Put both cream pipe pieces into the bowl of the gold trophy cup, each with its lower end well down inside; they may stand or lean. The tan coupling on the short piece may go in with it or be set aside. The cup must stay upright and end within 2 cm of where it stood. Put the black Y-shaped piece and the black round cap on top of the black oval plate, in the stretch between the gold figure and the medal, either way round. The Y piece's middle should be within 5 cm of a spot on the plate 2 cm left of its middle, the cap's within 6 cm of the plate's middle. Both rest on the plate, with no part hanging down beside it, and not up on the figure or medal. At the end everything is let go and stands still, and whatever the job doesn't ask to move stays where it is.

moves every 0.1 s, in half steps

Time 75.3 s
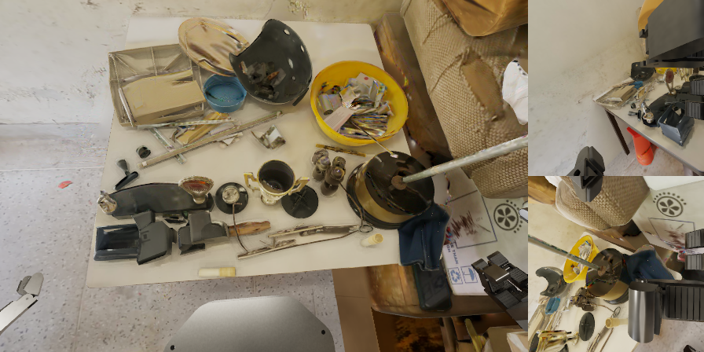C568 R612615270493539592497408539124e569494229 L397612256493538592600502507129e367597177

L514502501498496498495
L526502502496492496495
L554508504497484490500e519518463
L580514504493476487500e538530451
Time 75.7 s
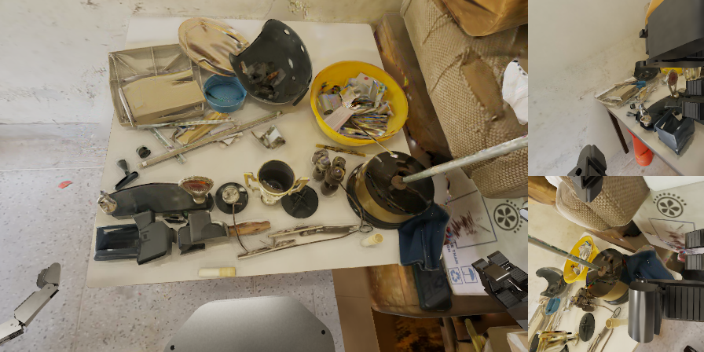C568 R612615270493539592497408539124e569494229 L403614256487540591599499514123e369599174

L598520503489472483489
L612520506491468481489
L618520507490466479492
L618520507490466479490
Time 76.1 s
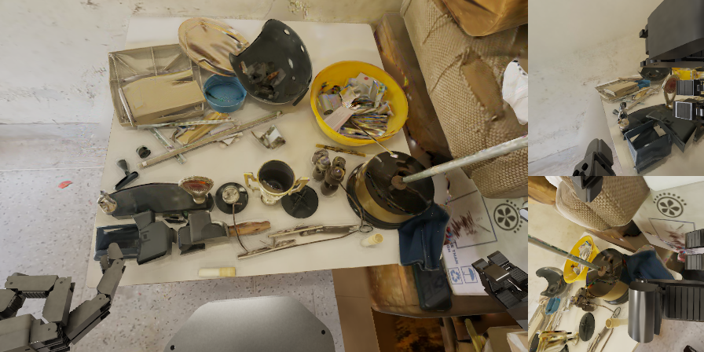C568 R612615270493539592497408539124e569494229 L430620257471551581591487541100e393609162

L616522507489466481491
L616522507489466481491
L616520505490466479500
L618520505490466479500
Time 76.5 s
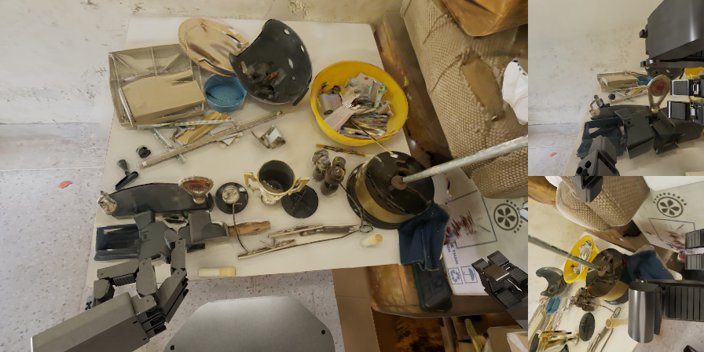C568 R612615270493539592497408539124e569494229 L452624258461561569577481561088e419610151

L614528504488466479500
L612532504488466479500
L600548505488464479500
L592562503486464479500
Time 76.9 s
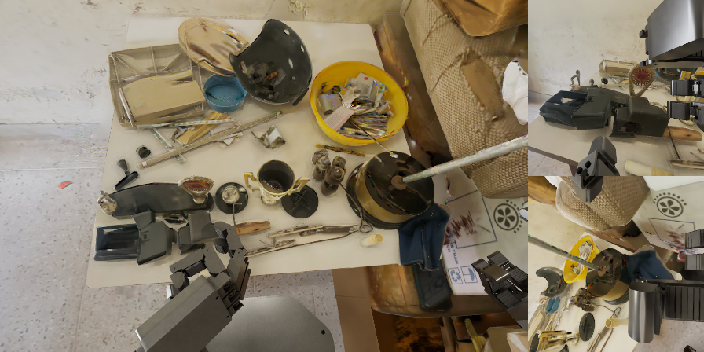C568 R612615270493539592497408539124e569494229 L476632260454571554556476579089e447597141

L576564500487470481500
L564566501489474481500
L540546503493480485500
L524530500493488489500
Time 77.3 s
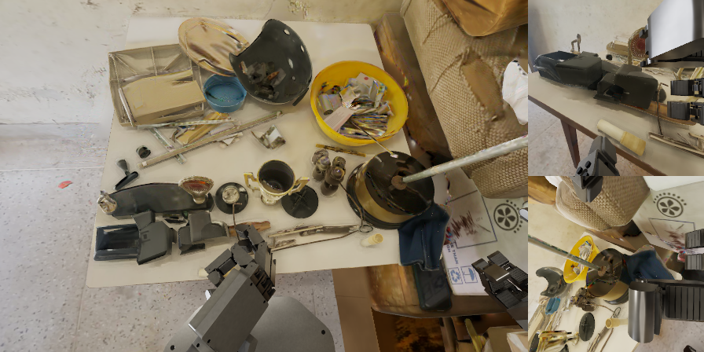C568 R612615270493539592497408539124e569494229 L490646260453580538536477591089e459588143

L512514501496494496500e494506504
L504502500e484512497
hold
hold
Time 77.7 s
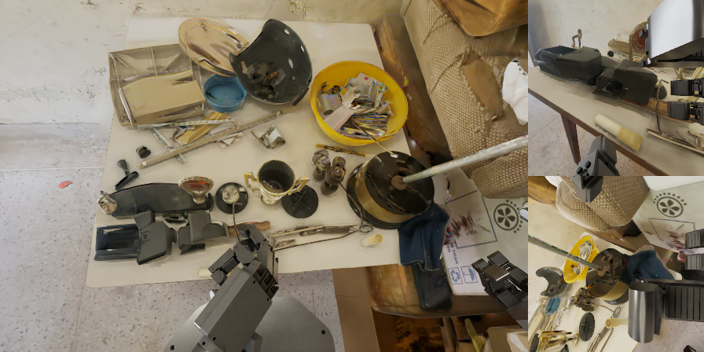C568 R612615270493539592497408539124e569494229 L491647260454581537534478591089e459589144

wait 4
L500500500500500500491
L500500500500502500491
L500502502502500500490
L500502502502500502491
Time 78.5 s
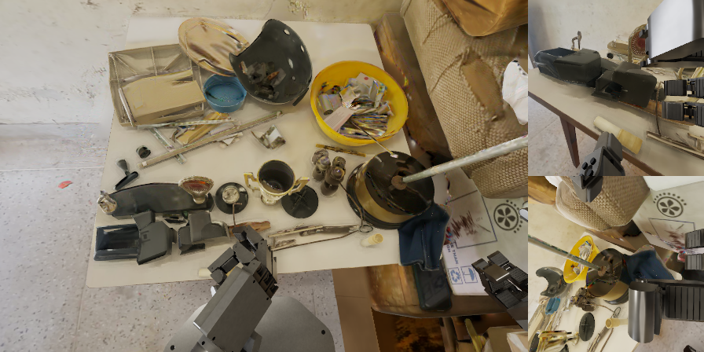C568 R612615270493539592497408539124e569494229 L491646260453580538534477591072e459589144

L502508500500502500491e480516501
L500512504502500502491e478520502
L498528502500500502491
L500542502500500500491
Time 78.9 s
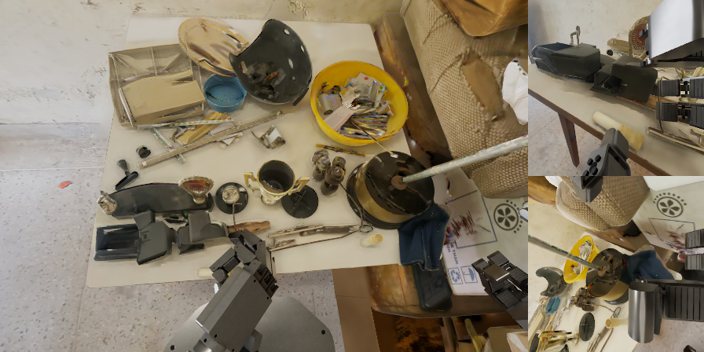C568 R612615270493539592497408539124e569494229 L491651260453580538535477591051e456592145

L500536502502500500489
L500528500500500500491
L498516502
L498508502
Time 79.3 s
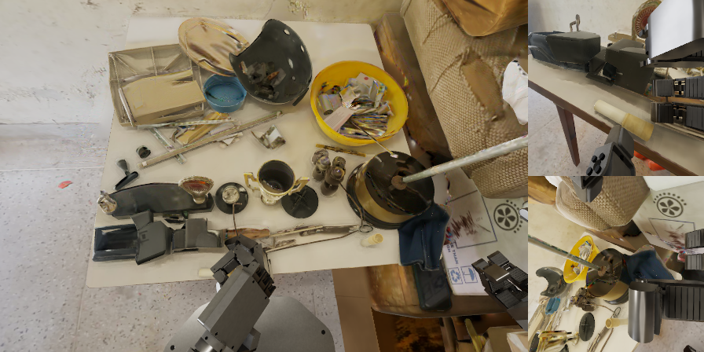C568 R612615270493539592497408539124e569494229 L491656260453580538535477591037e456593148

L500508502500500500492
L502508504500500500492e487510507
L502506506502500500490e488512505
L500506504502500500492
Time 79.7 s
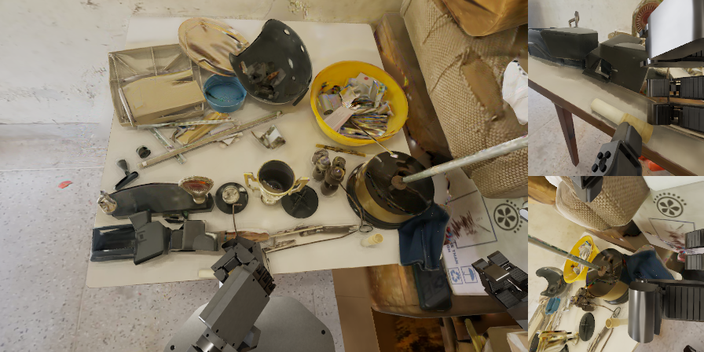C568 R612615270493539592497408539124e569494229 L491657261453580538534477591022e455594149

L498506502500500500492
L500504500500500500491
L500500502
hold
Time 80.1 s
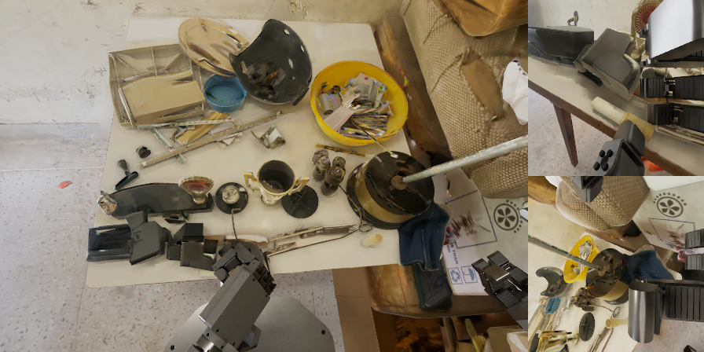C568 R612615270493539592497408539124e569494229 L492657261454580538535476591014e454594149

L498490500
L498480500
L500468500
L500458500
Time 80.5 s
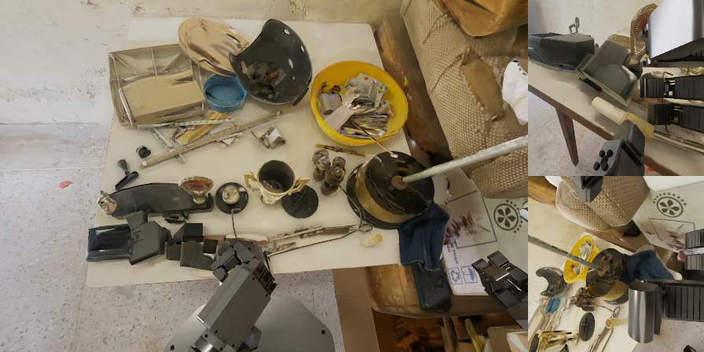C568 R612615270493539592497408539124e569494229 L491652261454580538534477591014e454594147

L498464500e485504483
L498474500e485504489
L498488502
L500498502
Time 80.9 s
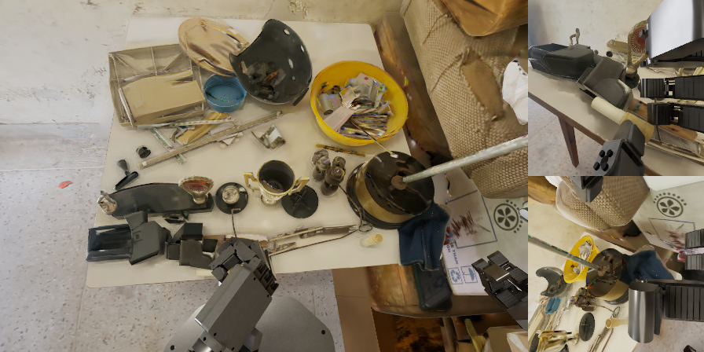C568 R612615270493539592497408539124e569494229 L491648261454580538534477591014e452594144

hold
hold
L500500502
L500498506
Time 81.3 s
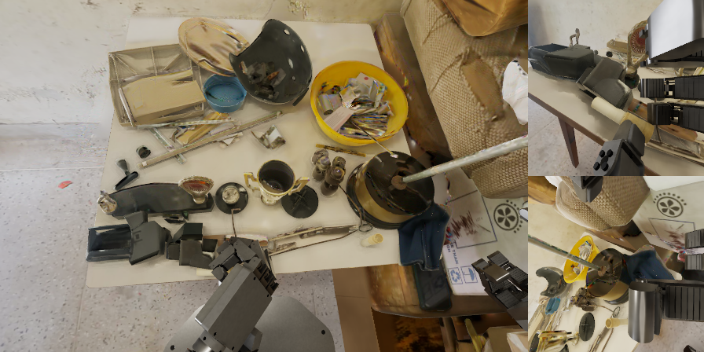C568 R612615270493539592497408539124e569494229 L491647262454580538534477591014e452594145

L499494512
L499492516
L501492516
L501492516
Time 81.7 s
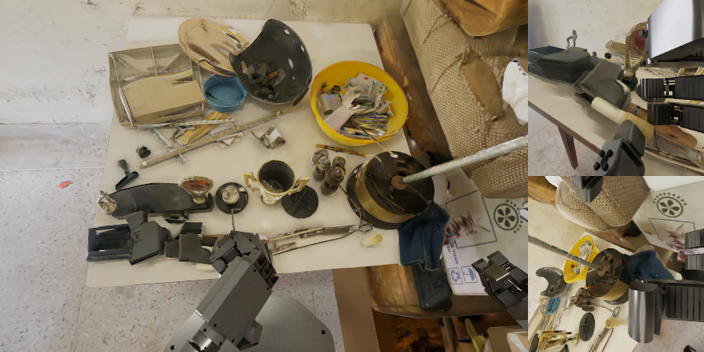C568 R612615270493539592497408539124e569494229 L491646264453580538534477591014e452595147

L499492516
L499492518
L501492516
L501490516
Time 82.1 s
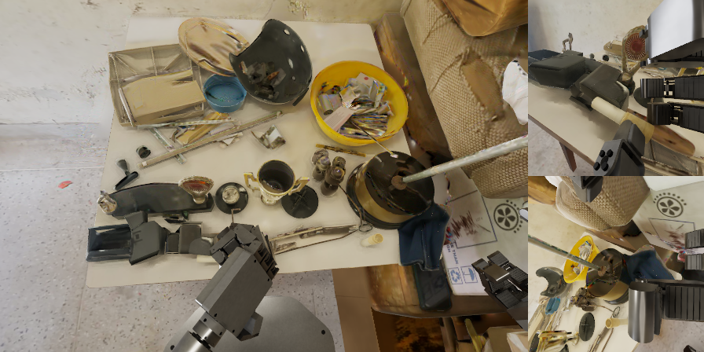C568 R612615270493539592497408539124e569494229 L491645268454580537534477591014e451596149

L501494512
L501496510
L500498504
hold
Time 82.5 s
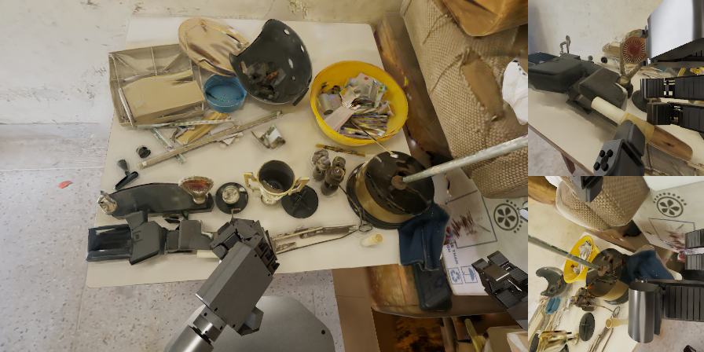C568 R612615270493539592497408539124e569494229 L491644270453580538534477591014e451597150

hold
hold
hold
L500500504
L502502504
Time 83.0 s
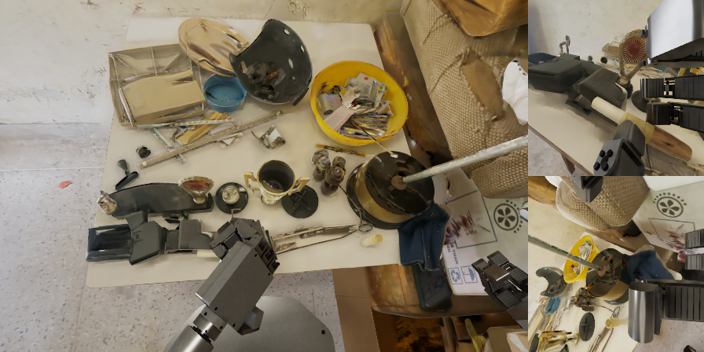C568 R612615270493539592497408539124e569494229 L491643270453580538534477591014e451597151

L501502508
L501502512
L503502512
L503502512
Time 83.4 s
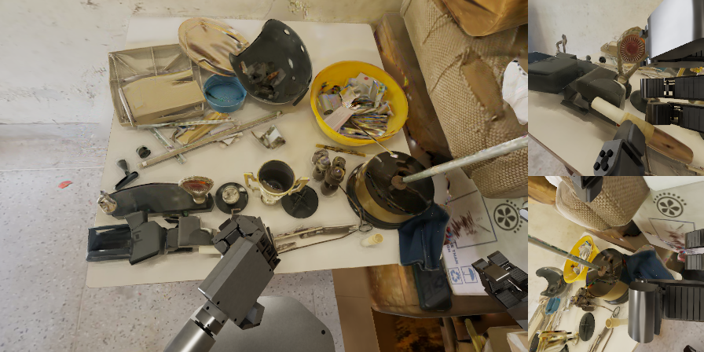C568 R612615270493539592497408539124e569494229 L492644272453580538535477591014e452597153

L503500512
L505500510
L507500509
L507500509
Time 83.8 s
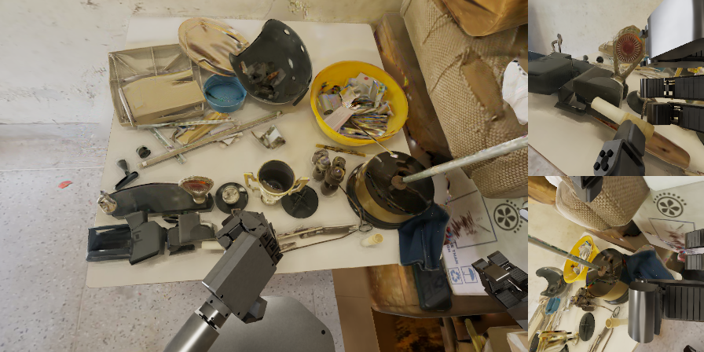C568 R612615270493539592497408539124e569494229 L493644274453580538535477591014e452597155

L506500506
L502500504
hold
hold
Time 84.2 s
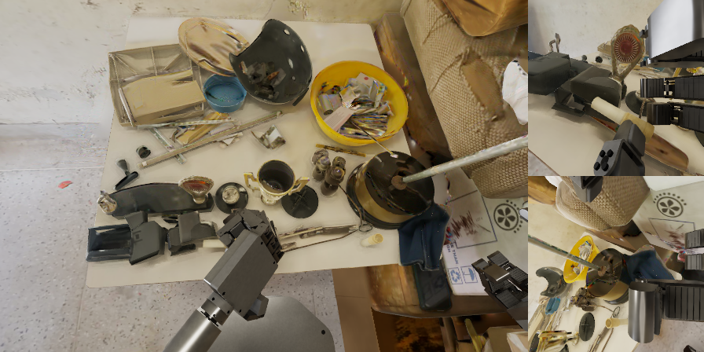C568 R612615270493539592497408539124e569494229 L494644275453580538535477591014e453597156

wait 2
L502500496
L502498494
L507488488
L511478485
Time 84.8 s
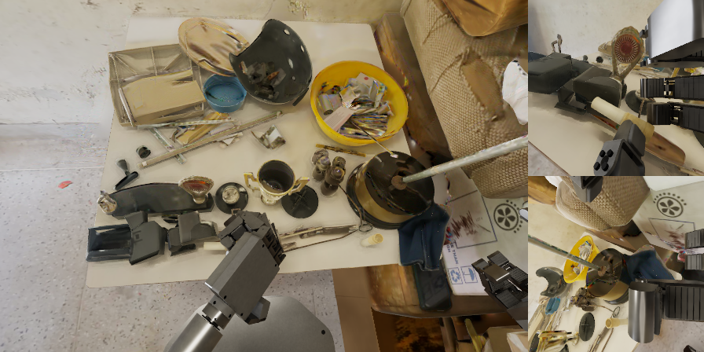C568 R612615270493539592497408539124e569494229 L495643273453580538535477591014e453596154

L515458491498500496500
L518442497497500490500
L523430518492498477500
L523424536487498465500
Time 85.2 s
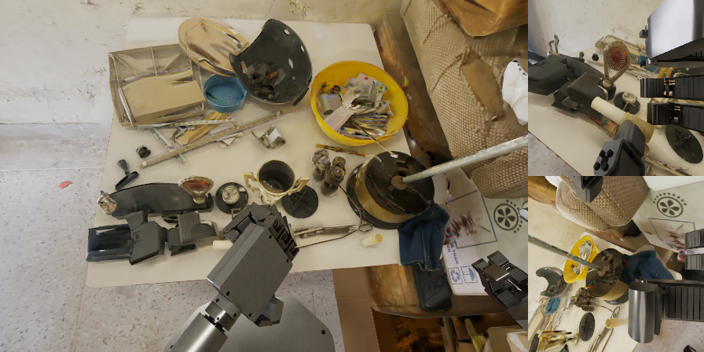C568 R612615270493539592497408539124e569494229 L499633273463587533531479593014e453596153

L522426554485498453500e514500555
L525432564480496442500e515498569
L527436574478496440500
L530444578479496438500
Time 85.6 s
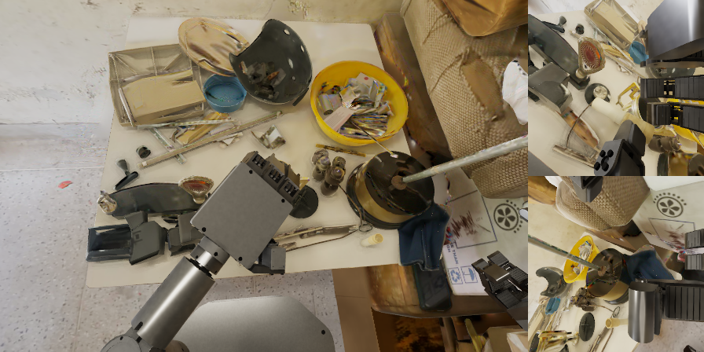C568 R612615270493539592497408539124e569494229 L505616288507598516519483597013e458594170

L532456583479496436500
L534466585477496436500e499484596
L528478578480496444500e489484591
L525488572484496451500
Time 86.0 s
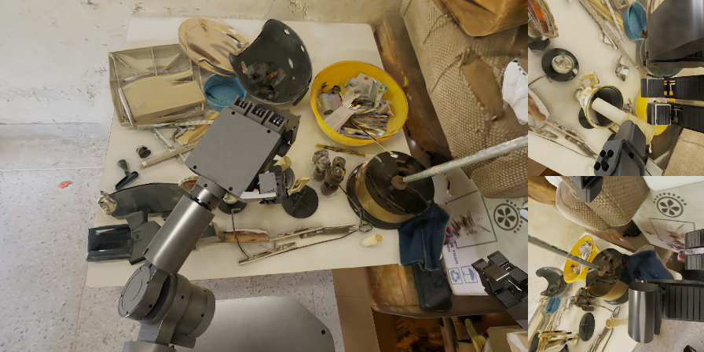C568 R612615270493539592497408539124e569494229 L512611304546589502511492599014e460590187

L518494550487498465500
L512494531492498477500
L505496514497498490500
L502496502e490506503
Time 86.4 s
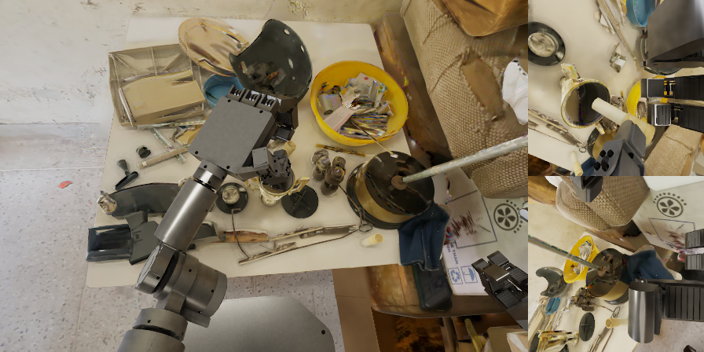C568 R612615270493539592497408539124e569494229 L515611311561579497508497600013e460585197

Le490510501
hold
hold
hold
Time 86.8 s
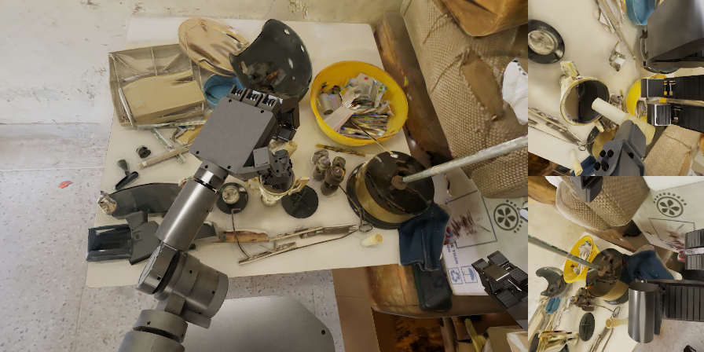C568 R612615270493539592497408539124e569494229 L515611311562579497508498600013e459586197

hold
hold
L498510502
L496520502
L494530502502498500500
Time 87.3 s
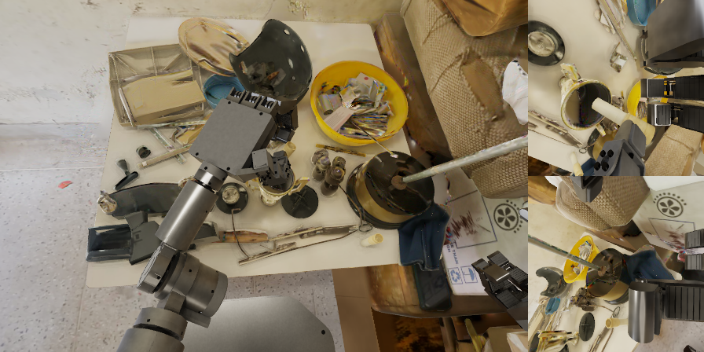C568 R612615270493539592497408539124e569494229 L515613311561579498508497600013e458586198

L494542502
L496540502e478506520
L498534502e478504522
L498534502
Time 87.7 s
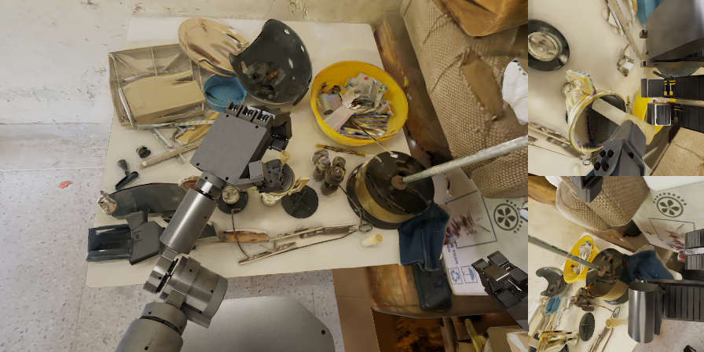C568 R612615270493539592497408539124e569494229 L514622311561579498507496600013e455586202

L500534500
L500524500
L500516500
L500508500
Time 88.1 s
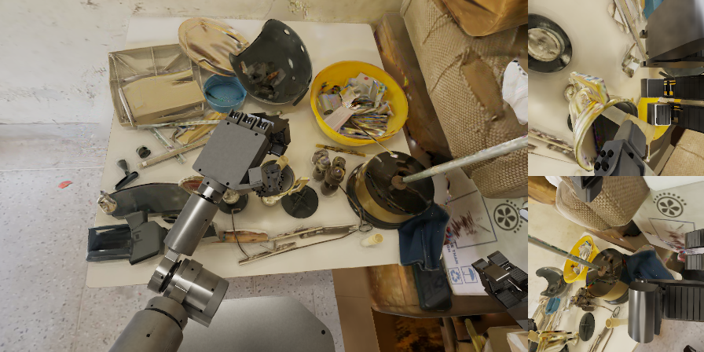C568 R612615270493539592497408539124e569494229 L514627311561579498508496600013e453585206

hold
hold
hold
L500500502502500498514
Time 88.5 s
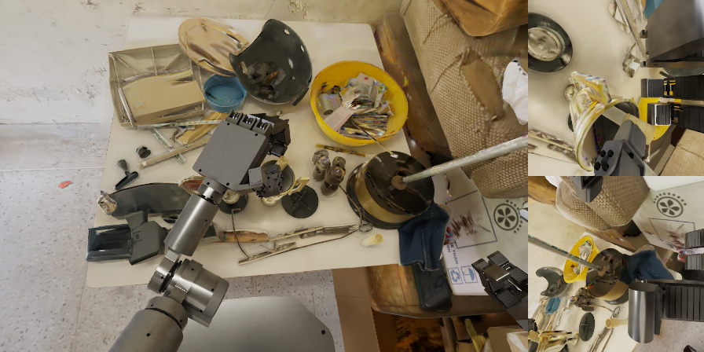C568 R612615270493539592497408539124e569494229 L514627311562579499508496600016e453585207

L500500500502500498514
L500496500500500500518
L500498500500500500514
L500494500500500500505
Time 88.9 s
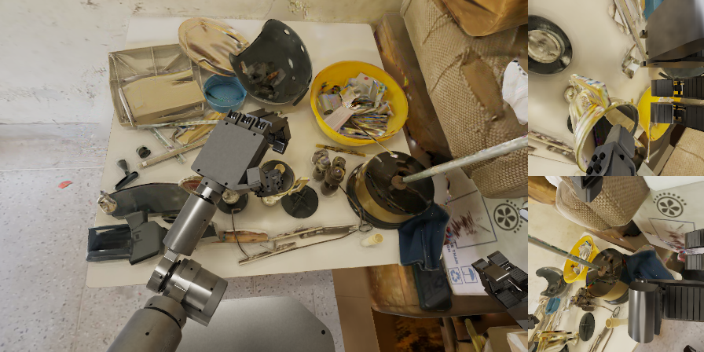C568 R612615270493539592497408539124e569494229 L513627311562579499507496600035e453585206

L500488500
L494476496
L486464493
L465456481500498502500
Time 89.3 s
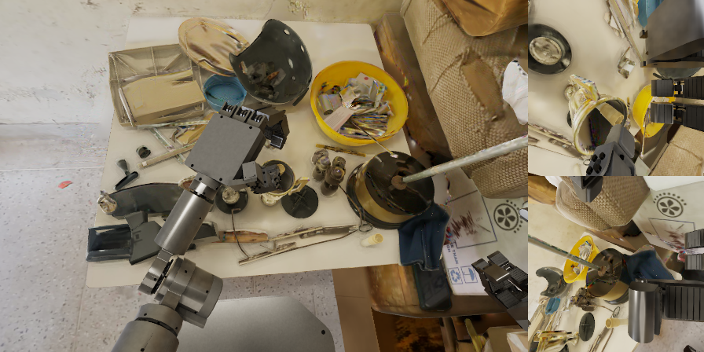C568 R612615270493539592497408539124e569494229 L511620310562578499507496600035e454589199

L444454470498496506500
L423456460499494508500e450564422
L407470451497494508500e419570430
L404486447497496508500
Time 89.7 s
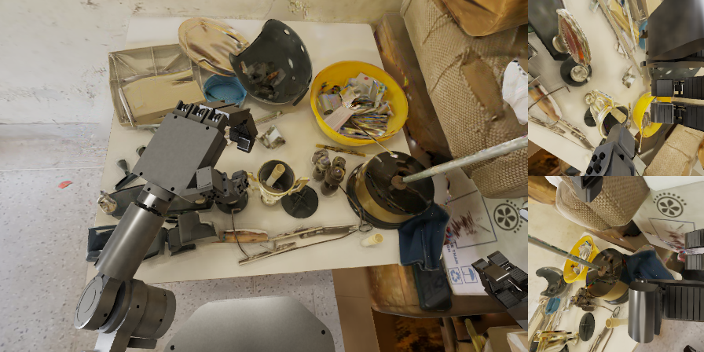C568 R612615270493539592497408539124e569494229 L493610301560580499503499600036e443601183

L395494450497494510500
L398512448497494510500
L391524450497494512500
L396528448495496508500
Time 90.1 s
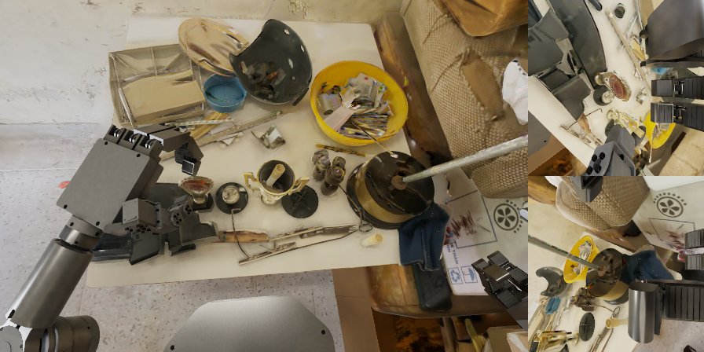C568 R612615270493539592497408539124e569494229 L471612290556583500498502600036e421610171

L393534450497496510500
L396532448495496508500
L396532446495494508500
L399538450495494508500e465494437
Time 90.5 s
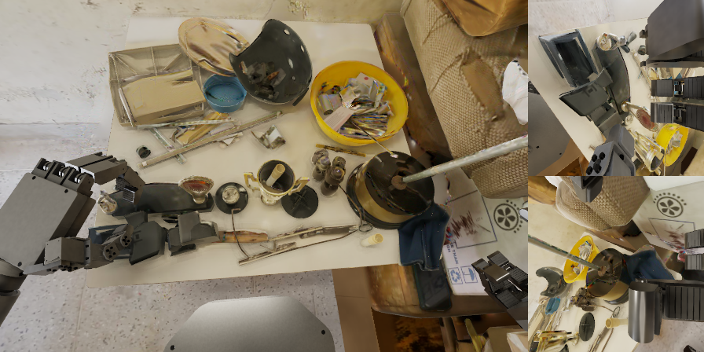C568 R612615270493539592497408539124e569494229 L450617280551586500494504600036e407610159

L403544451495496508500
L407558453495494508500
L417568456496494506500
L421576460496494504500
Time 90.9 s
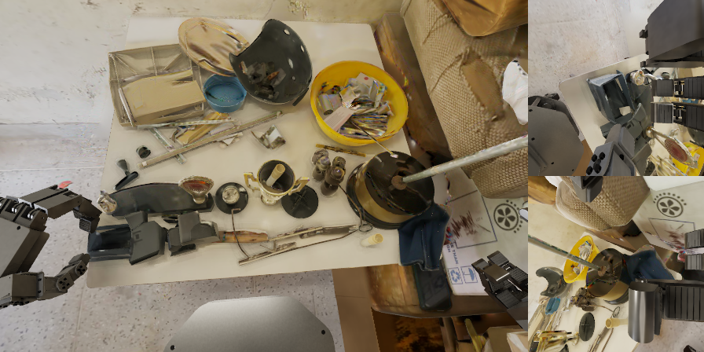C568 R612615270493539592497408539124e569494229 L429630269546589500489506599036e406609147

L423582462496494504500
L432574467496496504500
L442564470498496504500
L459542479
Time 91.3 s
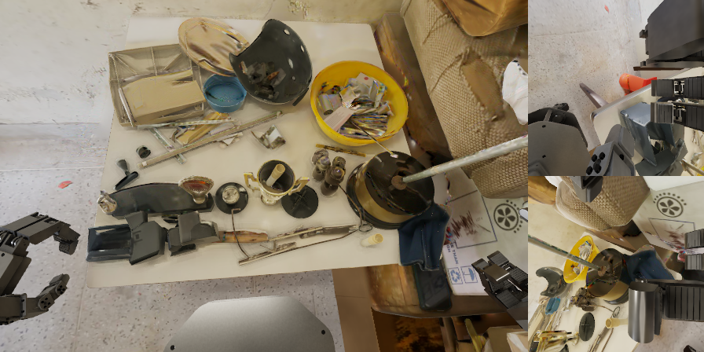C568 R612615270493539592497408539124e569494229 L415646262543590499485508598036e407608144

L477526488498498500500
L488512497
L496502500
hold
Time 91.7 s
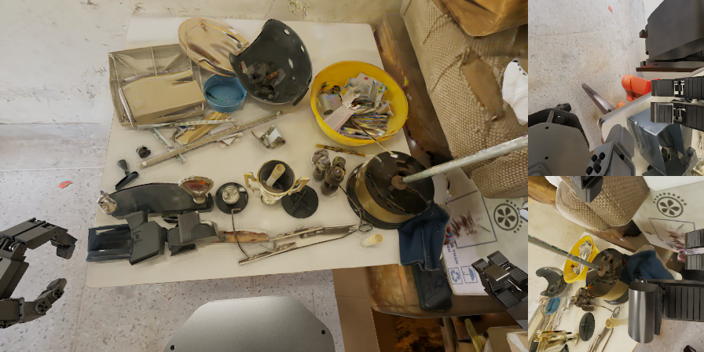C568 R612615270493539592497408539124e569494229 L413648261543590499484509598036e407608144

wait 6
L502508500
L504516500
L510524501
L516532501
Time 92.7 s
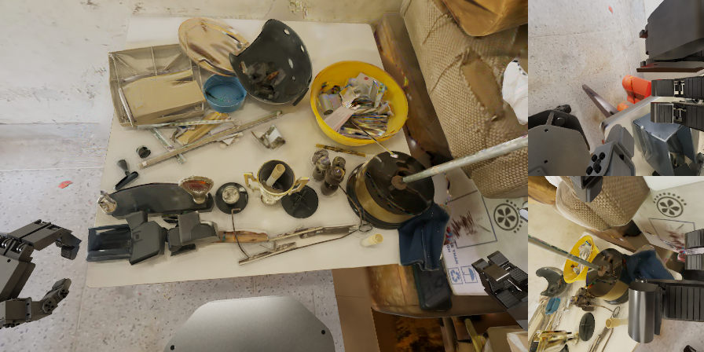C568 R612615270493539592497408539124e569494229 L414652261542591499484509598036e409609146

L516520501
L516508501
L516502501
L514500501
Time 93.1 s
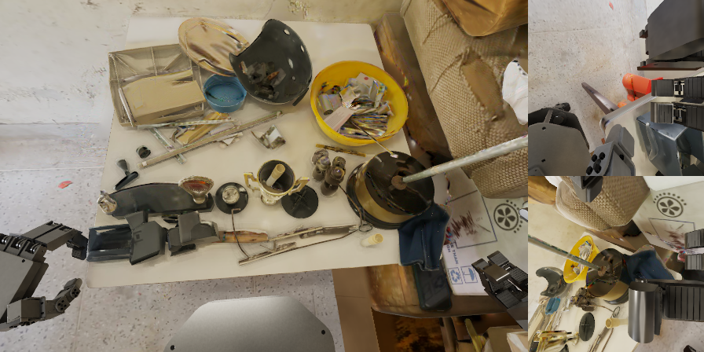C568 R612615270493539592497408539124e569494229 L417654261543590499484509598036e412609147

L514502501
L514500501
L510500501
L506500500
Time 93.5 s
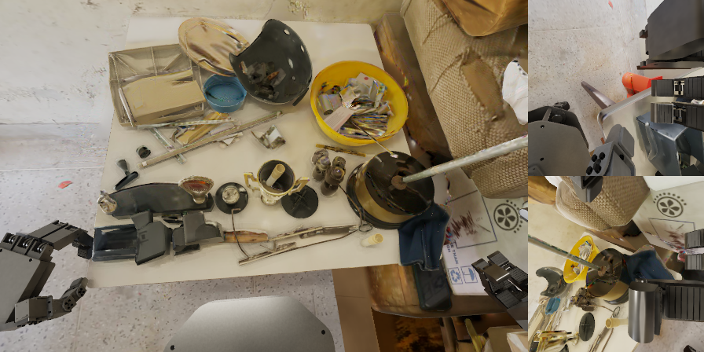C568 R612615270493539592497408539124e569494229 L420654262543590499484509598036e414609147

hold
hold
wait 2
L498492500
L494486500
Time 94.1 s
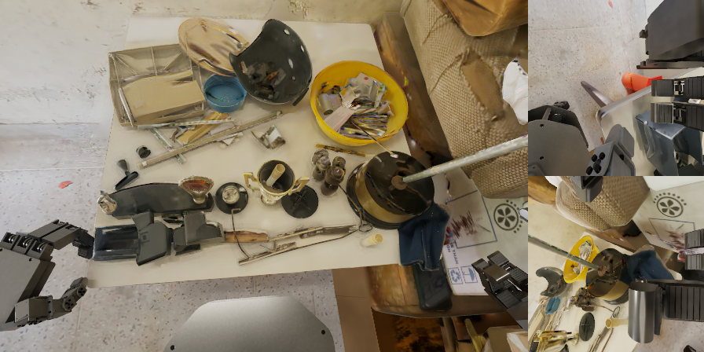C568 R612615270493539592497408539124e569494229 L420653262543590499484509598036e413609146

L490462505498496504500
L489440511496492506500
L494418526493486512514
L497402536489480515514
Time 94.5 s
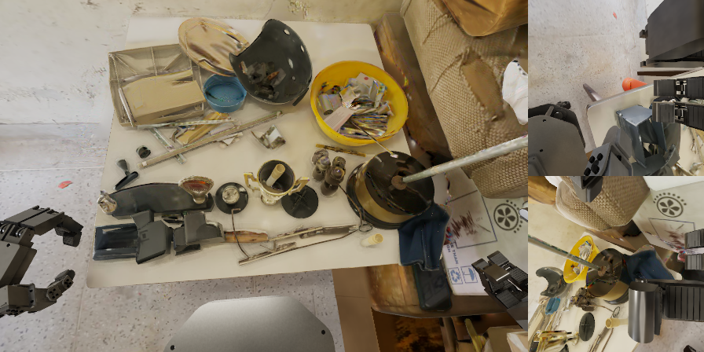C568 R612615270493539592497408539124e569494229 L419638266540592497475514596045e409608143

L509416537495486514519
L501448536497486518514
L492480523497490516506e624530527
L491472541487478515500e691524574
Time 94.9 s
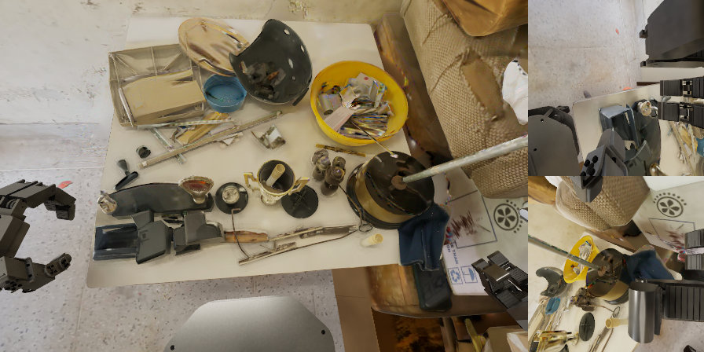C568 R612615270493539592497408539124e569494229 L420627273532595497465515593061e412608150

L510456583485472517510
L514464611485468519510
L522488614487470517514
L526508614487472517511
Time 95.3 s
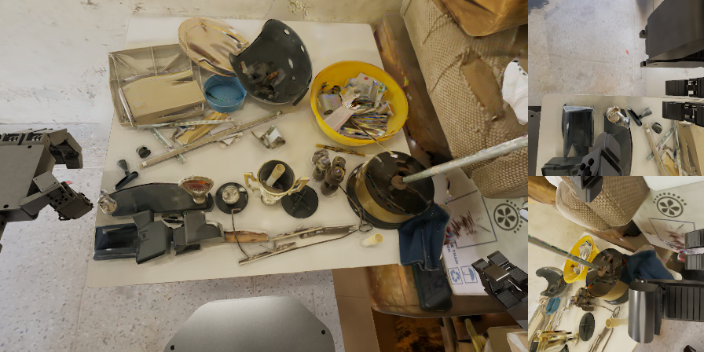C568 R612615270493539592497408539124e569494229 L423624295519598491443518580077e448601177

L523538598487472515514
L518564582487472515511
L513578561489476517500
L513582545491480513500
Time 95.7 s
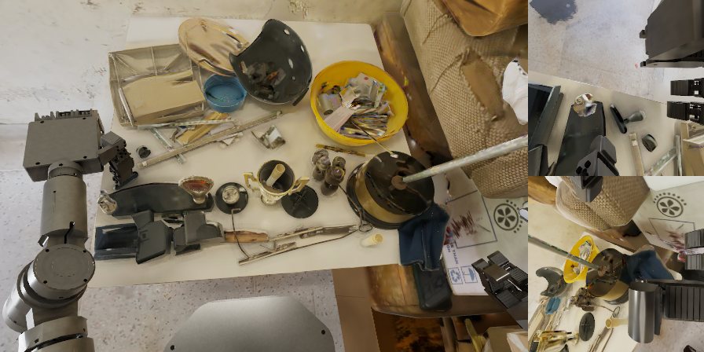C568 R612615270493539592497408539124e569494229 L427636310511598486428518567088e460588194

L508556529493486508500
L501528520496490506500
L501514510498496504500
hold
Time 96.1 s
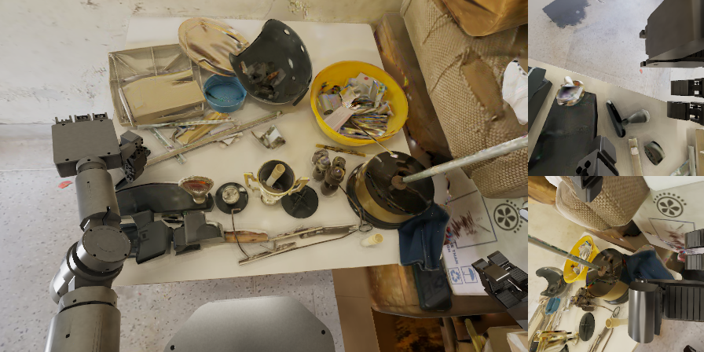C568 R612615270493539592497408539124e569494229 L428646314507598482422517561089e460583202

hold
hold
hold
L496506502496506500489
L492512503492514499489
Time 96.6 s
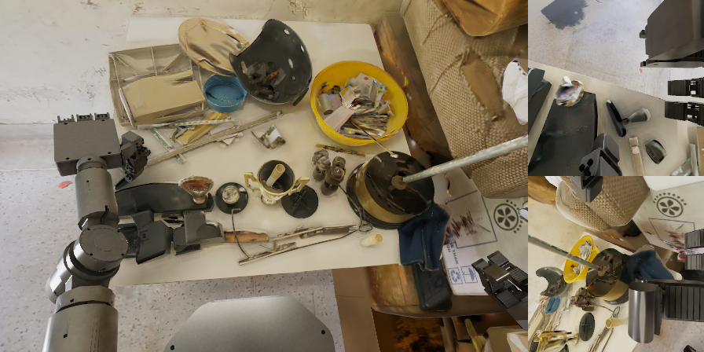C568 R612615270493539592497408539124e569494229 L427647314507598480425518563078e459584203

L490526505490518499500
L489540507488520499500
L492536503494512500500
L496528500
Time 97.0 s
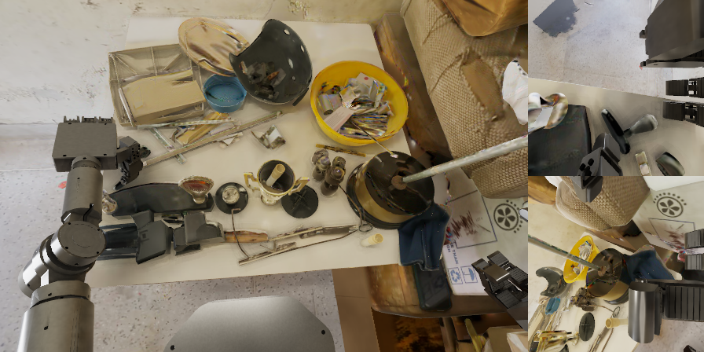C568 R612615270493539592497408539124e569494229 L425653315504596474432522570077e451590204

L498518500
L500510500
L502508498500500500488
L504510496500500500488
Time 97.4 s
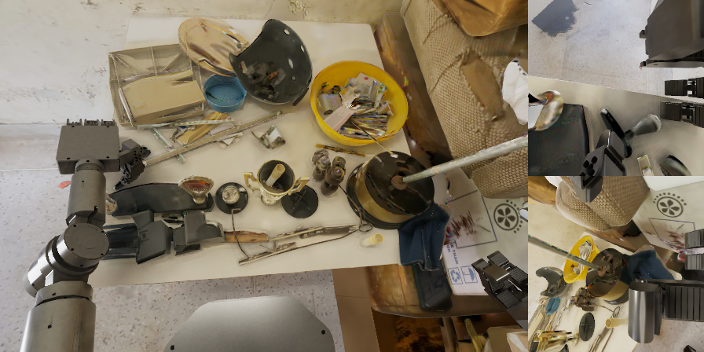C568 R612615270493539592497408539124e569494229 L424655315503597474431521570066e450591203

L504508496500500500489
L502504498500500500488
hold
L502500500
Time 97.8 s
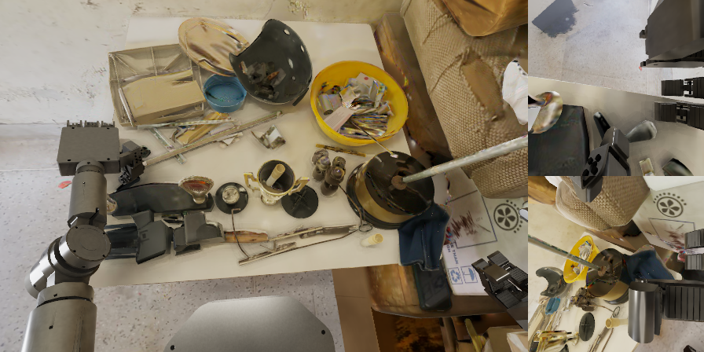C568 R612615270493539592497408539124e569494229 L424656315503597474431520570053e450591203

L502490500
L504480498
L504466500
L502458500
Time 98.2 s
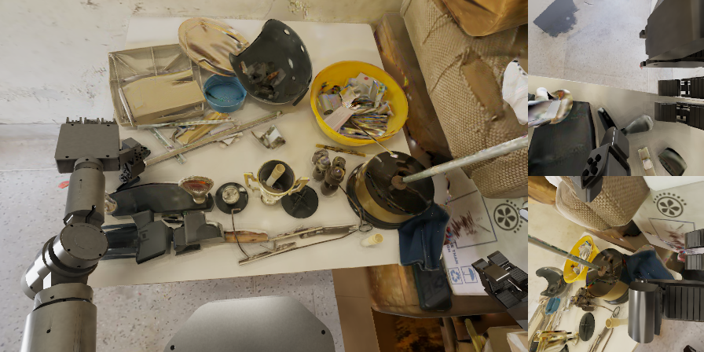C568 R612615270493539592497408539124e569494229 L426651315504596474432522570051e453589203

L500466500
L502474500
L502486500
hold
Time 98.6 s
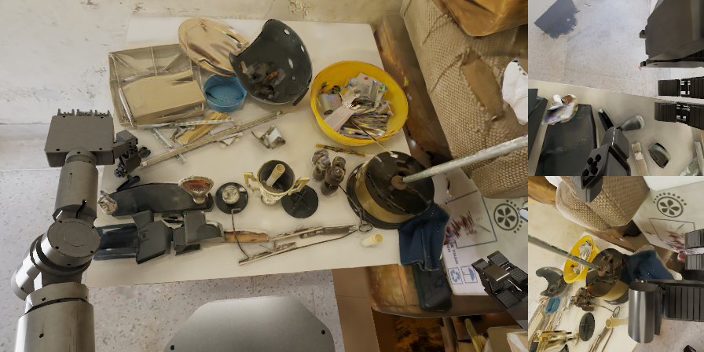C568 R612615270493539592497408539124e569494229 L426646315504597474432522570051e455587203

hold
hold
L500502502502496498512
L502504502506492496512
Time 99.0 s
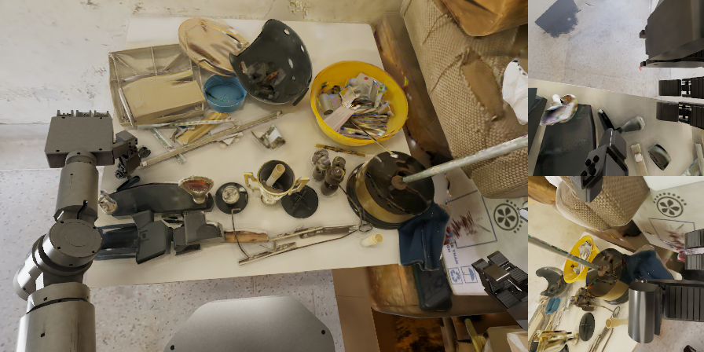C568 R612615270493539592497408539124e569494229 L425646315505597475430521569059e455587203

L504508506512488497515
L505512510516482495512
L503514508516482495516
L502514506514486495512
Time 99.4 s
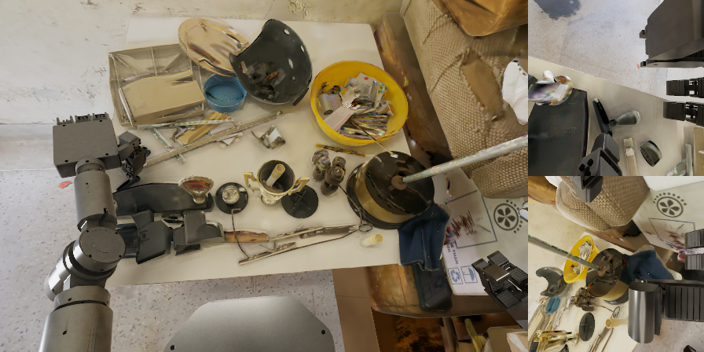C568 R612615270493539592497408539124e569494229 L427649317511599487424517562080e455588202

L500516502508492497516
L500516500502496500512
L500518500500498500516
L500516502500500500512
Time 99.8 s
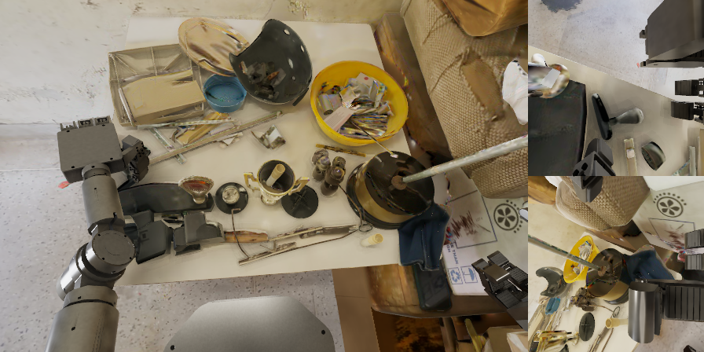C568 R612615270493539592497408539124e569494229 L427653317512599489422516561101e453589203

L498516502500500500505
L498516502
L494510506
L491506509
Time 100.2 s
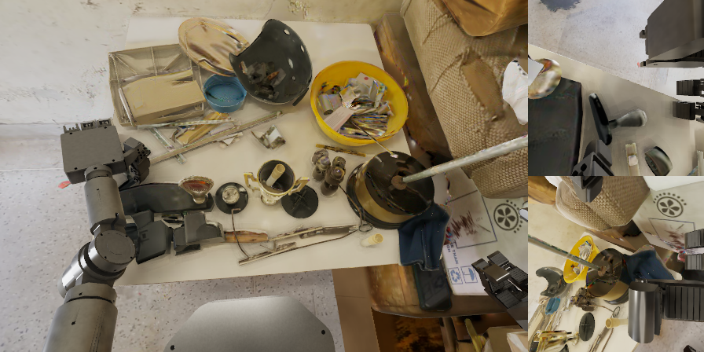C568 R612615270493539592497408539124e569494229 L427655318512599489423516561103e450590205

L489504511
L487500513
L487498515
L487500515
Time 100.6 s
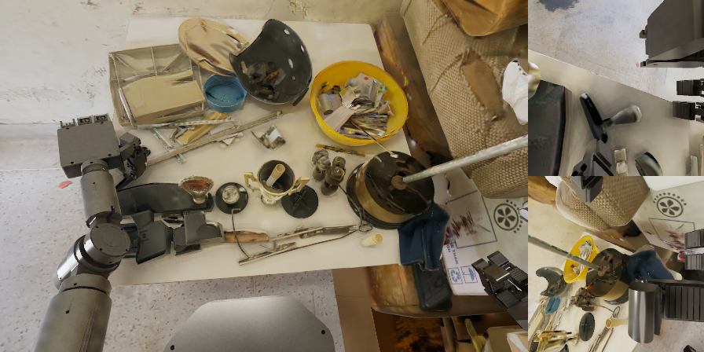C568 R612615270493539592497408539124e569494229 L424656321512599489423516561103e448589208

L487500515
L487500515
L489498511
L493498508
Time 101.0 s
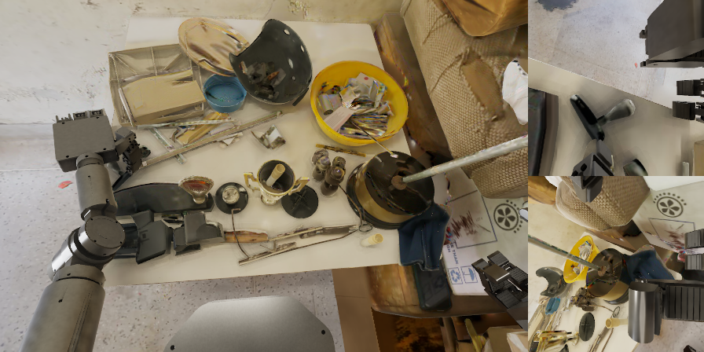C568 R612615270493539592497408539124e569494229 L422656323512599489423516561103e445589210

L498500504
hold
hold
hold
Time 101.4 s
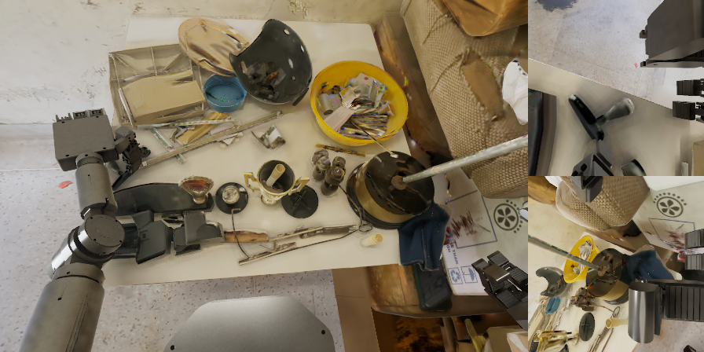C568 R612615270493539592497408539124e569494229 L422656324512599489423516561103e445589211

L502500498500498500500
L506498494500498502500
L509496491500496504500
L513496485500494504500
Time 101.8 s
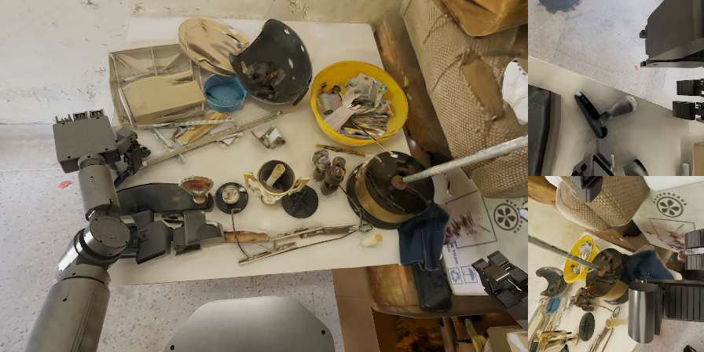C568 R612615270493539592497408539124e569494229 L422655322510599490421514559103e447588210

L507498481500492506492
L502504476497492508492
L498504476500494506491
L498506476500494506492
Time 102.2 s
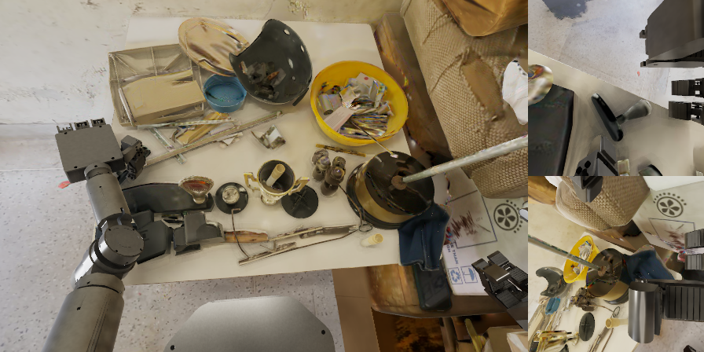C568 R612615270493539592497408539124e569494229 L422656317506599489417511555088e450587209

L494510477498494504500
L493506485
L495506490
L496504494
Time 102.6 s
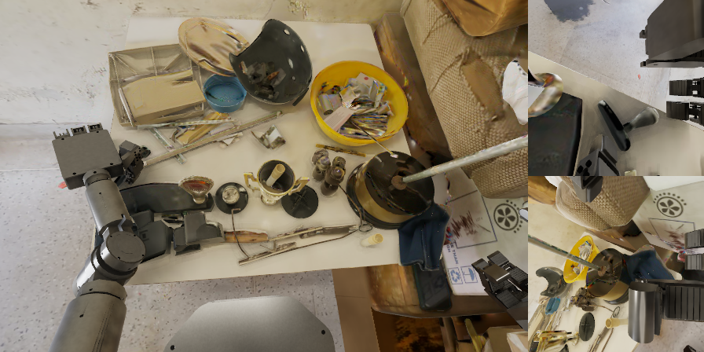C568 R612615270493539592497408539124e569494229 L421656315505599489416510554086e451587207

L500504496500500502490
L502504498500500502489
L502502498500500500489
L502502498500500500490
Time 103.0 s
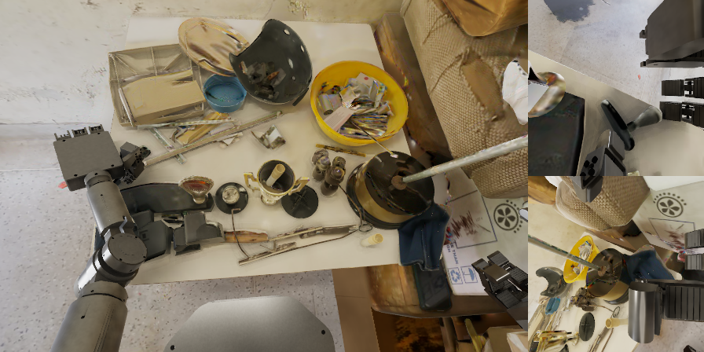C568 R612615270493539592497408539124e569494229 L422657315504599489416510554063e451588207

L502504498498498500490
L500502498500498500490
Le490510495
L500500500e492508495
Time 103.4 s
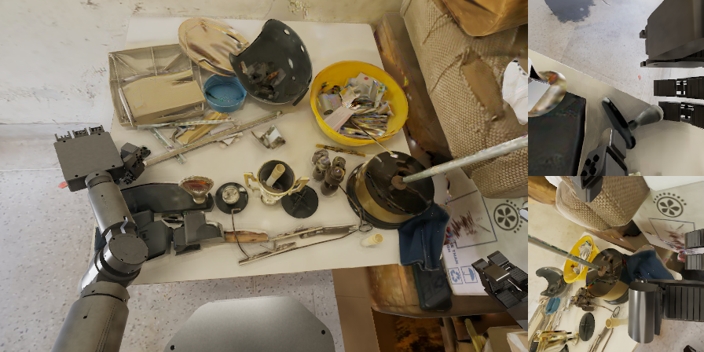C568 R612615270493539592497408539124e569494229 L422657314504599489416509553055e451588206

L500490500
L502476500
L502466498
L502458498
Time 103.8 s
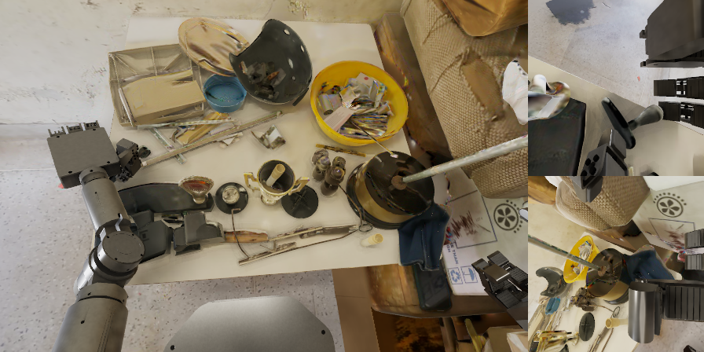C568 R612615270493539592497408539124e569494229 L421652314504599489416509553055e454587205

L502464500
L504474500
L504488500
Le492508497
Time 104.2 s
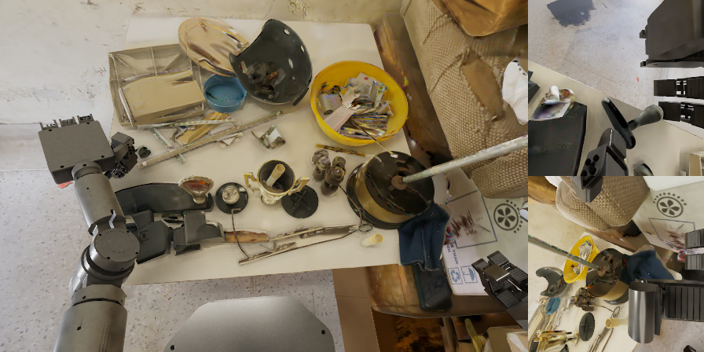C568 R612615270493539592497408539124e569494229 L421647314504599489416509553055e457585203

Le492510497
hold
hold
hold
L506496498500508500500
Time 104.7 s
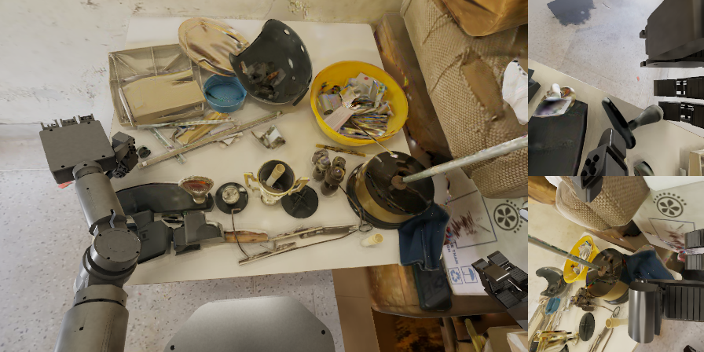C568 R612615270493539592497408539124e569494229 L422647314504599489416510554055e455587202

L510492497500516500500
L519488491498530498500
L529482488500544498500
L537482483500556498500
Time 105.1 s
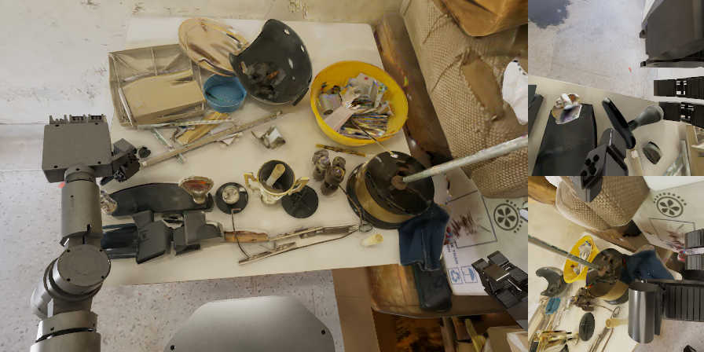C568 R612615270493539592497408539124e569494229 L427643313503599488434511574055e448596193

L540482481498564498500
L535484483500564498500
L533488484500564498500
L529494486500566500500
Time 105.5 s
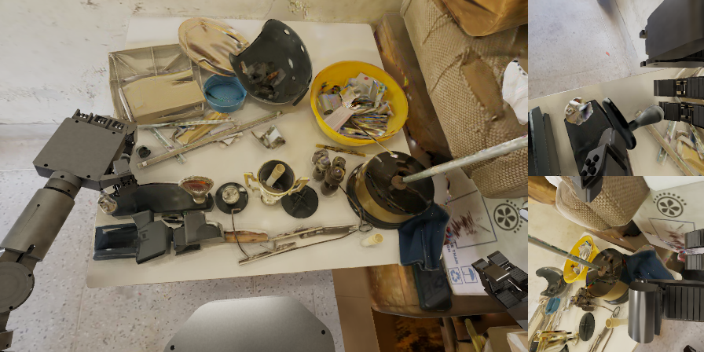C568 R612615270493539592497408539124e569494229 L435640309500599488477511597056e414607189

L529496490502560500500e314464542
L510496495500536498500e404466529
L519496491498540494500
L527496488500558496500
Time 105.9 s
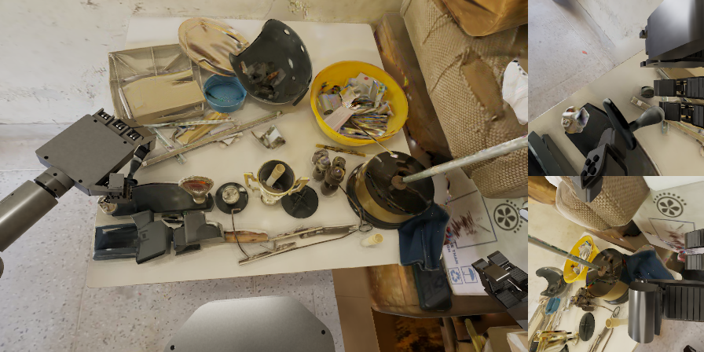C568 R612615270493539592497408539124e569494229 L439640308494599490513510599056e391600197

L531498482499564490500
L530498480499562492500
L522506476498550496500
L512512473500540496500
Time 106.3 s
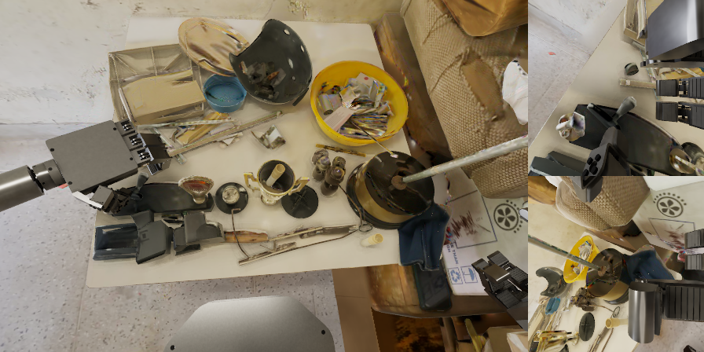C568 R612615270493539592497408539124e569494229 L443640304494599492549510586052e391594208

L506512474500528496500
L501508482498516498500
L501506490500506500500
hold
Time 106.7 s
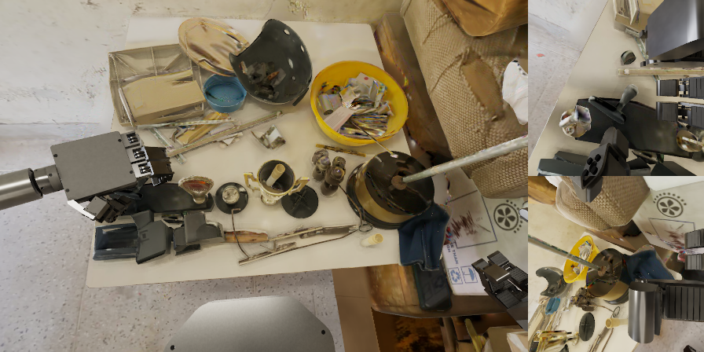C568 R612615270493539592497408539124e569494229 L444643300494600493561510578052e392591213

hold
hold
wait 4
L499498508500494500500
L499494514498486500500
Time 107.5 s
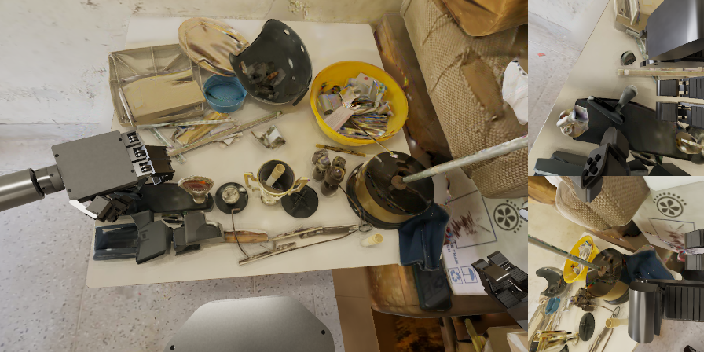C568 R612615270493539592497408539124e569494229 L445643300494600492559510580052e392592211

L496492526498472500500
L493488538498460502500
L487492539498450504512
L479498537498442504512
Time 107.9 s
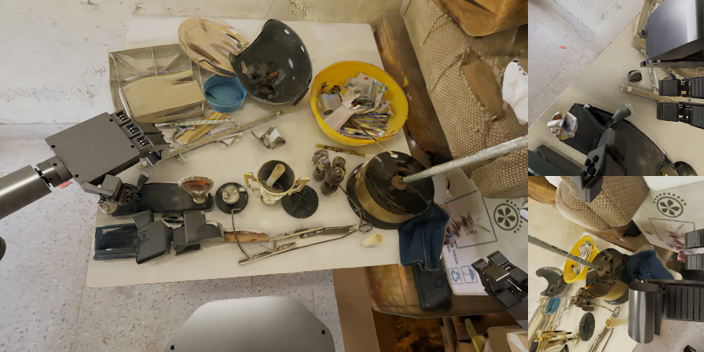C568 R612615270493539592497408539124e569494229 L442640309497599488528512595060e392597204

L470506526496440504516
L465510517496440504512
L475510512498454504505
L471508512503466508500
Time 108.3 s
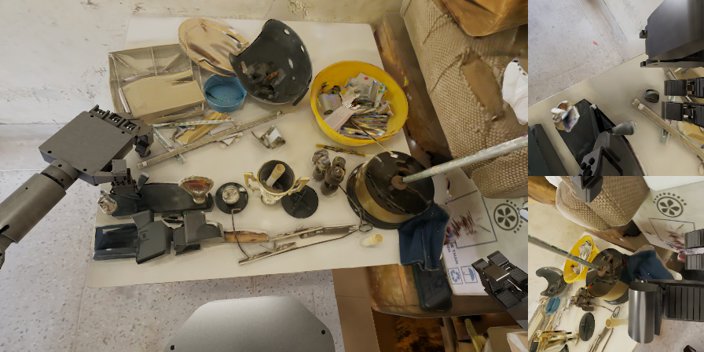C568 R612615270493539592497408539124e569494229 L437642312502599484490516598073e394600198

L461510513501456508500e643552459
L463514509496450506500e683540464
L472522502492454501500
L486512503496470500500
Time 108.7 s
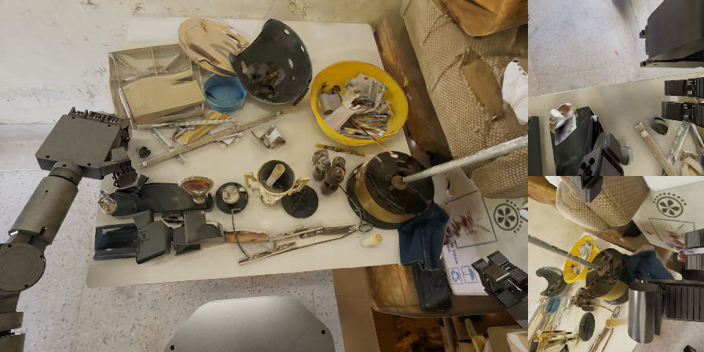C568 R612615270493539592497408539124e569494229 L430645314504598482459518589073e423606193

L492504501498482500500
L496502500500492500500
hold
Le510498501
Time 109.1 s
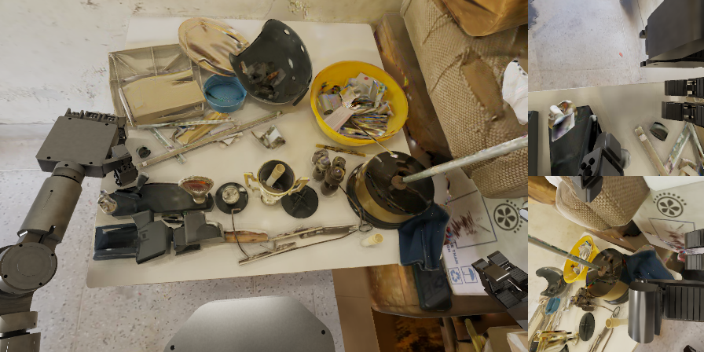C568 R612615270493539592497408539124e569494229 L429645314505598483454517587073e429604193

Le510498501
hold
hold
hold
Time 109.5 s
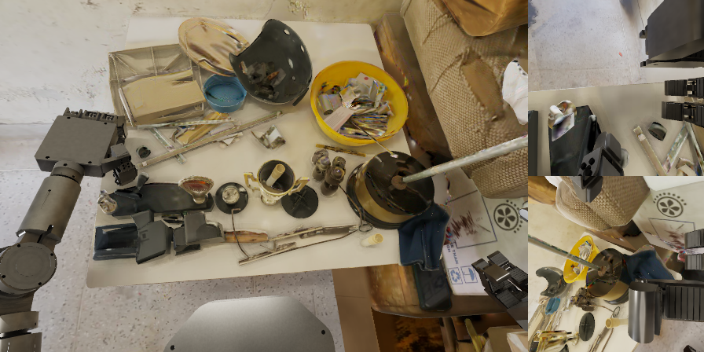C568 R612615270493539592497408539124e569494229 L429644314505598483454518587073e430604193

hold
hold
hold
hold
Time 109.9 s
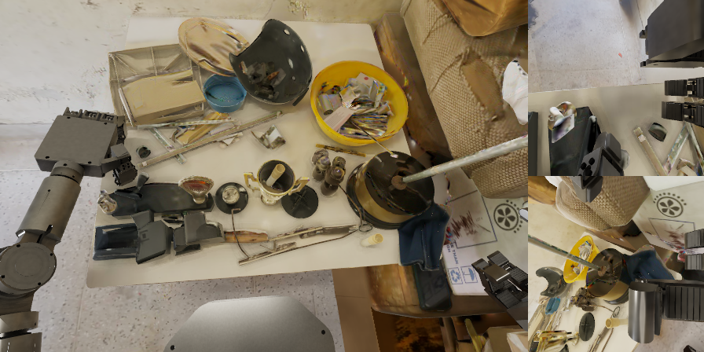C568 R612615270493539592497408539124e569494229 L429644314505598483454517587073e430604193

hold
L500504500
L502508502
L502516502
L502522502
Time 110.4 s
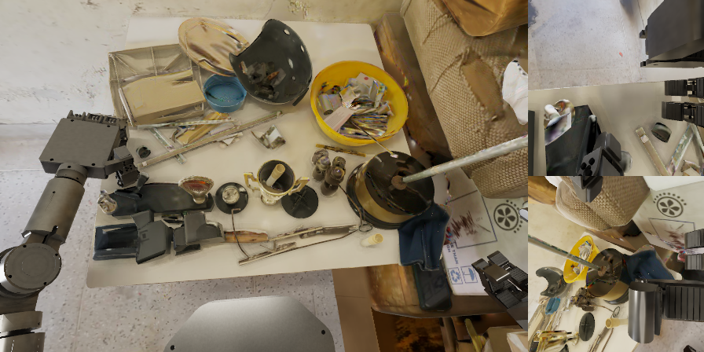C568 R612615270493539592497408539124e569494229 L429648314505598483454518587073e429604193

L502520498
L504516496
L509508493
L513502489
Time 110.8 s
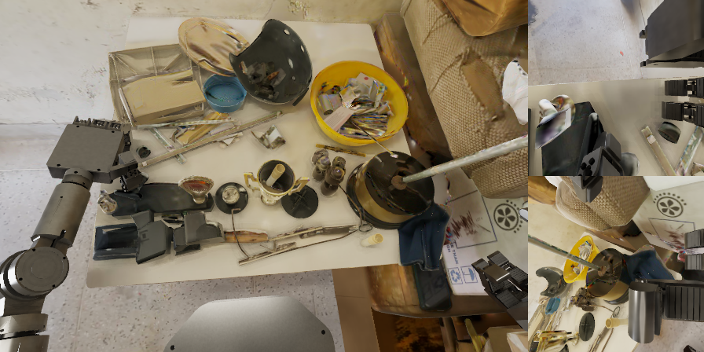C568 R612615270493539592497408539124e569494229 L430651313505598483454518587073e428605192

L515502487
L513500489
L513502489
L515502489
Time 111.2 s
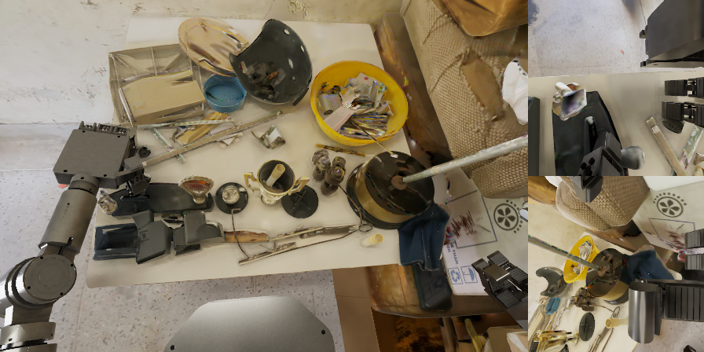C568 R612615270493539592497408539124e569494229 L434651311506598483454518587073e431605190

L515500489e525496490
L513500487e523496490
L513500491
L506500494
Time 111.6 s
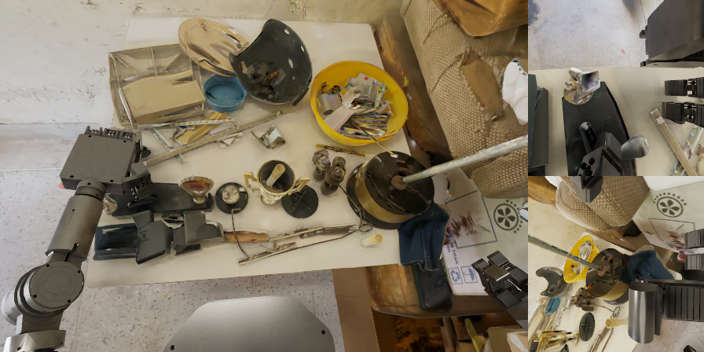C568 R612615270493539592497408539124e569494229 L436651309505598483454518587073e435605188

L504500498
hold
hold
hold
L492496503500494502500
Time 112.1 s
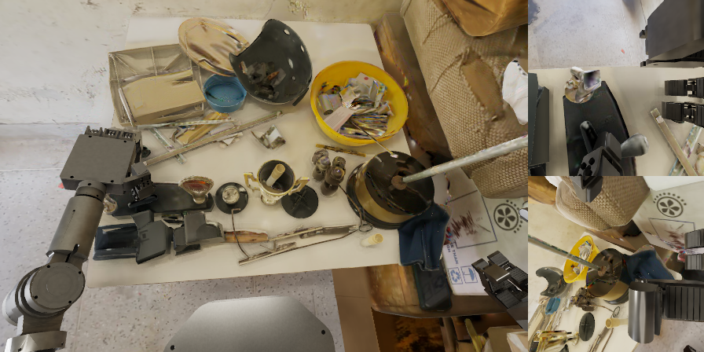C568 R612615270493539592497408539124e569494229 L436650309505598483453518587073e436604188

L488494505500490502500
L479494510502484498500
L473492516502478498500
L474494522502478500511
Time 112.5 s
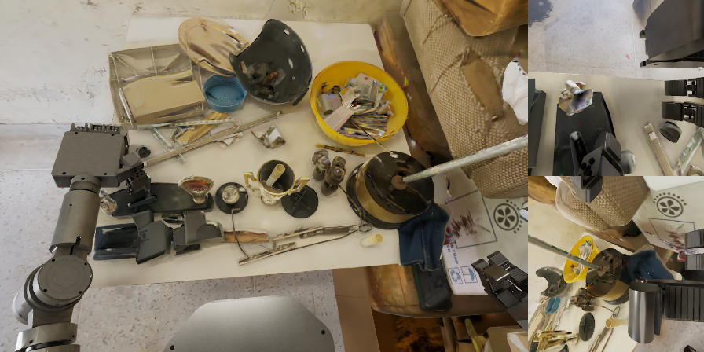C568 R612615270493539592497408539124e569494229 L431649311507599485442517580076e443600191

L478498524502478498511
L482498525502478498515
L486498525502480498512
L496500524502488500516
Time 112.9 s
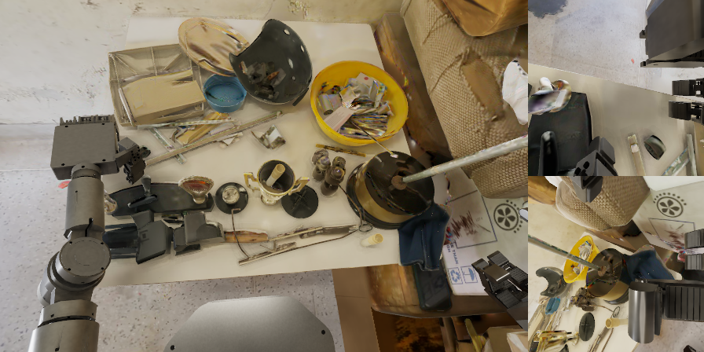C568 R612615270493539592497408539124e569494229 L428649317510599487431516570096e448595198

L500500522502492500512
L507500515502494500505
L510500507
L514500497
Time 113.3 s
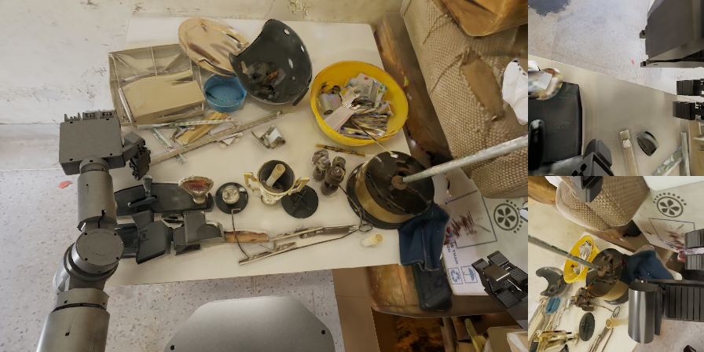C568 R612615270493539592497408539124e569494229 L429649319511599489429516568103e449593201

L515500491
L517502489
L517500489
L515500489
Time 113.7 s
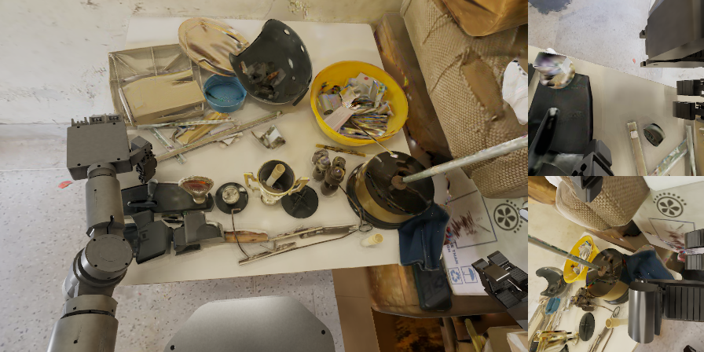C568 R612615270493539592497408539124e569494229 L433650317511599488429516568103e451592199

L515502489
L513502491
L508500495
L502500496
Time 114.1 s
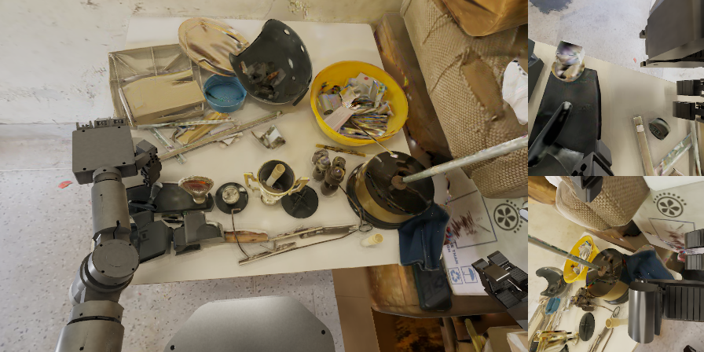C568 R612615270493539592497408539124e569494229 L435650315511599488429516568103e452592197

hold
hold
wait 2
L498492502
L496484506498504502500
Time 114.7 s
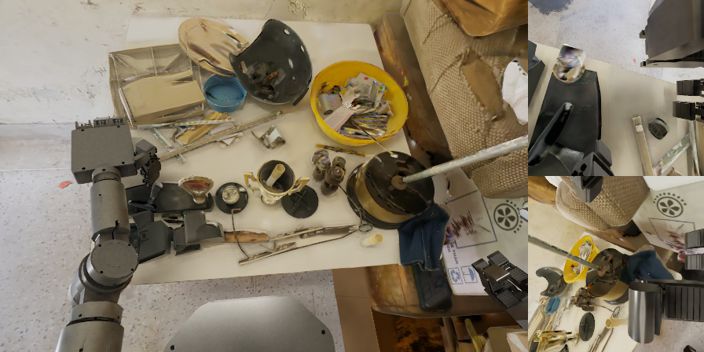C568 R612615270493539592497408539124e569494229 L435649315510599488429516569103e452592197

L491476507496514506500
L489470509495522510500
L493470510491534517500
L493474510486546523500
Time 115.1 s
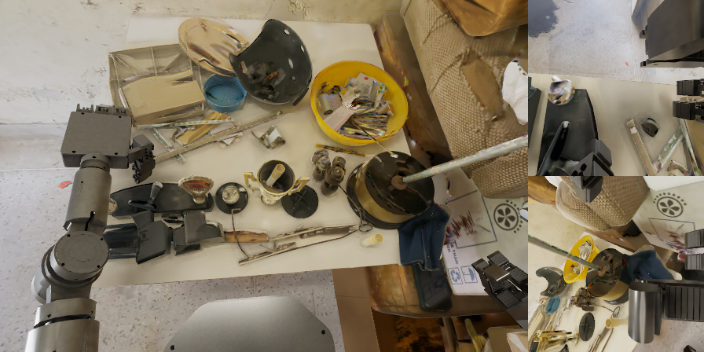C568 R612615270493539592497408539124e569494229 L434643317497598481444514582103e448594198

L499478508484554525500
L500482506484558529500
L499482508484558529500
L497482508484558529500e422498546
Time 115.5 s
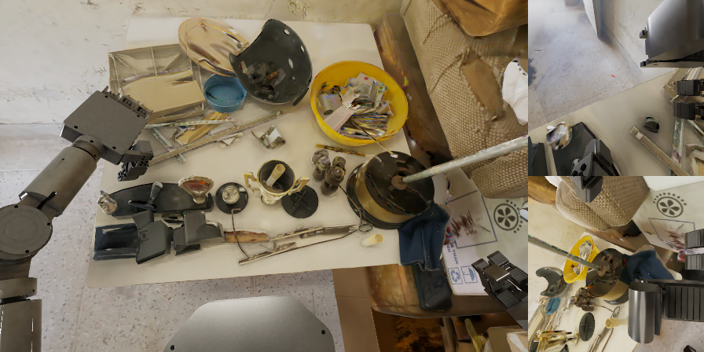C568 R612615270493539592497408539124e569494229 L433638319466591477481517597104e432598204

L497484508484558531500e430484553
L501484510484558527500
L491490515484560529516
L487494517484558529516
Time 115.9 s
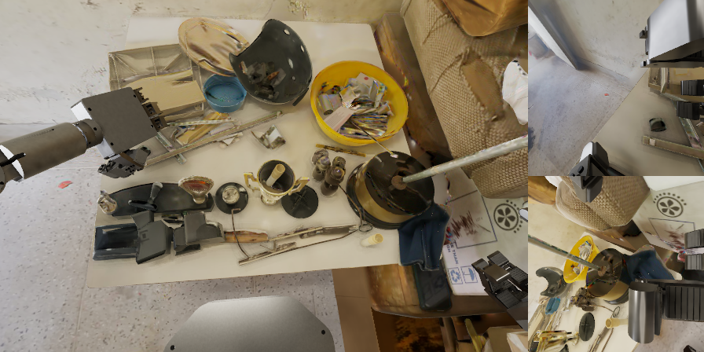C568 R612615270493539592497408539124e569494229 L433637321441580487516527595113e418593216

L487500519486550523507
L487504519488544521500
L491504513491530515500
L493500510495516508500
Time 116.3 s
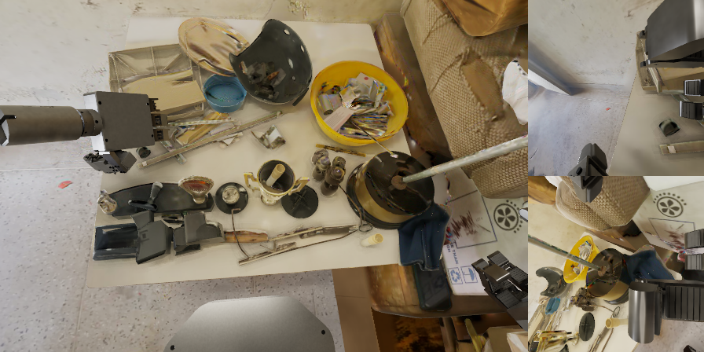C568 R612615270493539592497408539124e569494229 L430638324427568503541540582119e413579228

L498498504498508504500
hold
hold
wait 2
L500504500
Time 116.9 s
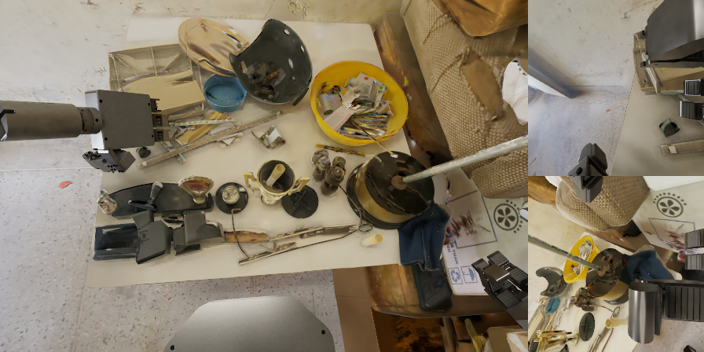C568 R612615270493539592497408539124e569494229 L430638324426568504543541581119e412577229

L500510500
L500518500
L502524498
L500522494
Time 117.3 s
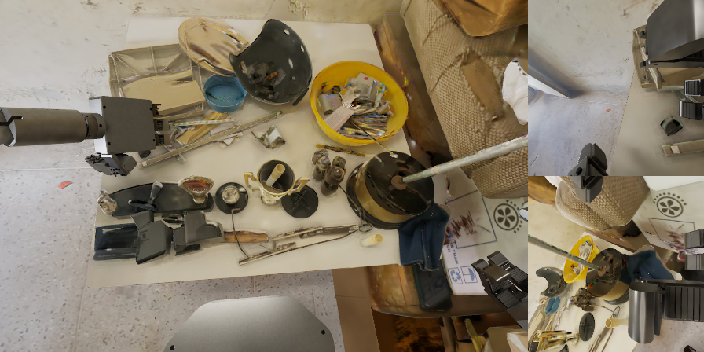C568 R612615270493539592497408539124e569494229 L430642324426567504542542580119e413578229

L496518494
L495512492
L491504489
L489502487
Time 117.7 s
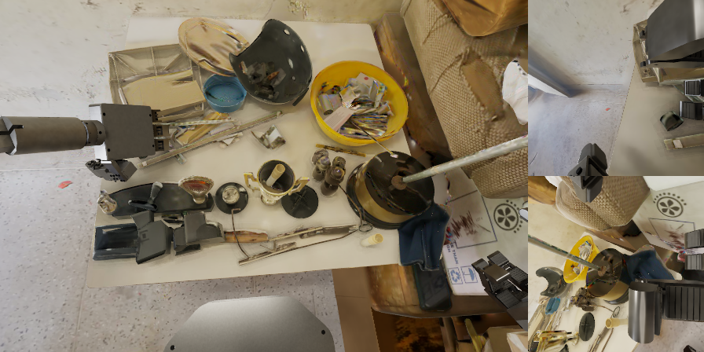C568 R612615270493539592497408539124e569494229 L429644322426567504543541580119e412580227

L489502487
L489502487
L487502487
L489502487
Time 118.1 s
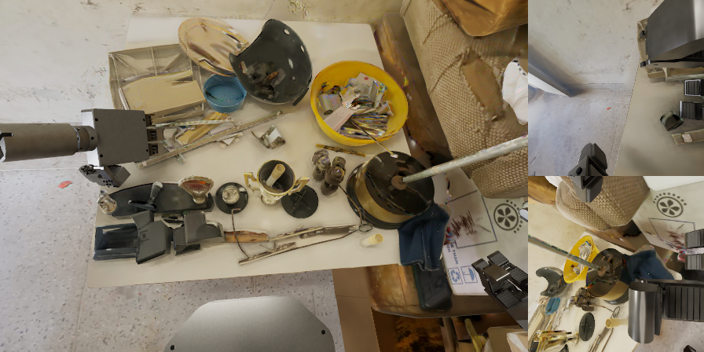C568 R612615270493539592497408539124e569494229 L426644319426567504543541580119e410584225

L489500487
L489500487
L489502487
L491502491
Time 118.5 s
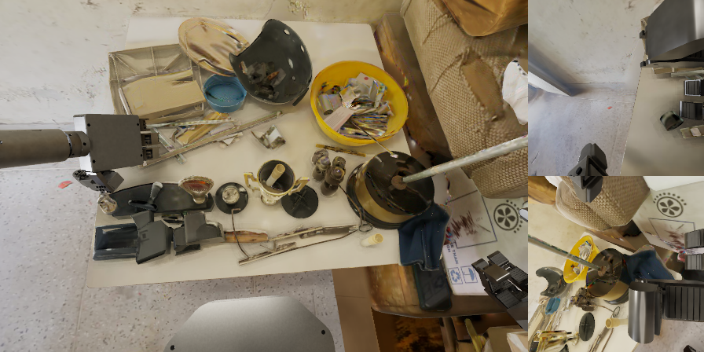C568 R612615270493539592497408539124e569494229 L424644317426567504543541580119e408586222

L492500495
L498500498
hold
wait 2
L502496500
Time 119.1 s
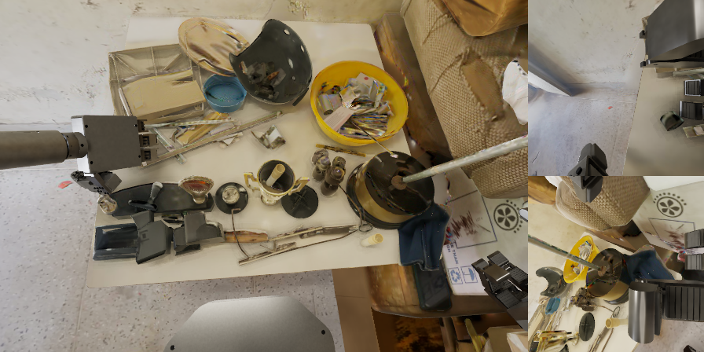C568 R612615270493539592497408539124e569494229 L423644317426567504543542580119e408587222

L502490502
L506476506502496494500
L507464509503490492500
L506458506507480482492
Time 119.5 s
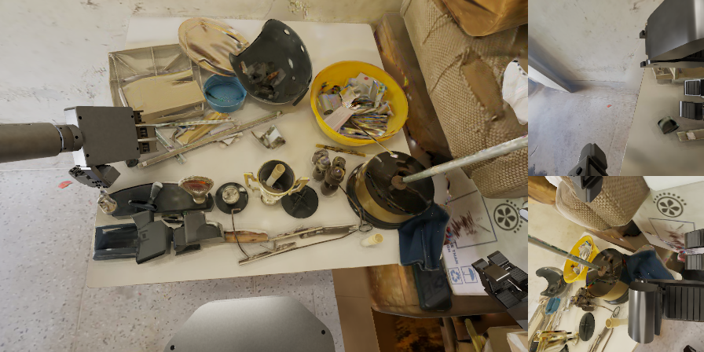C568 R612615270493539592497408539124e569494229 L424638318430571501539538584117e408587221

L504454506512470475492
L504462504515458465490
L504470504517450459492
L508494507517450457488
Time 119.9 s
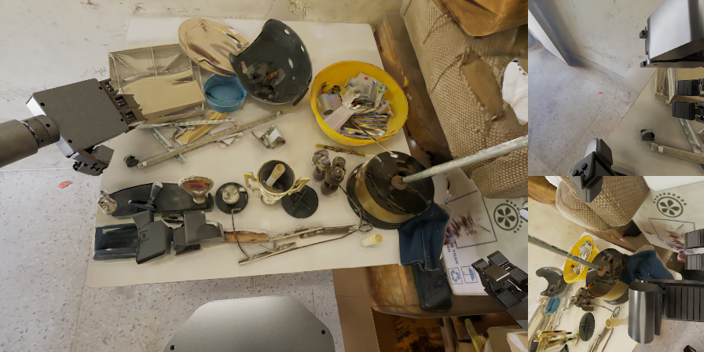C568 R612615270493539592497408539124e569494229 L425630319454588491517519597095e413596213

L511512509517450457488
L512544507515448457487
L511564509515448455487
L510566505513454459488
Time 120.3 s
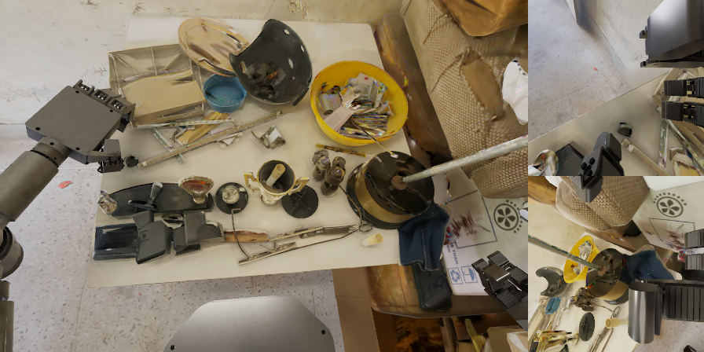C568 R612615270493539592497408539124e569494229 L427639322487599492483506598067e425602202

L508558503512462467487
L506536500506476478500
L506526498501484482500
L502522500505486486500
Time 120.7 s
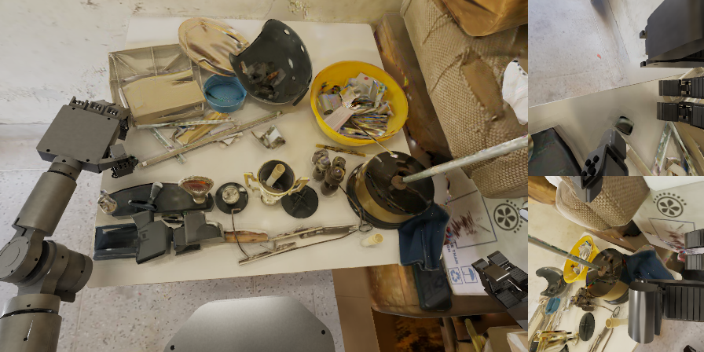C568 R612615270493539592497408539124e569494229 L428646322502600497467504594058e431602199

L506512500503492488500
L506502500
hold
hold
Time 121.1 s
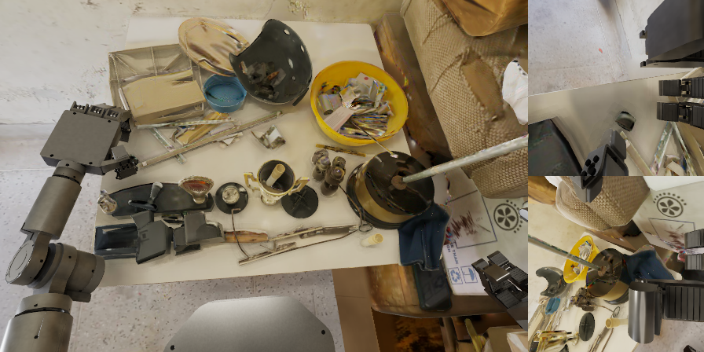C568 R612615270493539592497408539124e569494229 L429648322506600497465505594058e435600200

hold
L498508500500500500491
L498514502500500500491
L500528502500500500491
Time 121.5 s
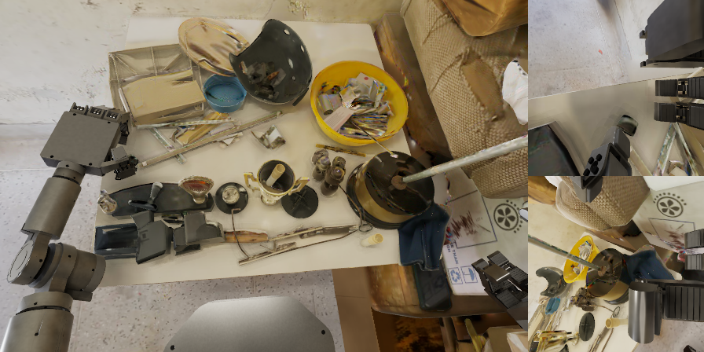C568 R612615270493539592497408539124e569494229 L428650322504600497465504594046e435600201

L502542504500500500492
L502536502
L502526502
L502518500
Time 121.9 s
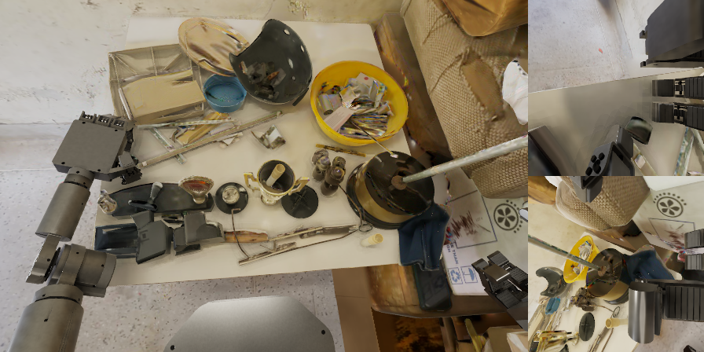C568 R612615270493539592497408539124e569494229 L428657323504600497465504594039e436597205

L502506500
L500504500500500500489
L500504500500500500489
L500504500498500500489
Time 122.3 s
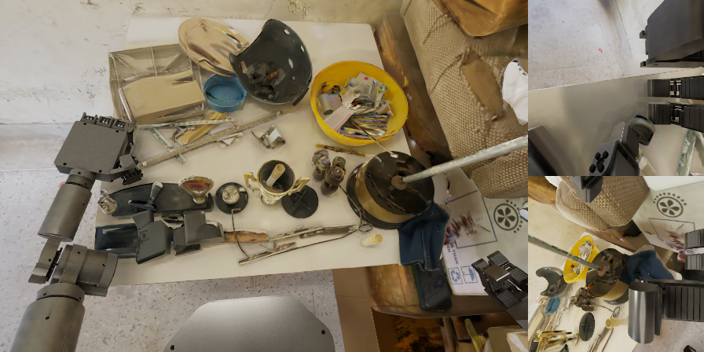C568 R612615270493539592497408539124e569494229 L428658323505600497465504594023e436597206

L500502500500500498489
hold
hold
L500488500
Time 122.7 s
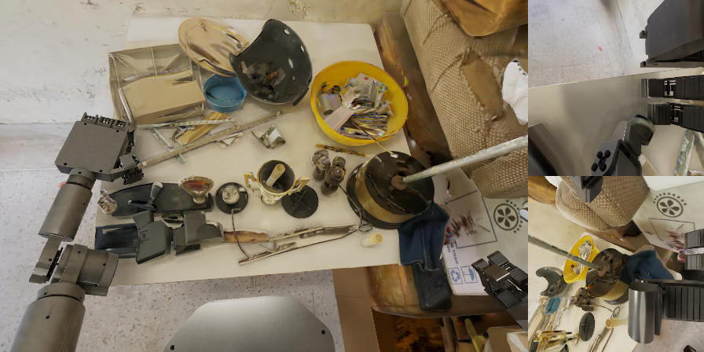C568 R612615270493539592497408539124e569494229 L429658323506600497465505594018e436597205

L500478500
L500468500
L500460500
L498468498
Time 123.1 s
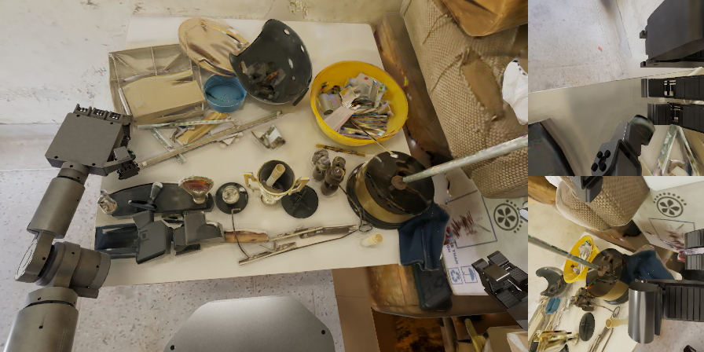C568 R612615270493539592497408539124e569494229 L429651323507600497465505594018e436598202

L498478498
L498488500
L498498500
hold
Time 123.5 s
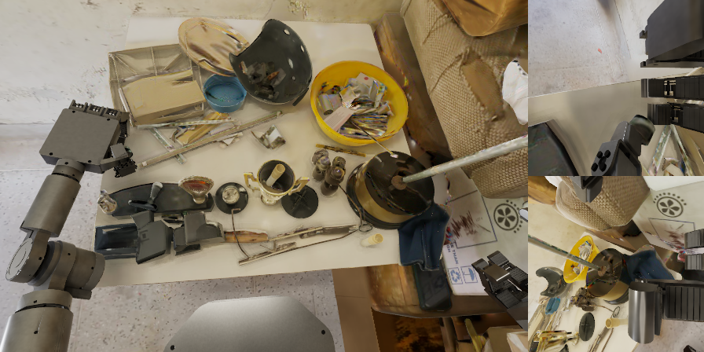C568 R612615270493539592497408539124e569494229 L428648323506600497465505594018e434600200

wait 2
L511496493498506502500
L521490486496512502500
L538482471494526504500
L553476458492536505500
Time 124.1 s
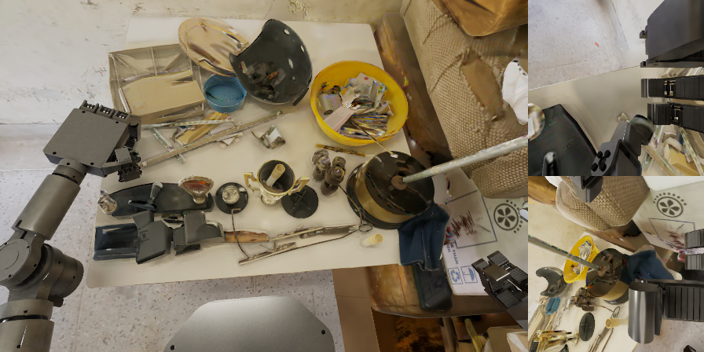C568 R612615270493539592497408539124e569494229 L435645320508599493475509596018e428603197

L566480445489546509500
L579486438487554507500
L575496441490550505500
L566502451492542503500
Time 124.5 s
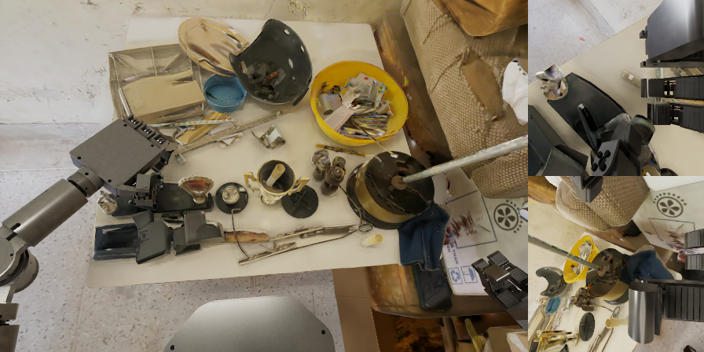C568 R612615270493539592497408539124e569494229 L452642306499599483514517597018e417605196

L547504467494528502500
L530504480496518502500
L513502489498508502500
L502500498
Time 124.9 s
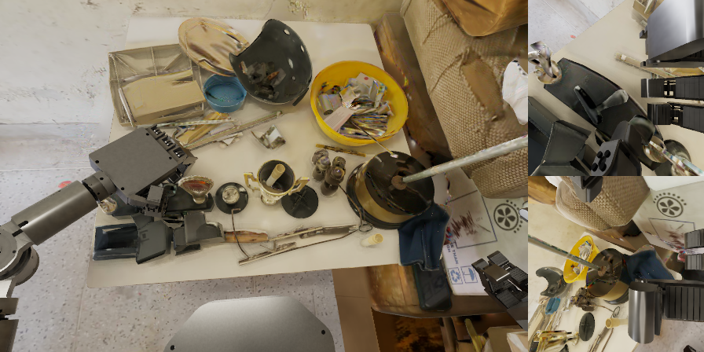C568 R612615270493539592497408539124e569494229 L458643302496598481525520595018e415604198

hold
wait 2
L502508500
L502518502
L502526502
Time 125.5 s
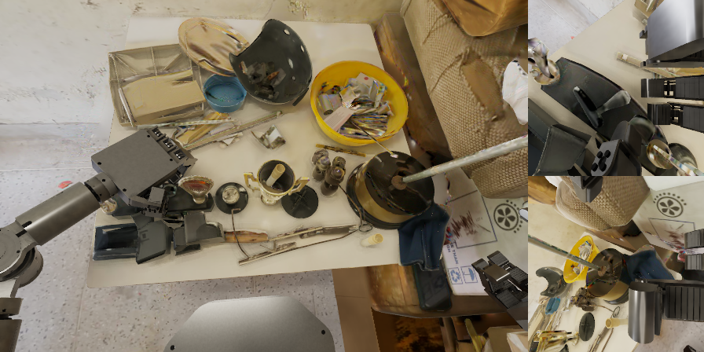C568 R612615270493539592497408539124e569494229 L458646302494598481525520595018e416604198

L502530502
L502522500
L502512500
L500504500500500500517
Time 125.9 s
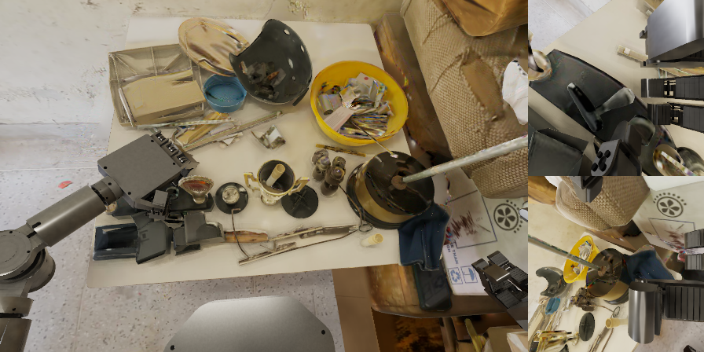C568 R612615270493539592497408539124e569494229 L458650302495598481525520595021e417604198

L500498500500500500518
L500496500500500500516
L500496500500500500511
L500498500500500500505
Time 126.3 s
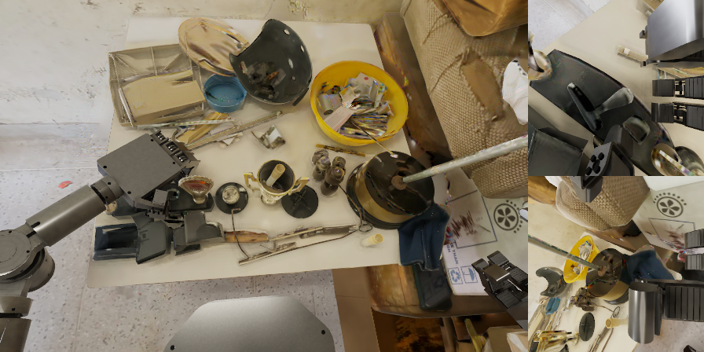C568 R612615270493539592497408539124e569494229 L458649302495598481525520595039e417604198

hold
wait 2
L500494500
L500486500
L490470495500502500500
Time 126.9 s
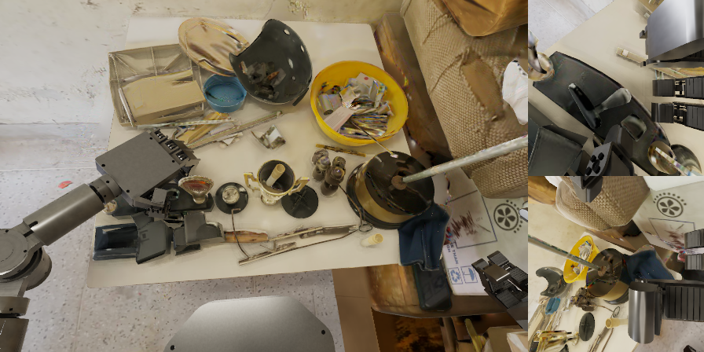C568 R612615270493539592497408539124e569494229 L458647302496598480526520595039e416604198

L482460493
L461454481502508500500
L440448469500512500500
L421450460500514502500
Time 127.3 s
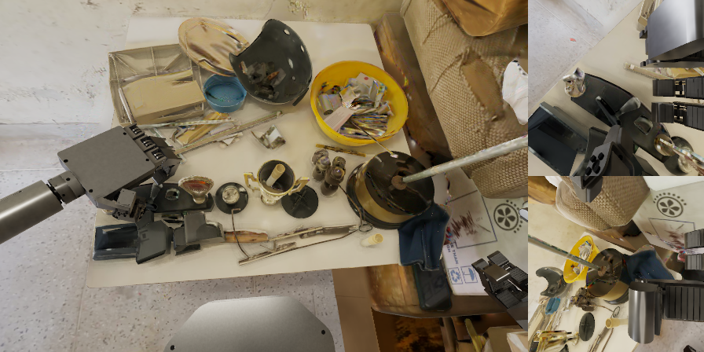C568 R612615270493539592497408539124e569494229 L448636297495598481532520593039e406604197

L407452455502518502500
L403454451500518500500
L405454453500518500500
L417458458500516500500
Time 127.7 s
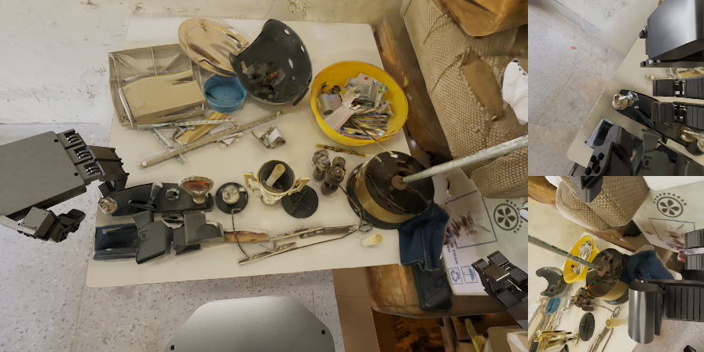C568 R612615270493539592497408539124e569494229 L428626287492598482544520588039e389602195

L427462462500512502500
L450476474500508502500
L469486484500506500500
L484492493
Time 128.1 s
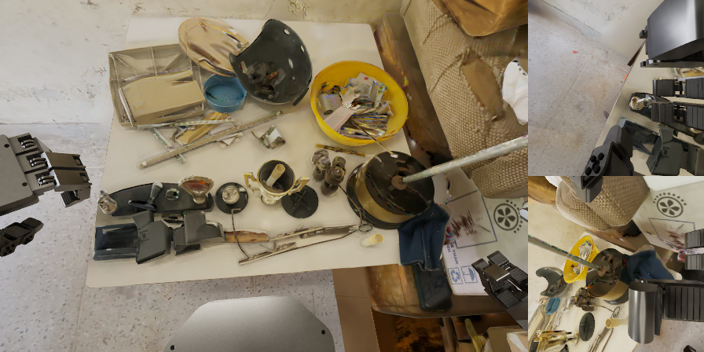C568 R612615270493539592497408539124e569494229 L419621282491598483549520585039e381599195

L496498500
hold
hold
hold
R496500500504506504489
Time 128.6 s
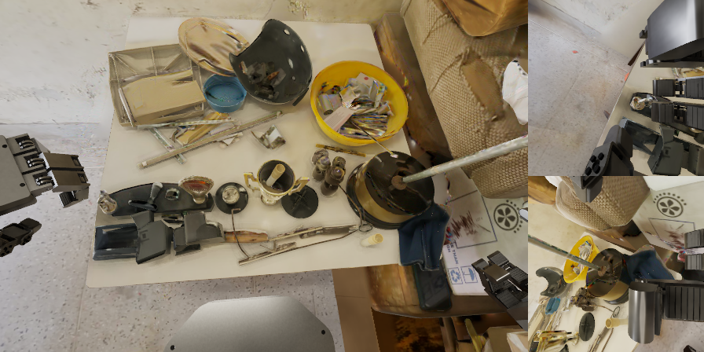C568 R612615270493539592497408539124e569494229 L418621282491598483549520585039e381599195

R490500497507510511489
R482500495514522521491
R476502494522532528488
R468502494526538532493
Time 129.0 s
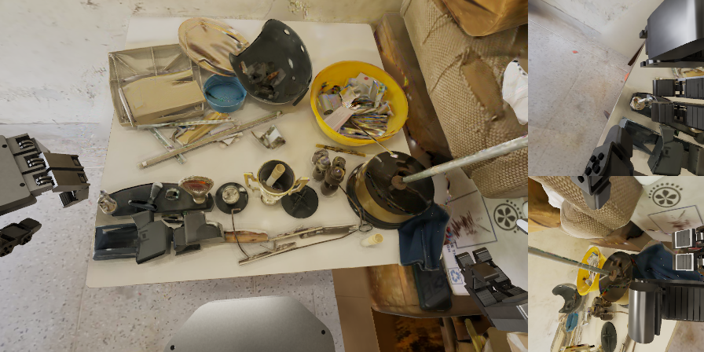C568 R608615269506526596520405524092e570492228 L418621282491598483549520585039e381599195

R466502493526544532490e504490496
R466504495528546532491
R464506497528544532489
R466506499528546532490
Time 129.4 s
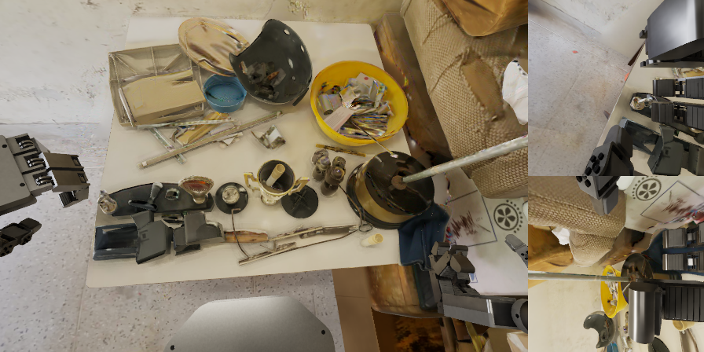C568 R600616268536511593547412493067e568492227 L418621282491598483549520585039e381599195

R466506497528548532490
R466508501528546532491
R468510504526546530489
R467514506526546532500e512522531
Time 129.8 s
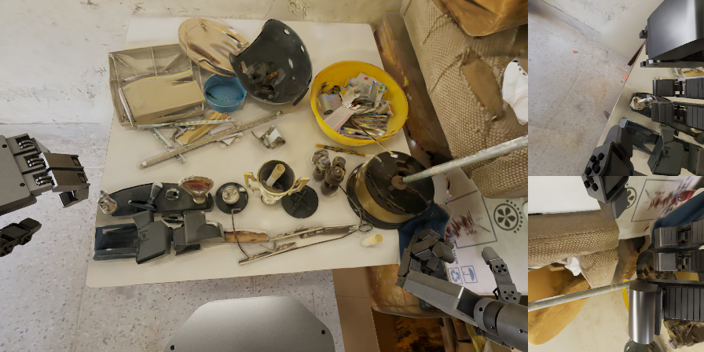C568 R592618268564506577558430457047e564497228 L418621282491598483549520585039e381599195

R467516508526546534500e530524548
R469518506523550538500
R465520509523544540500
R465522511521540542500e553548564
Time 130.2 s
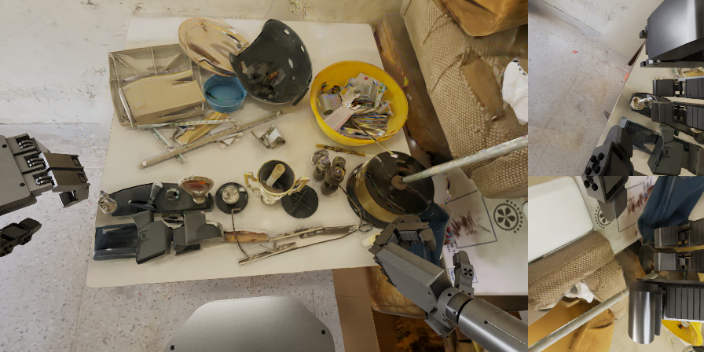C568 R585622270584516552554458427048e570505238 L418621282491598483549520585039e381599195

R467522514519540546500e565554569
R469526516512538551500
R465526517510532551500
R464528519506526555500
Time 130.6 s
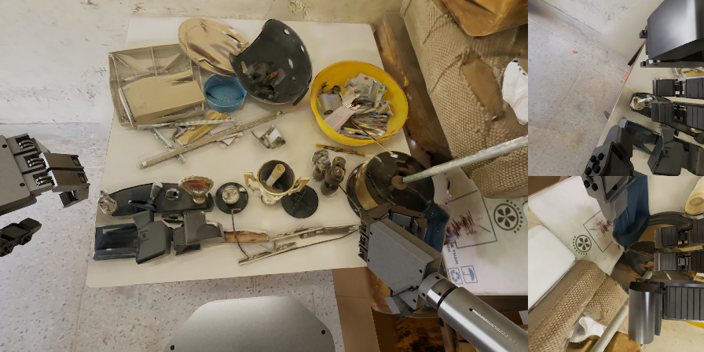C568 R577628274583546532543484411048e584516250 L418621282491598483549520585039e381599195

R464530521502522558500
R468526520496516554500
R473524518494508550500
R481516515495504536500e555522512
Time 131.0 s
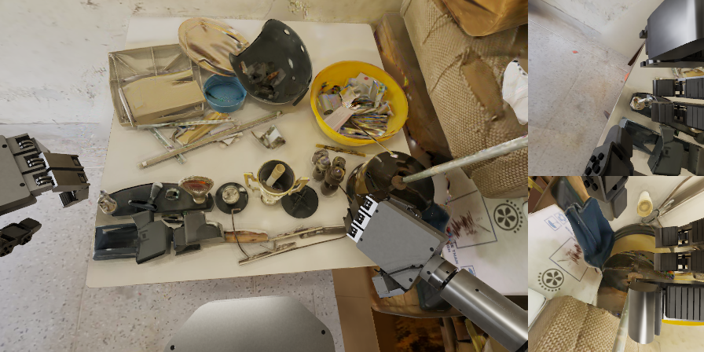C568 R570633278562576522536498407048e601525256 L418621282491598483549520585039e381599195

R487510509494500522500e528508504
R494504506497498508500
hold
hold
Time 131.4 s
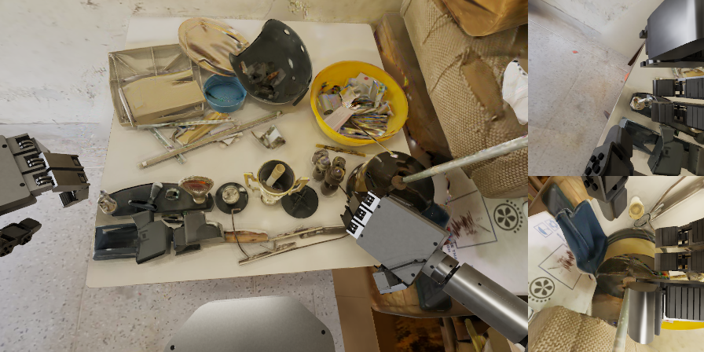C568 R569634279556580521537498407048e604526257 L418621282491598483549520585039e381599195

hold
R504512496
R509524493
R509540493
R506552496
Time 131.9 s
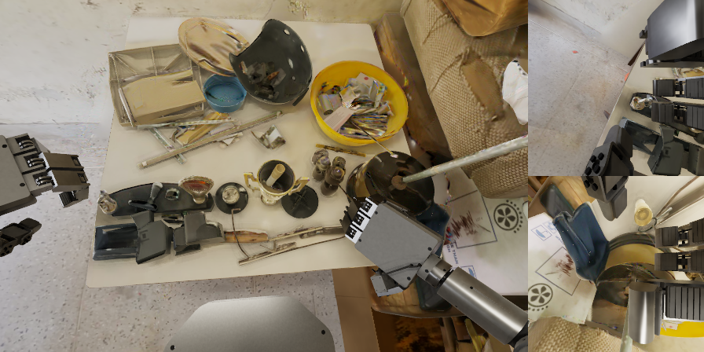C568 R570639278557580521537498407048e605531257 L418621282491598483549520585039e381599195

R502540496
R500528498e478522498
R500514500e478508498
hold
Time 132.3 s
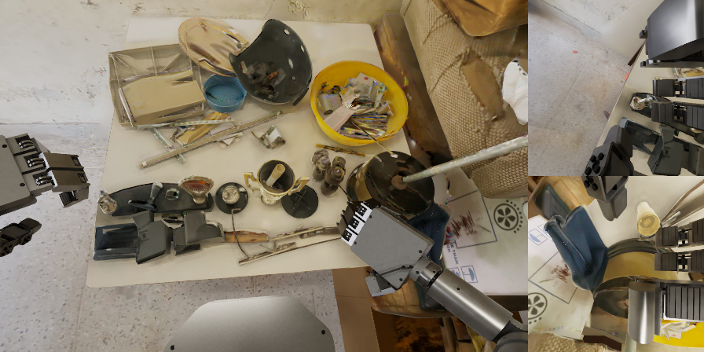C568 R571646277557580520537498407048e602537257 L418621282491598483549520585039e381599195

hold
hold
R498498500
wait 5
R498500500500502502492
R498500500500502502492
R500500500500500500495
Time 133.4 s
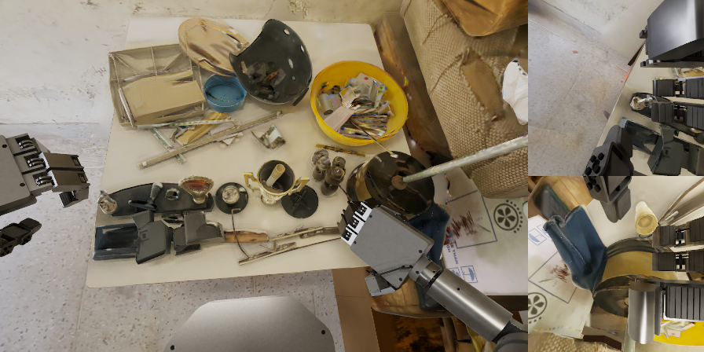C568 R570645278556580521537498407038e602537257 L418621282491598483549520585040e381599195

R500502500500500500494e480496497
R500502500500500500494e474496496
R500500500500500500495
R500500500500500500495
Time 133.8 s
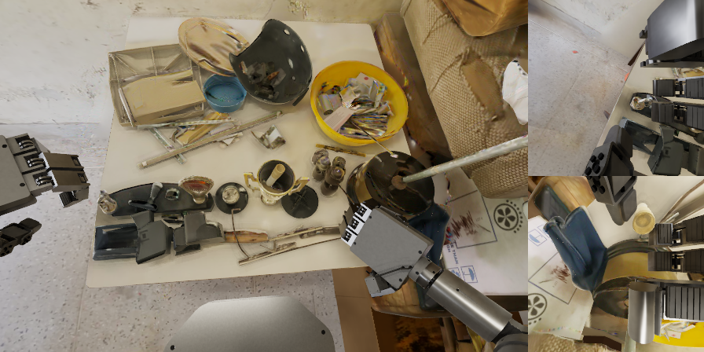C568 R571646277556580520537498407026e600537257 L418621282491598483549520585040e381599195

R500500500500500500495
R500500500500500500495
R500500500500500500494e474496496
Re476496496
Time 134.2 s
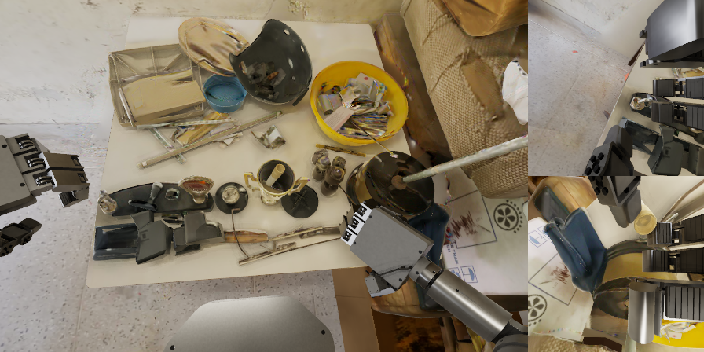C568 R570646277556580520536498407016e598537257 L418621282491598483549520585040e381599195

hold
hold
hold
hold
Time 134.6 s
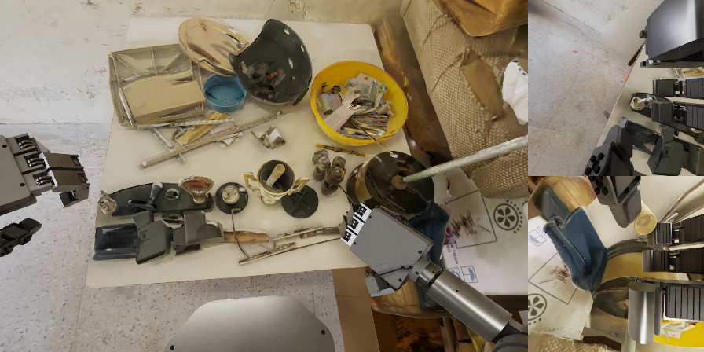C568 R570646277556580520537498407016e597536256 L418621282491598483549520585040e381599195

hold
hold
hold
hold
R500502500500500500496
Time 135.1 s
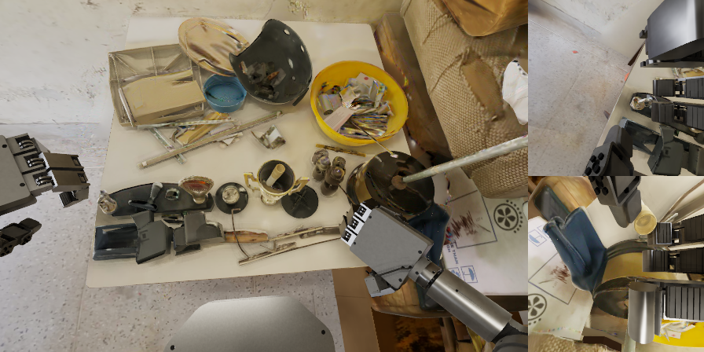C568 R570646277556580520536498407015e597536256 L418621282491598483549520585040e381599195

hold
hold
R500500500
R500492500e480490497
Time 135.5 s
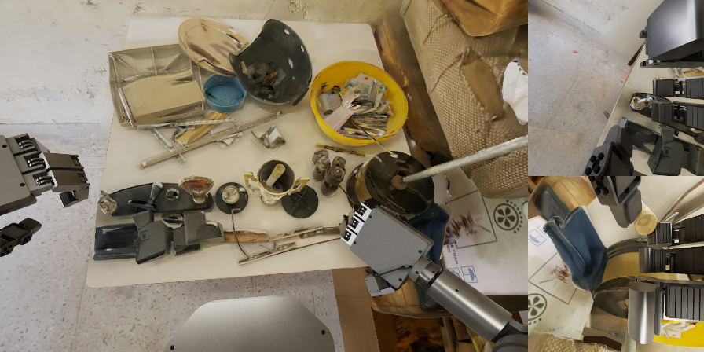C568 R571646277556580520536498407012e597536256 L418621282491598483549520585040e381599195

R500484500e478482494
R500468502
R500458500
R500464502
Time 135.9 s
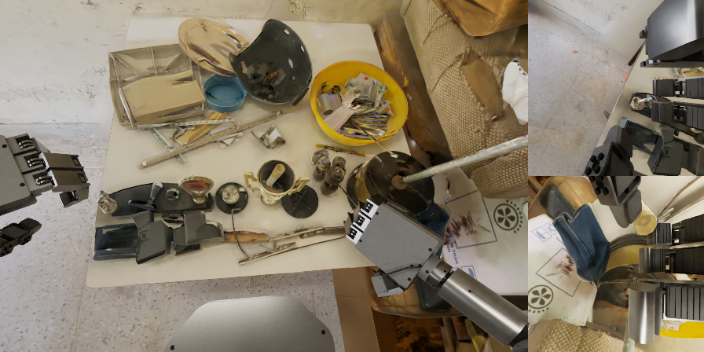C568 R571640277556580520536498407012e594530255 L418621282491598483549520585040e381599195

R502474502
R500486500
hold
hold
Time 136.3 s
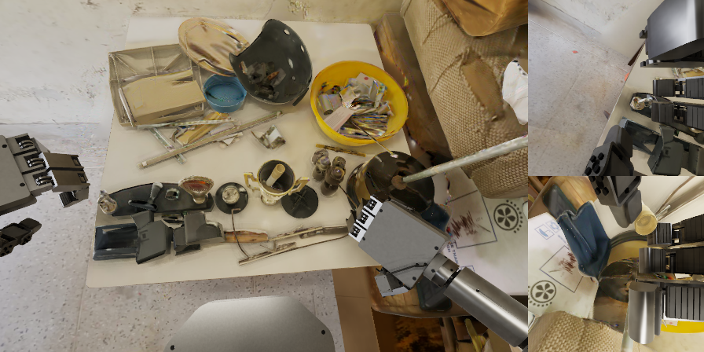C568 R571636278556580520536498407012e593526255 L418621282491598483549520585040e381599195

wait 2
R490492505502502502500
R479484508
R456466519504500502500
R438452527506502502500
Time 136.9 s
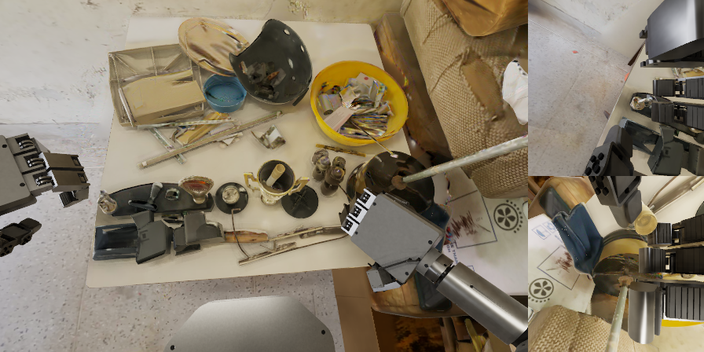C568 R564631280555581521535501406012e590521253 L418621282491598483549520585040e381599195

R421442534508502503500
R409436537508504503500
R401436541508504505500
R401442541508502505500
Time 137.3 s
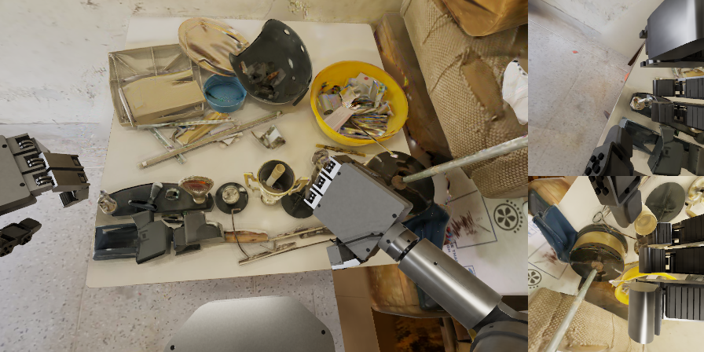C568 R543618289553581525533507406011e581512248 L418621282491598483549520585040e381599195

R399450541508502505500
R397454540508504505500
R409464537508504503500
R417470534506502504500
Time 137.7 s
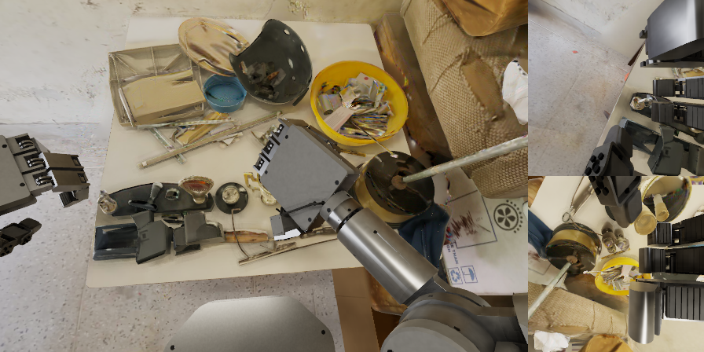C568 R524609297552580529531514406011e574509243 L418621282491598483549520585040e381599195

R442480522e490514501
R465488513502502502500e501516508
R484498505
hold
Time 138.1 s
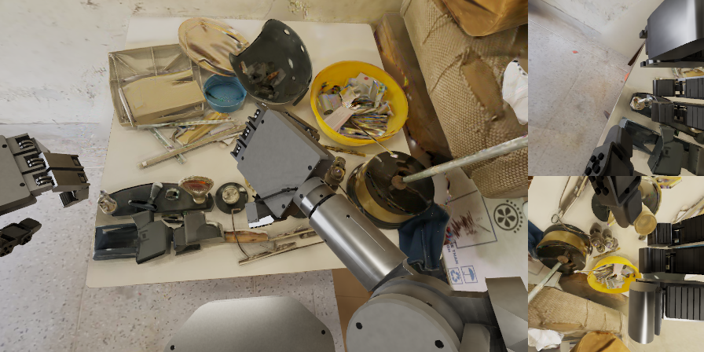C568 R516606300551581530530516406011e572512243 L418621282491598483549520585040e381599195

hold
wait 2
R502508498
R504516498
R506530496
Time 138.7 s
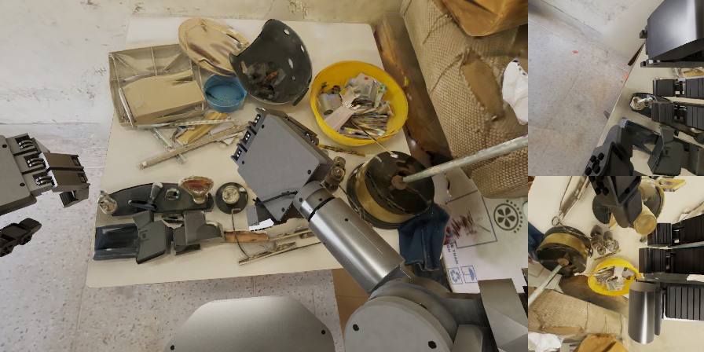C568 R516609300551581529530515406011e572514244 L418621282491598483549520585040e381599195

R506540494
R502542496e509544519
R500538500e513546519
R500538500
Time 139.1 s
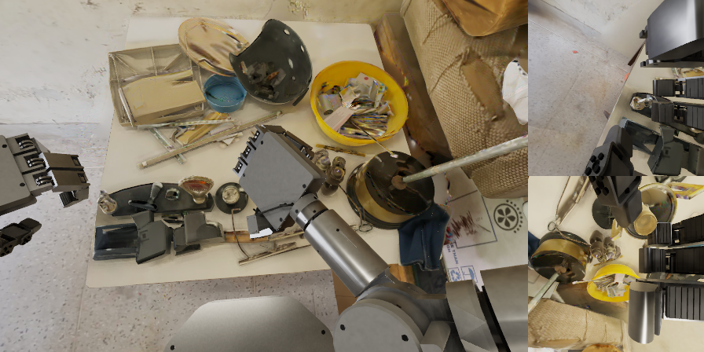C568 R517618299551581529530515406011e572522246 L418621282491598483549520585040e381599195

R500536498
R502526500
R500518500
R500508500
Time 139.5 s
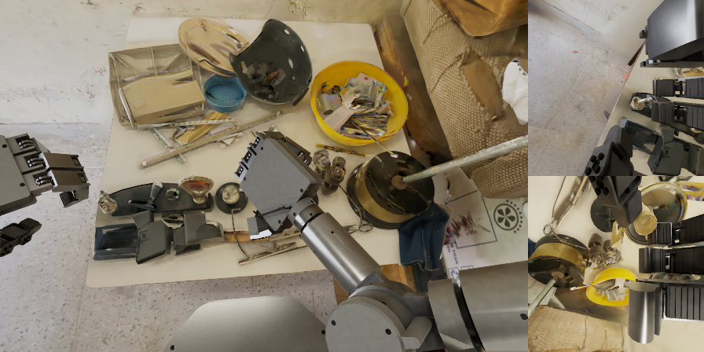C568 R517622299551581529530515406011e572527247 L418621282491598483549520585040e381599195

hold
hold
hold
R500498500500498498516
R500498500500498498516
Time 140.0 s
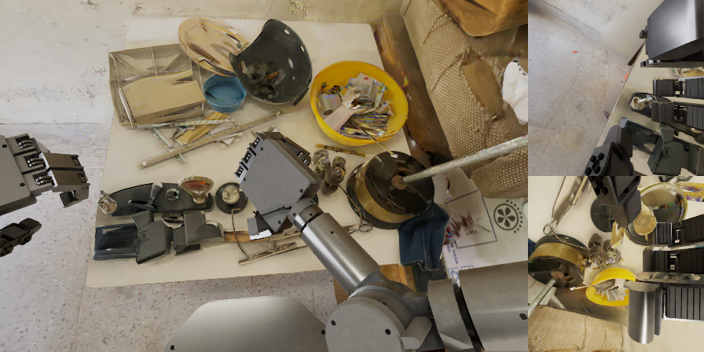C568 R517622299551581529530515406018e572527247 L418621282491598483549520585040e381599195

R500498500500500500517
R500498500500500500514
R498492500500500500506
R500488500
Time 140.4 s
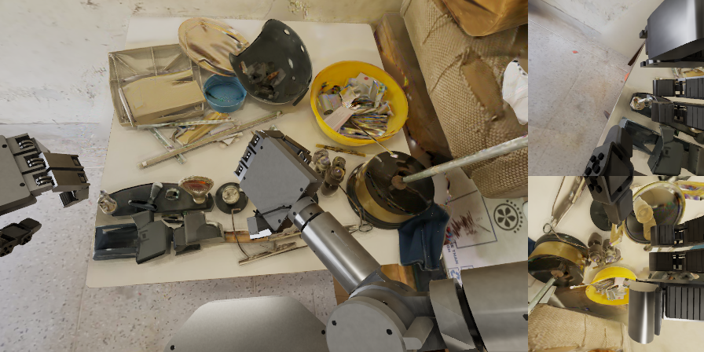C568 R517621299551581530530515406032e572526247 L418621282491598483549520585040e381599195

R506476496e514484505
R514464495500502500500e516472505
R539460487500510500500
R560460478500514500500
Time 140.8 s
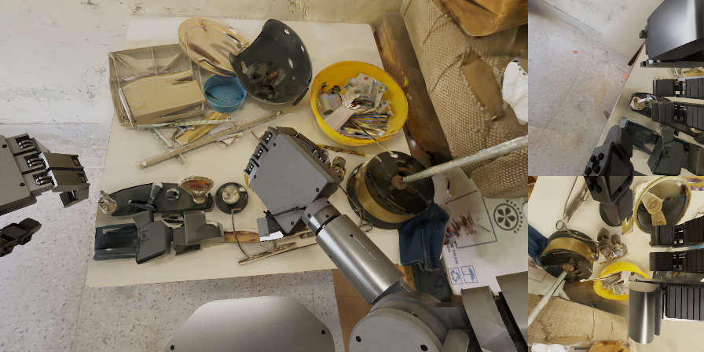C568 R523614296553580527526515405032e575520247 L418621282491598483549520585040e381599195

R582466470502520500500
R601472461502524498500
R595478465500522498500
R582482470500518500500
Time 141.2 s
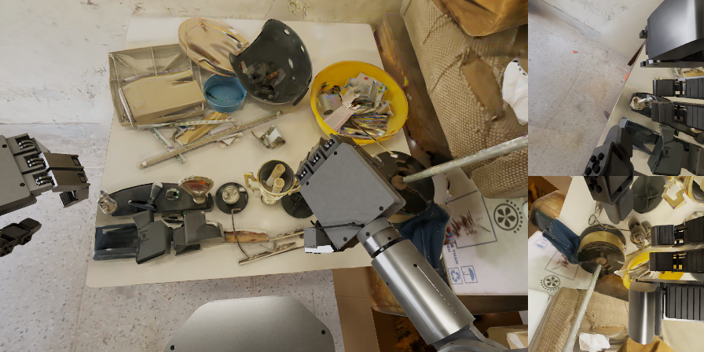C568 R543609289557580519510515402032e579513247 L418621282491598483549520585040e381599195

R558488478500512500500e495474488
R535490489500508500500e485476483
R516492495
R504498498
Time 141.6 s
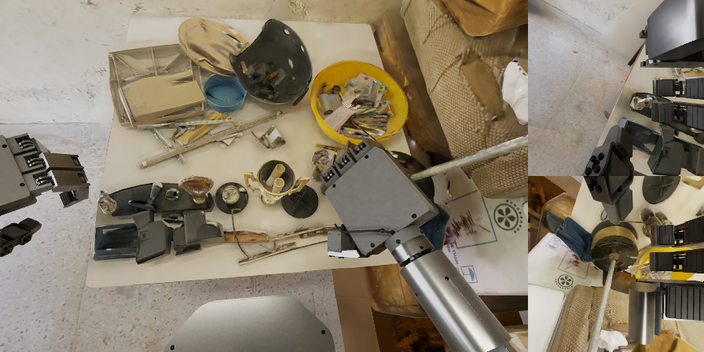C568 R549608287557581515505515401032e579509246 L418621282491598483549520585040e381599195

hold
hold
hold
hold
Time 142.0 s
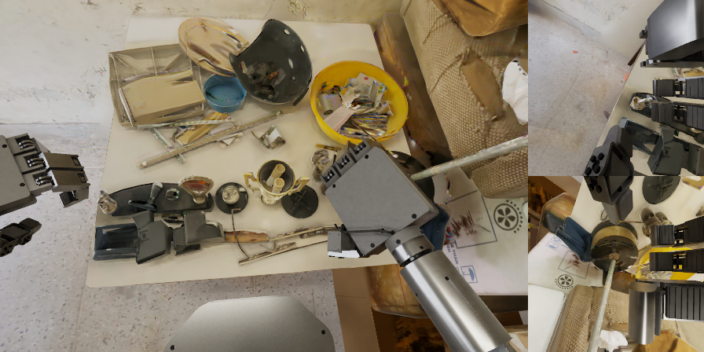C568 R549607287557581515505515401032e579509246 L418621282491598483549520585040e381599195

hold
hold
hold
hold
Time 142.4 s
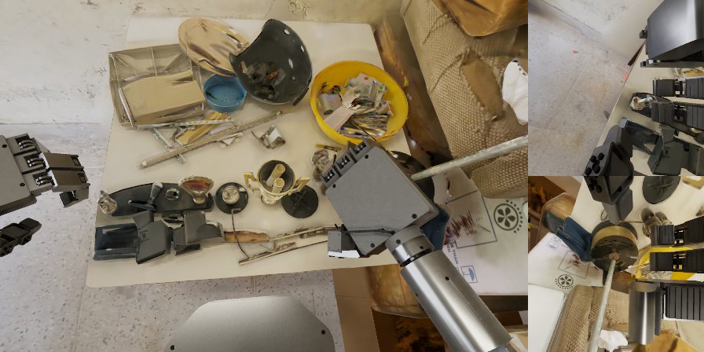C568 R549607287557581515505515401032e579509246 L418621282491598483549520585040e381599195

hold
hold
hold
hold
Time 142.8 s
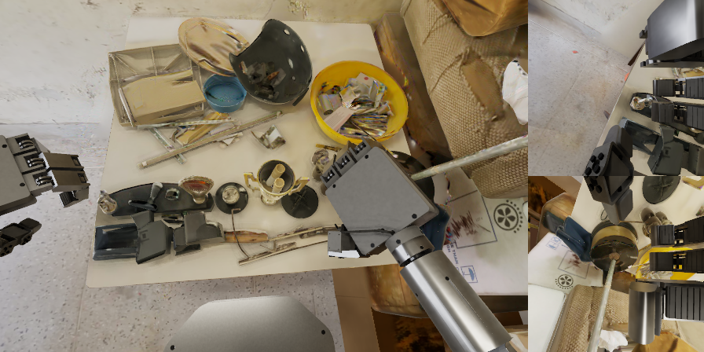C568 R549607287557581515505515401032e579509246 L418621282491598483549520585040e381599195

done
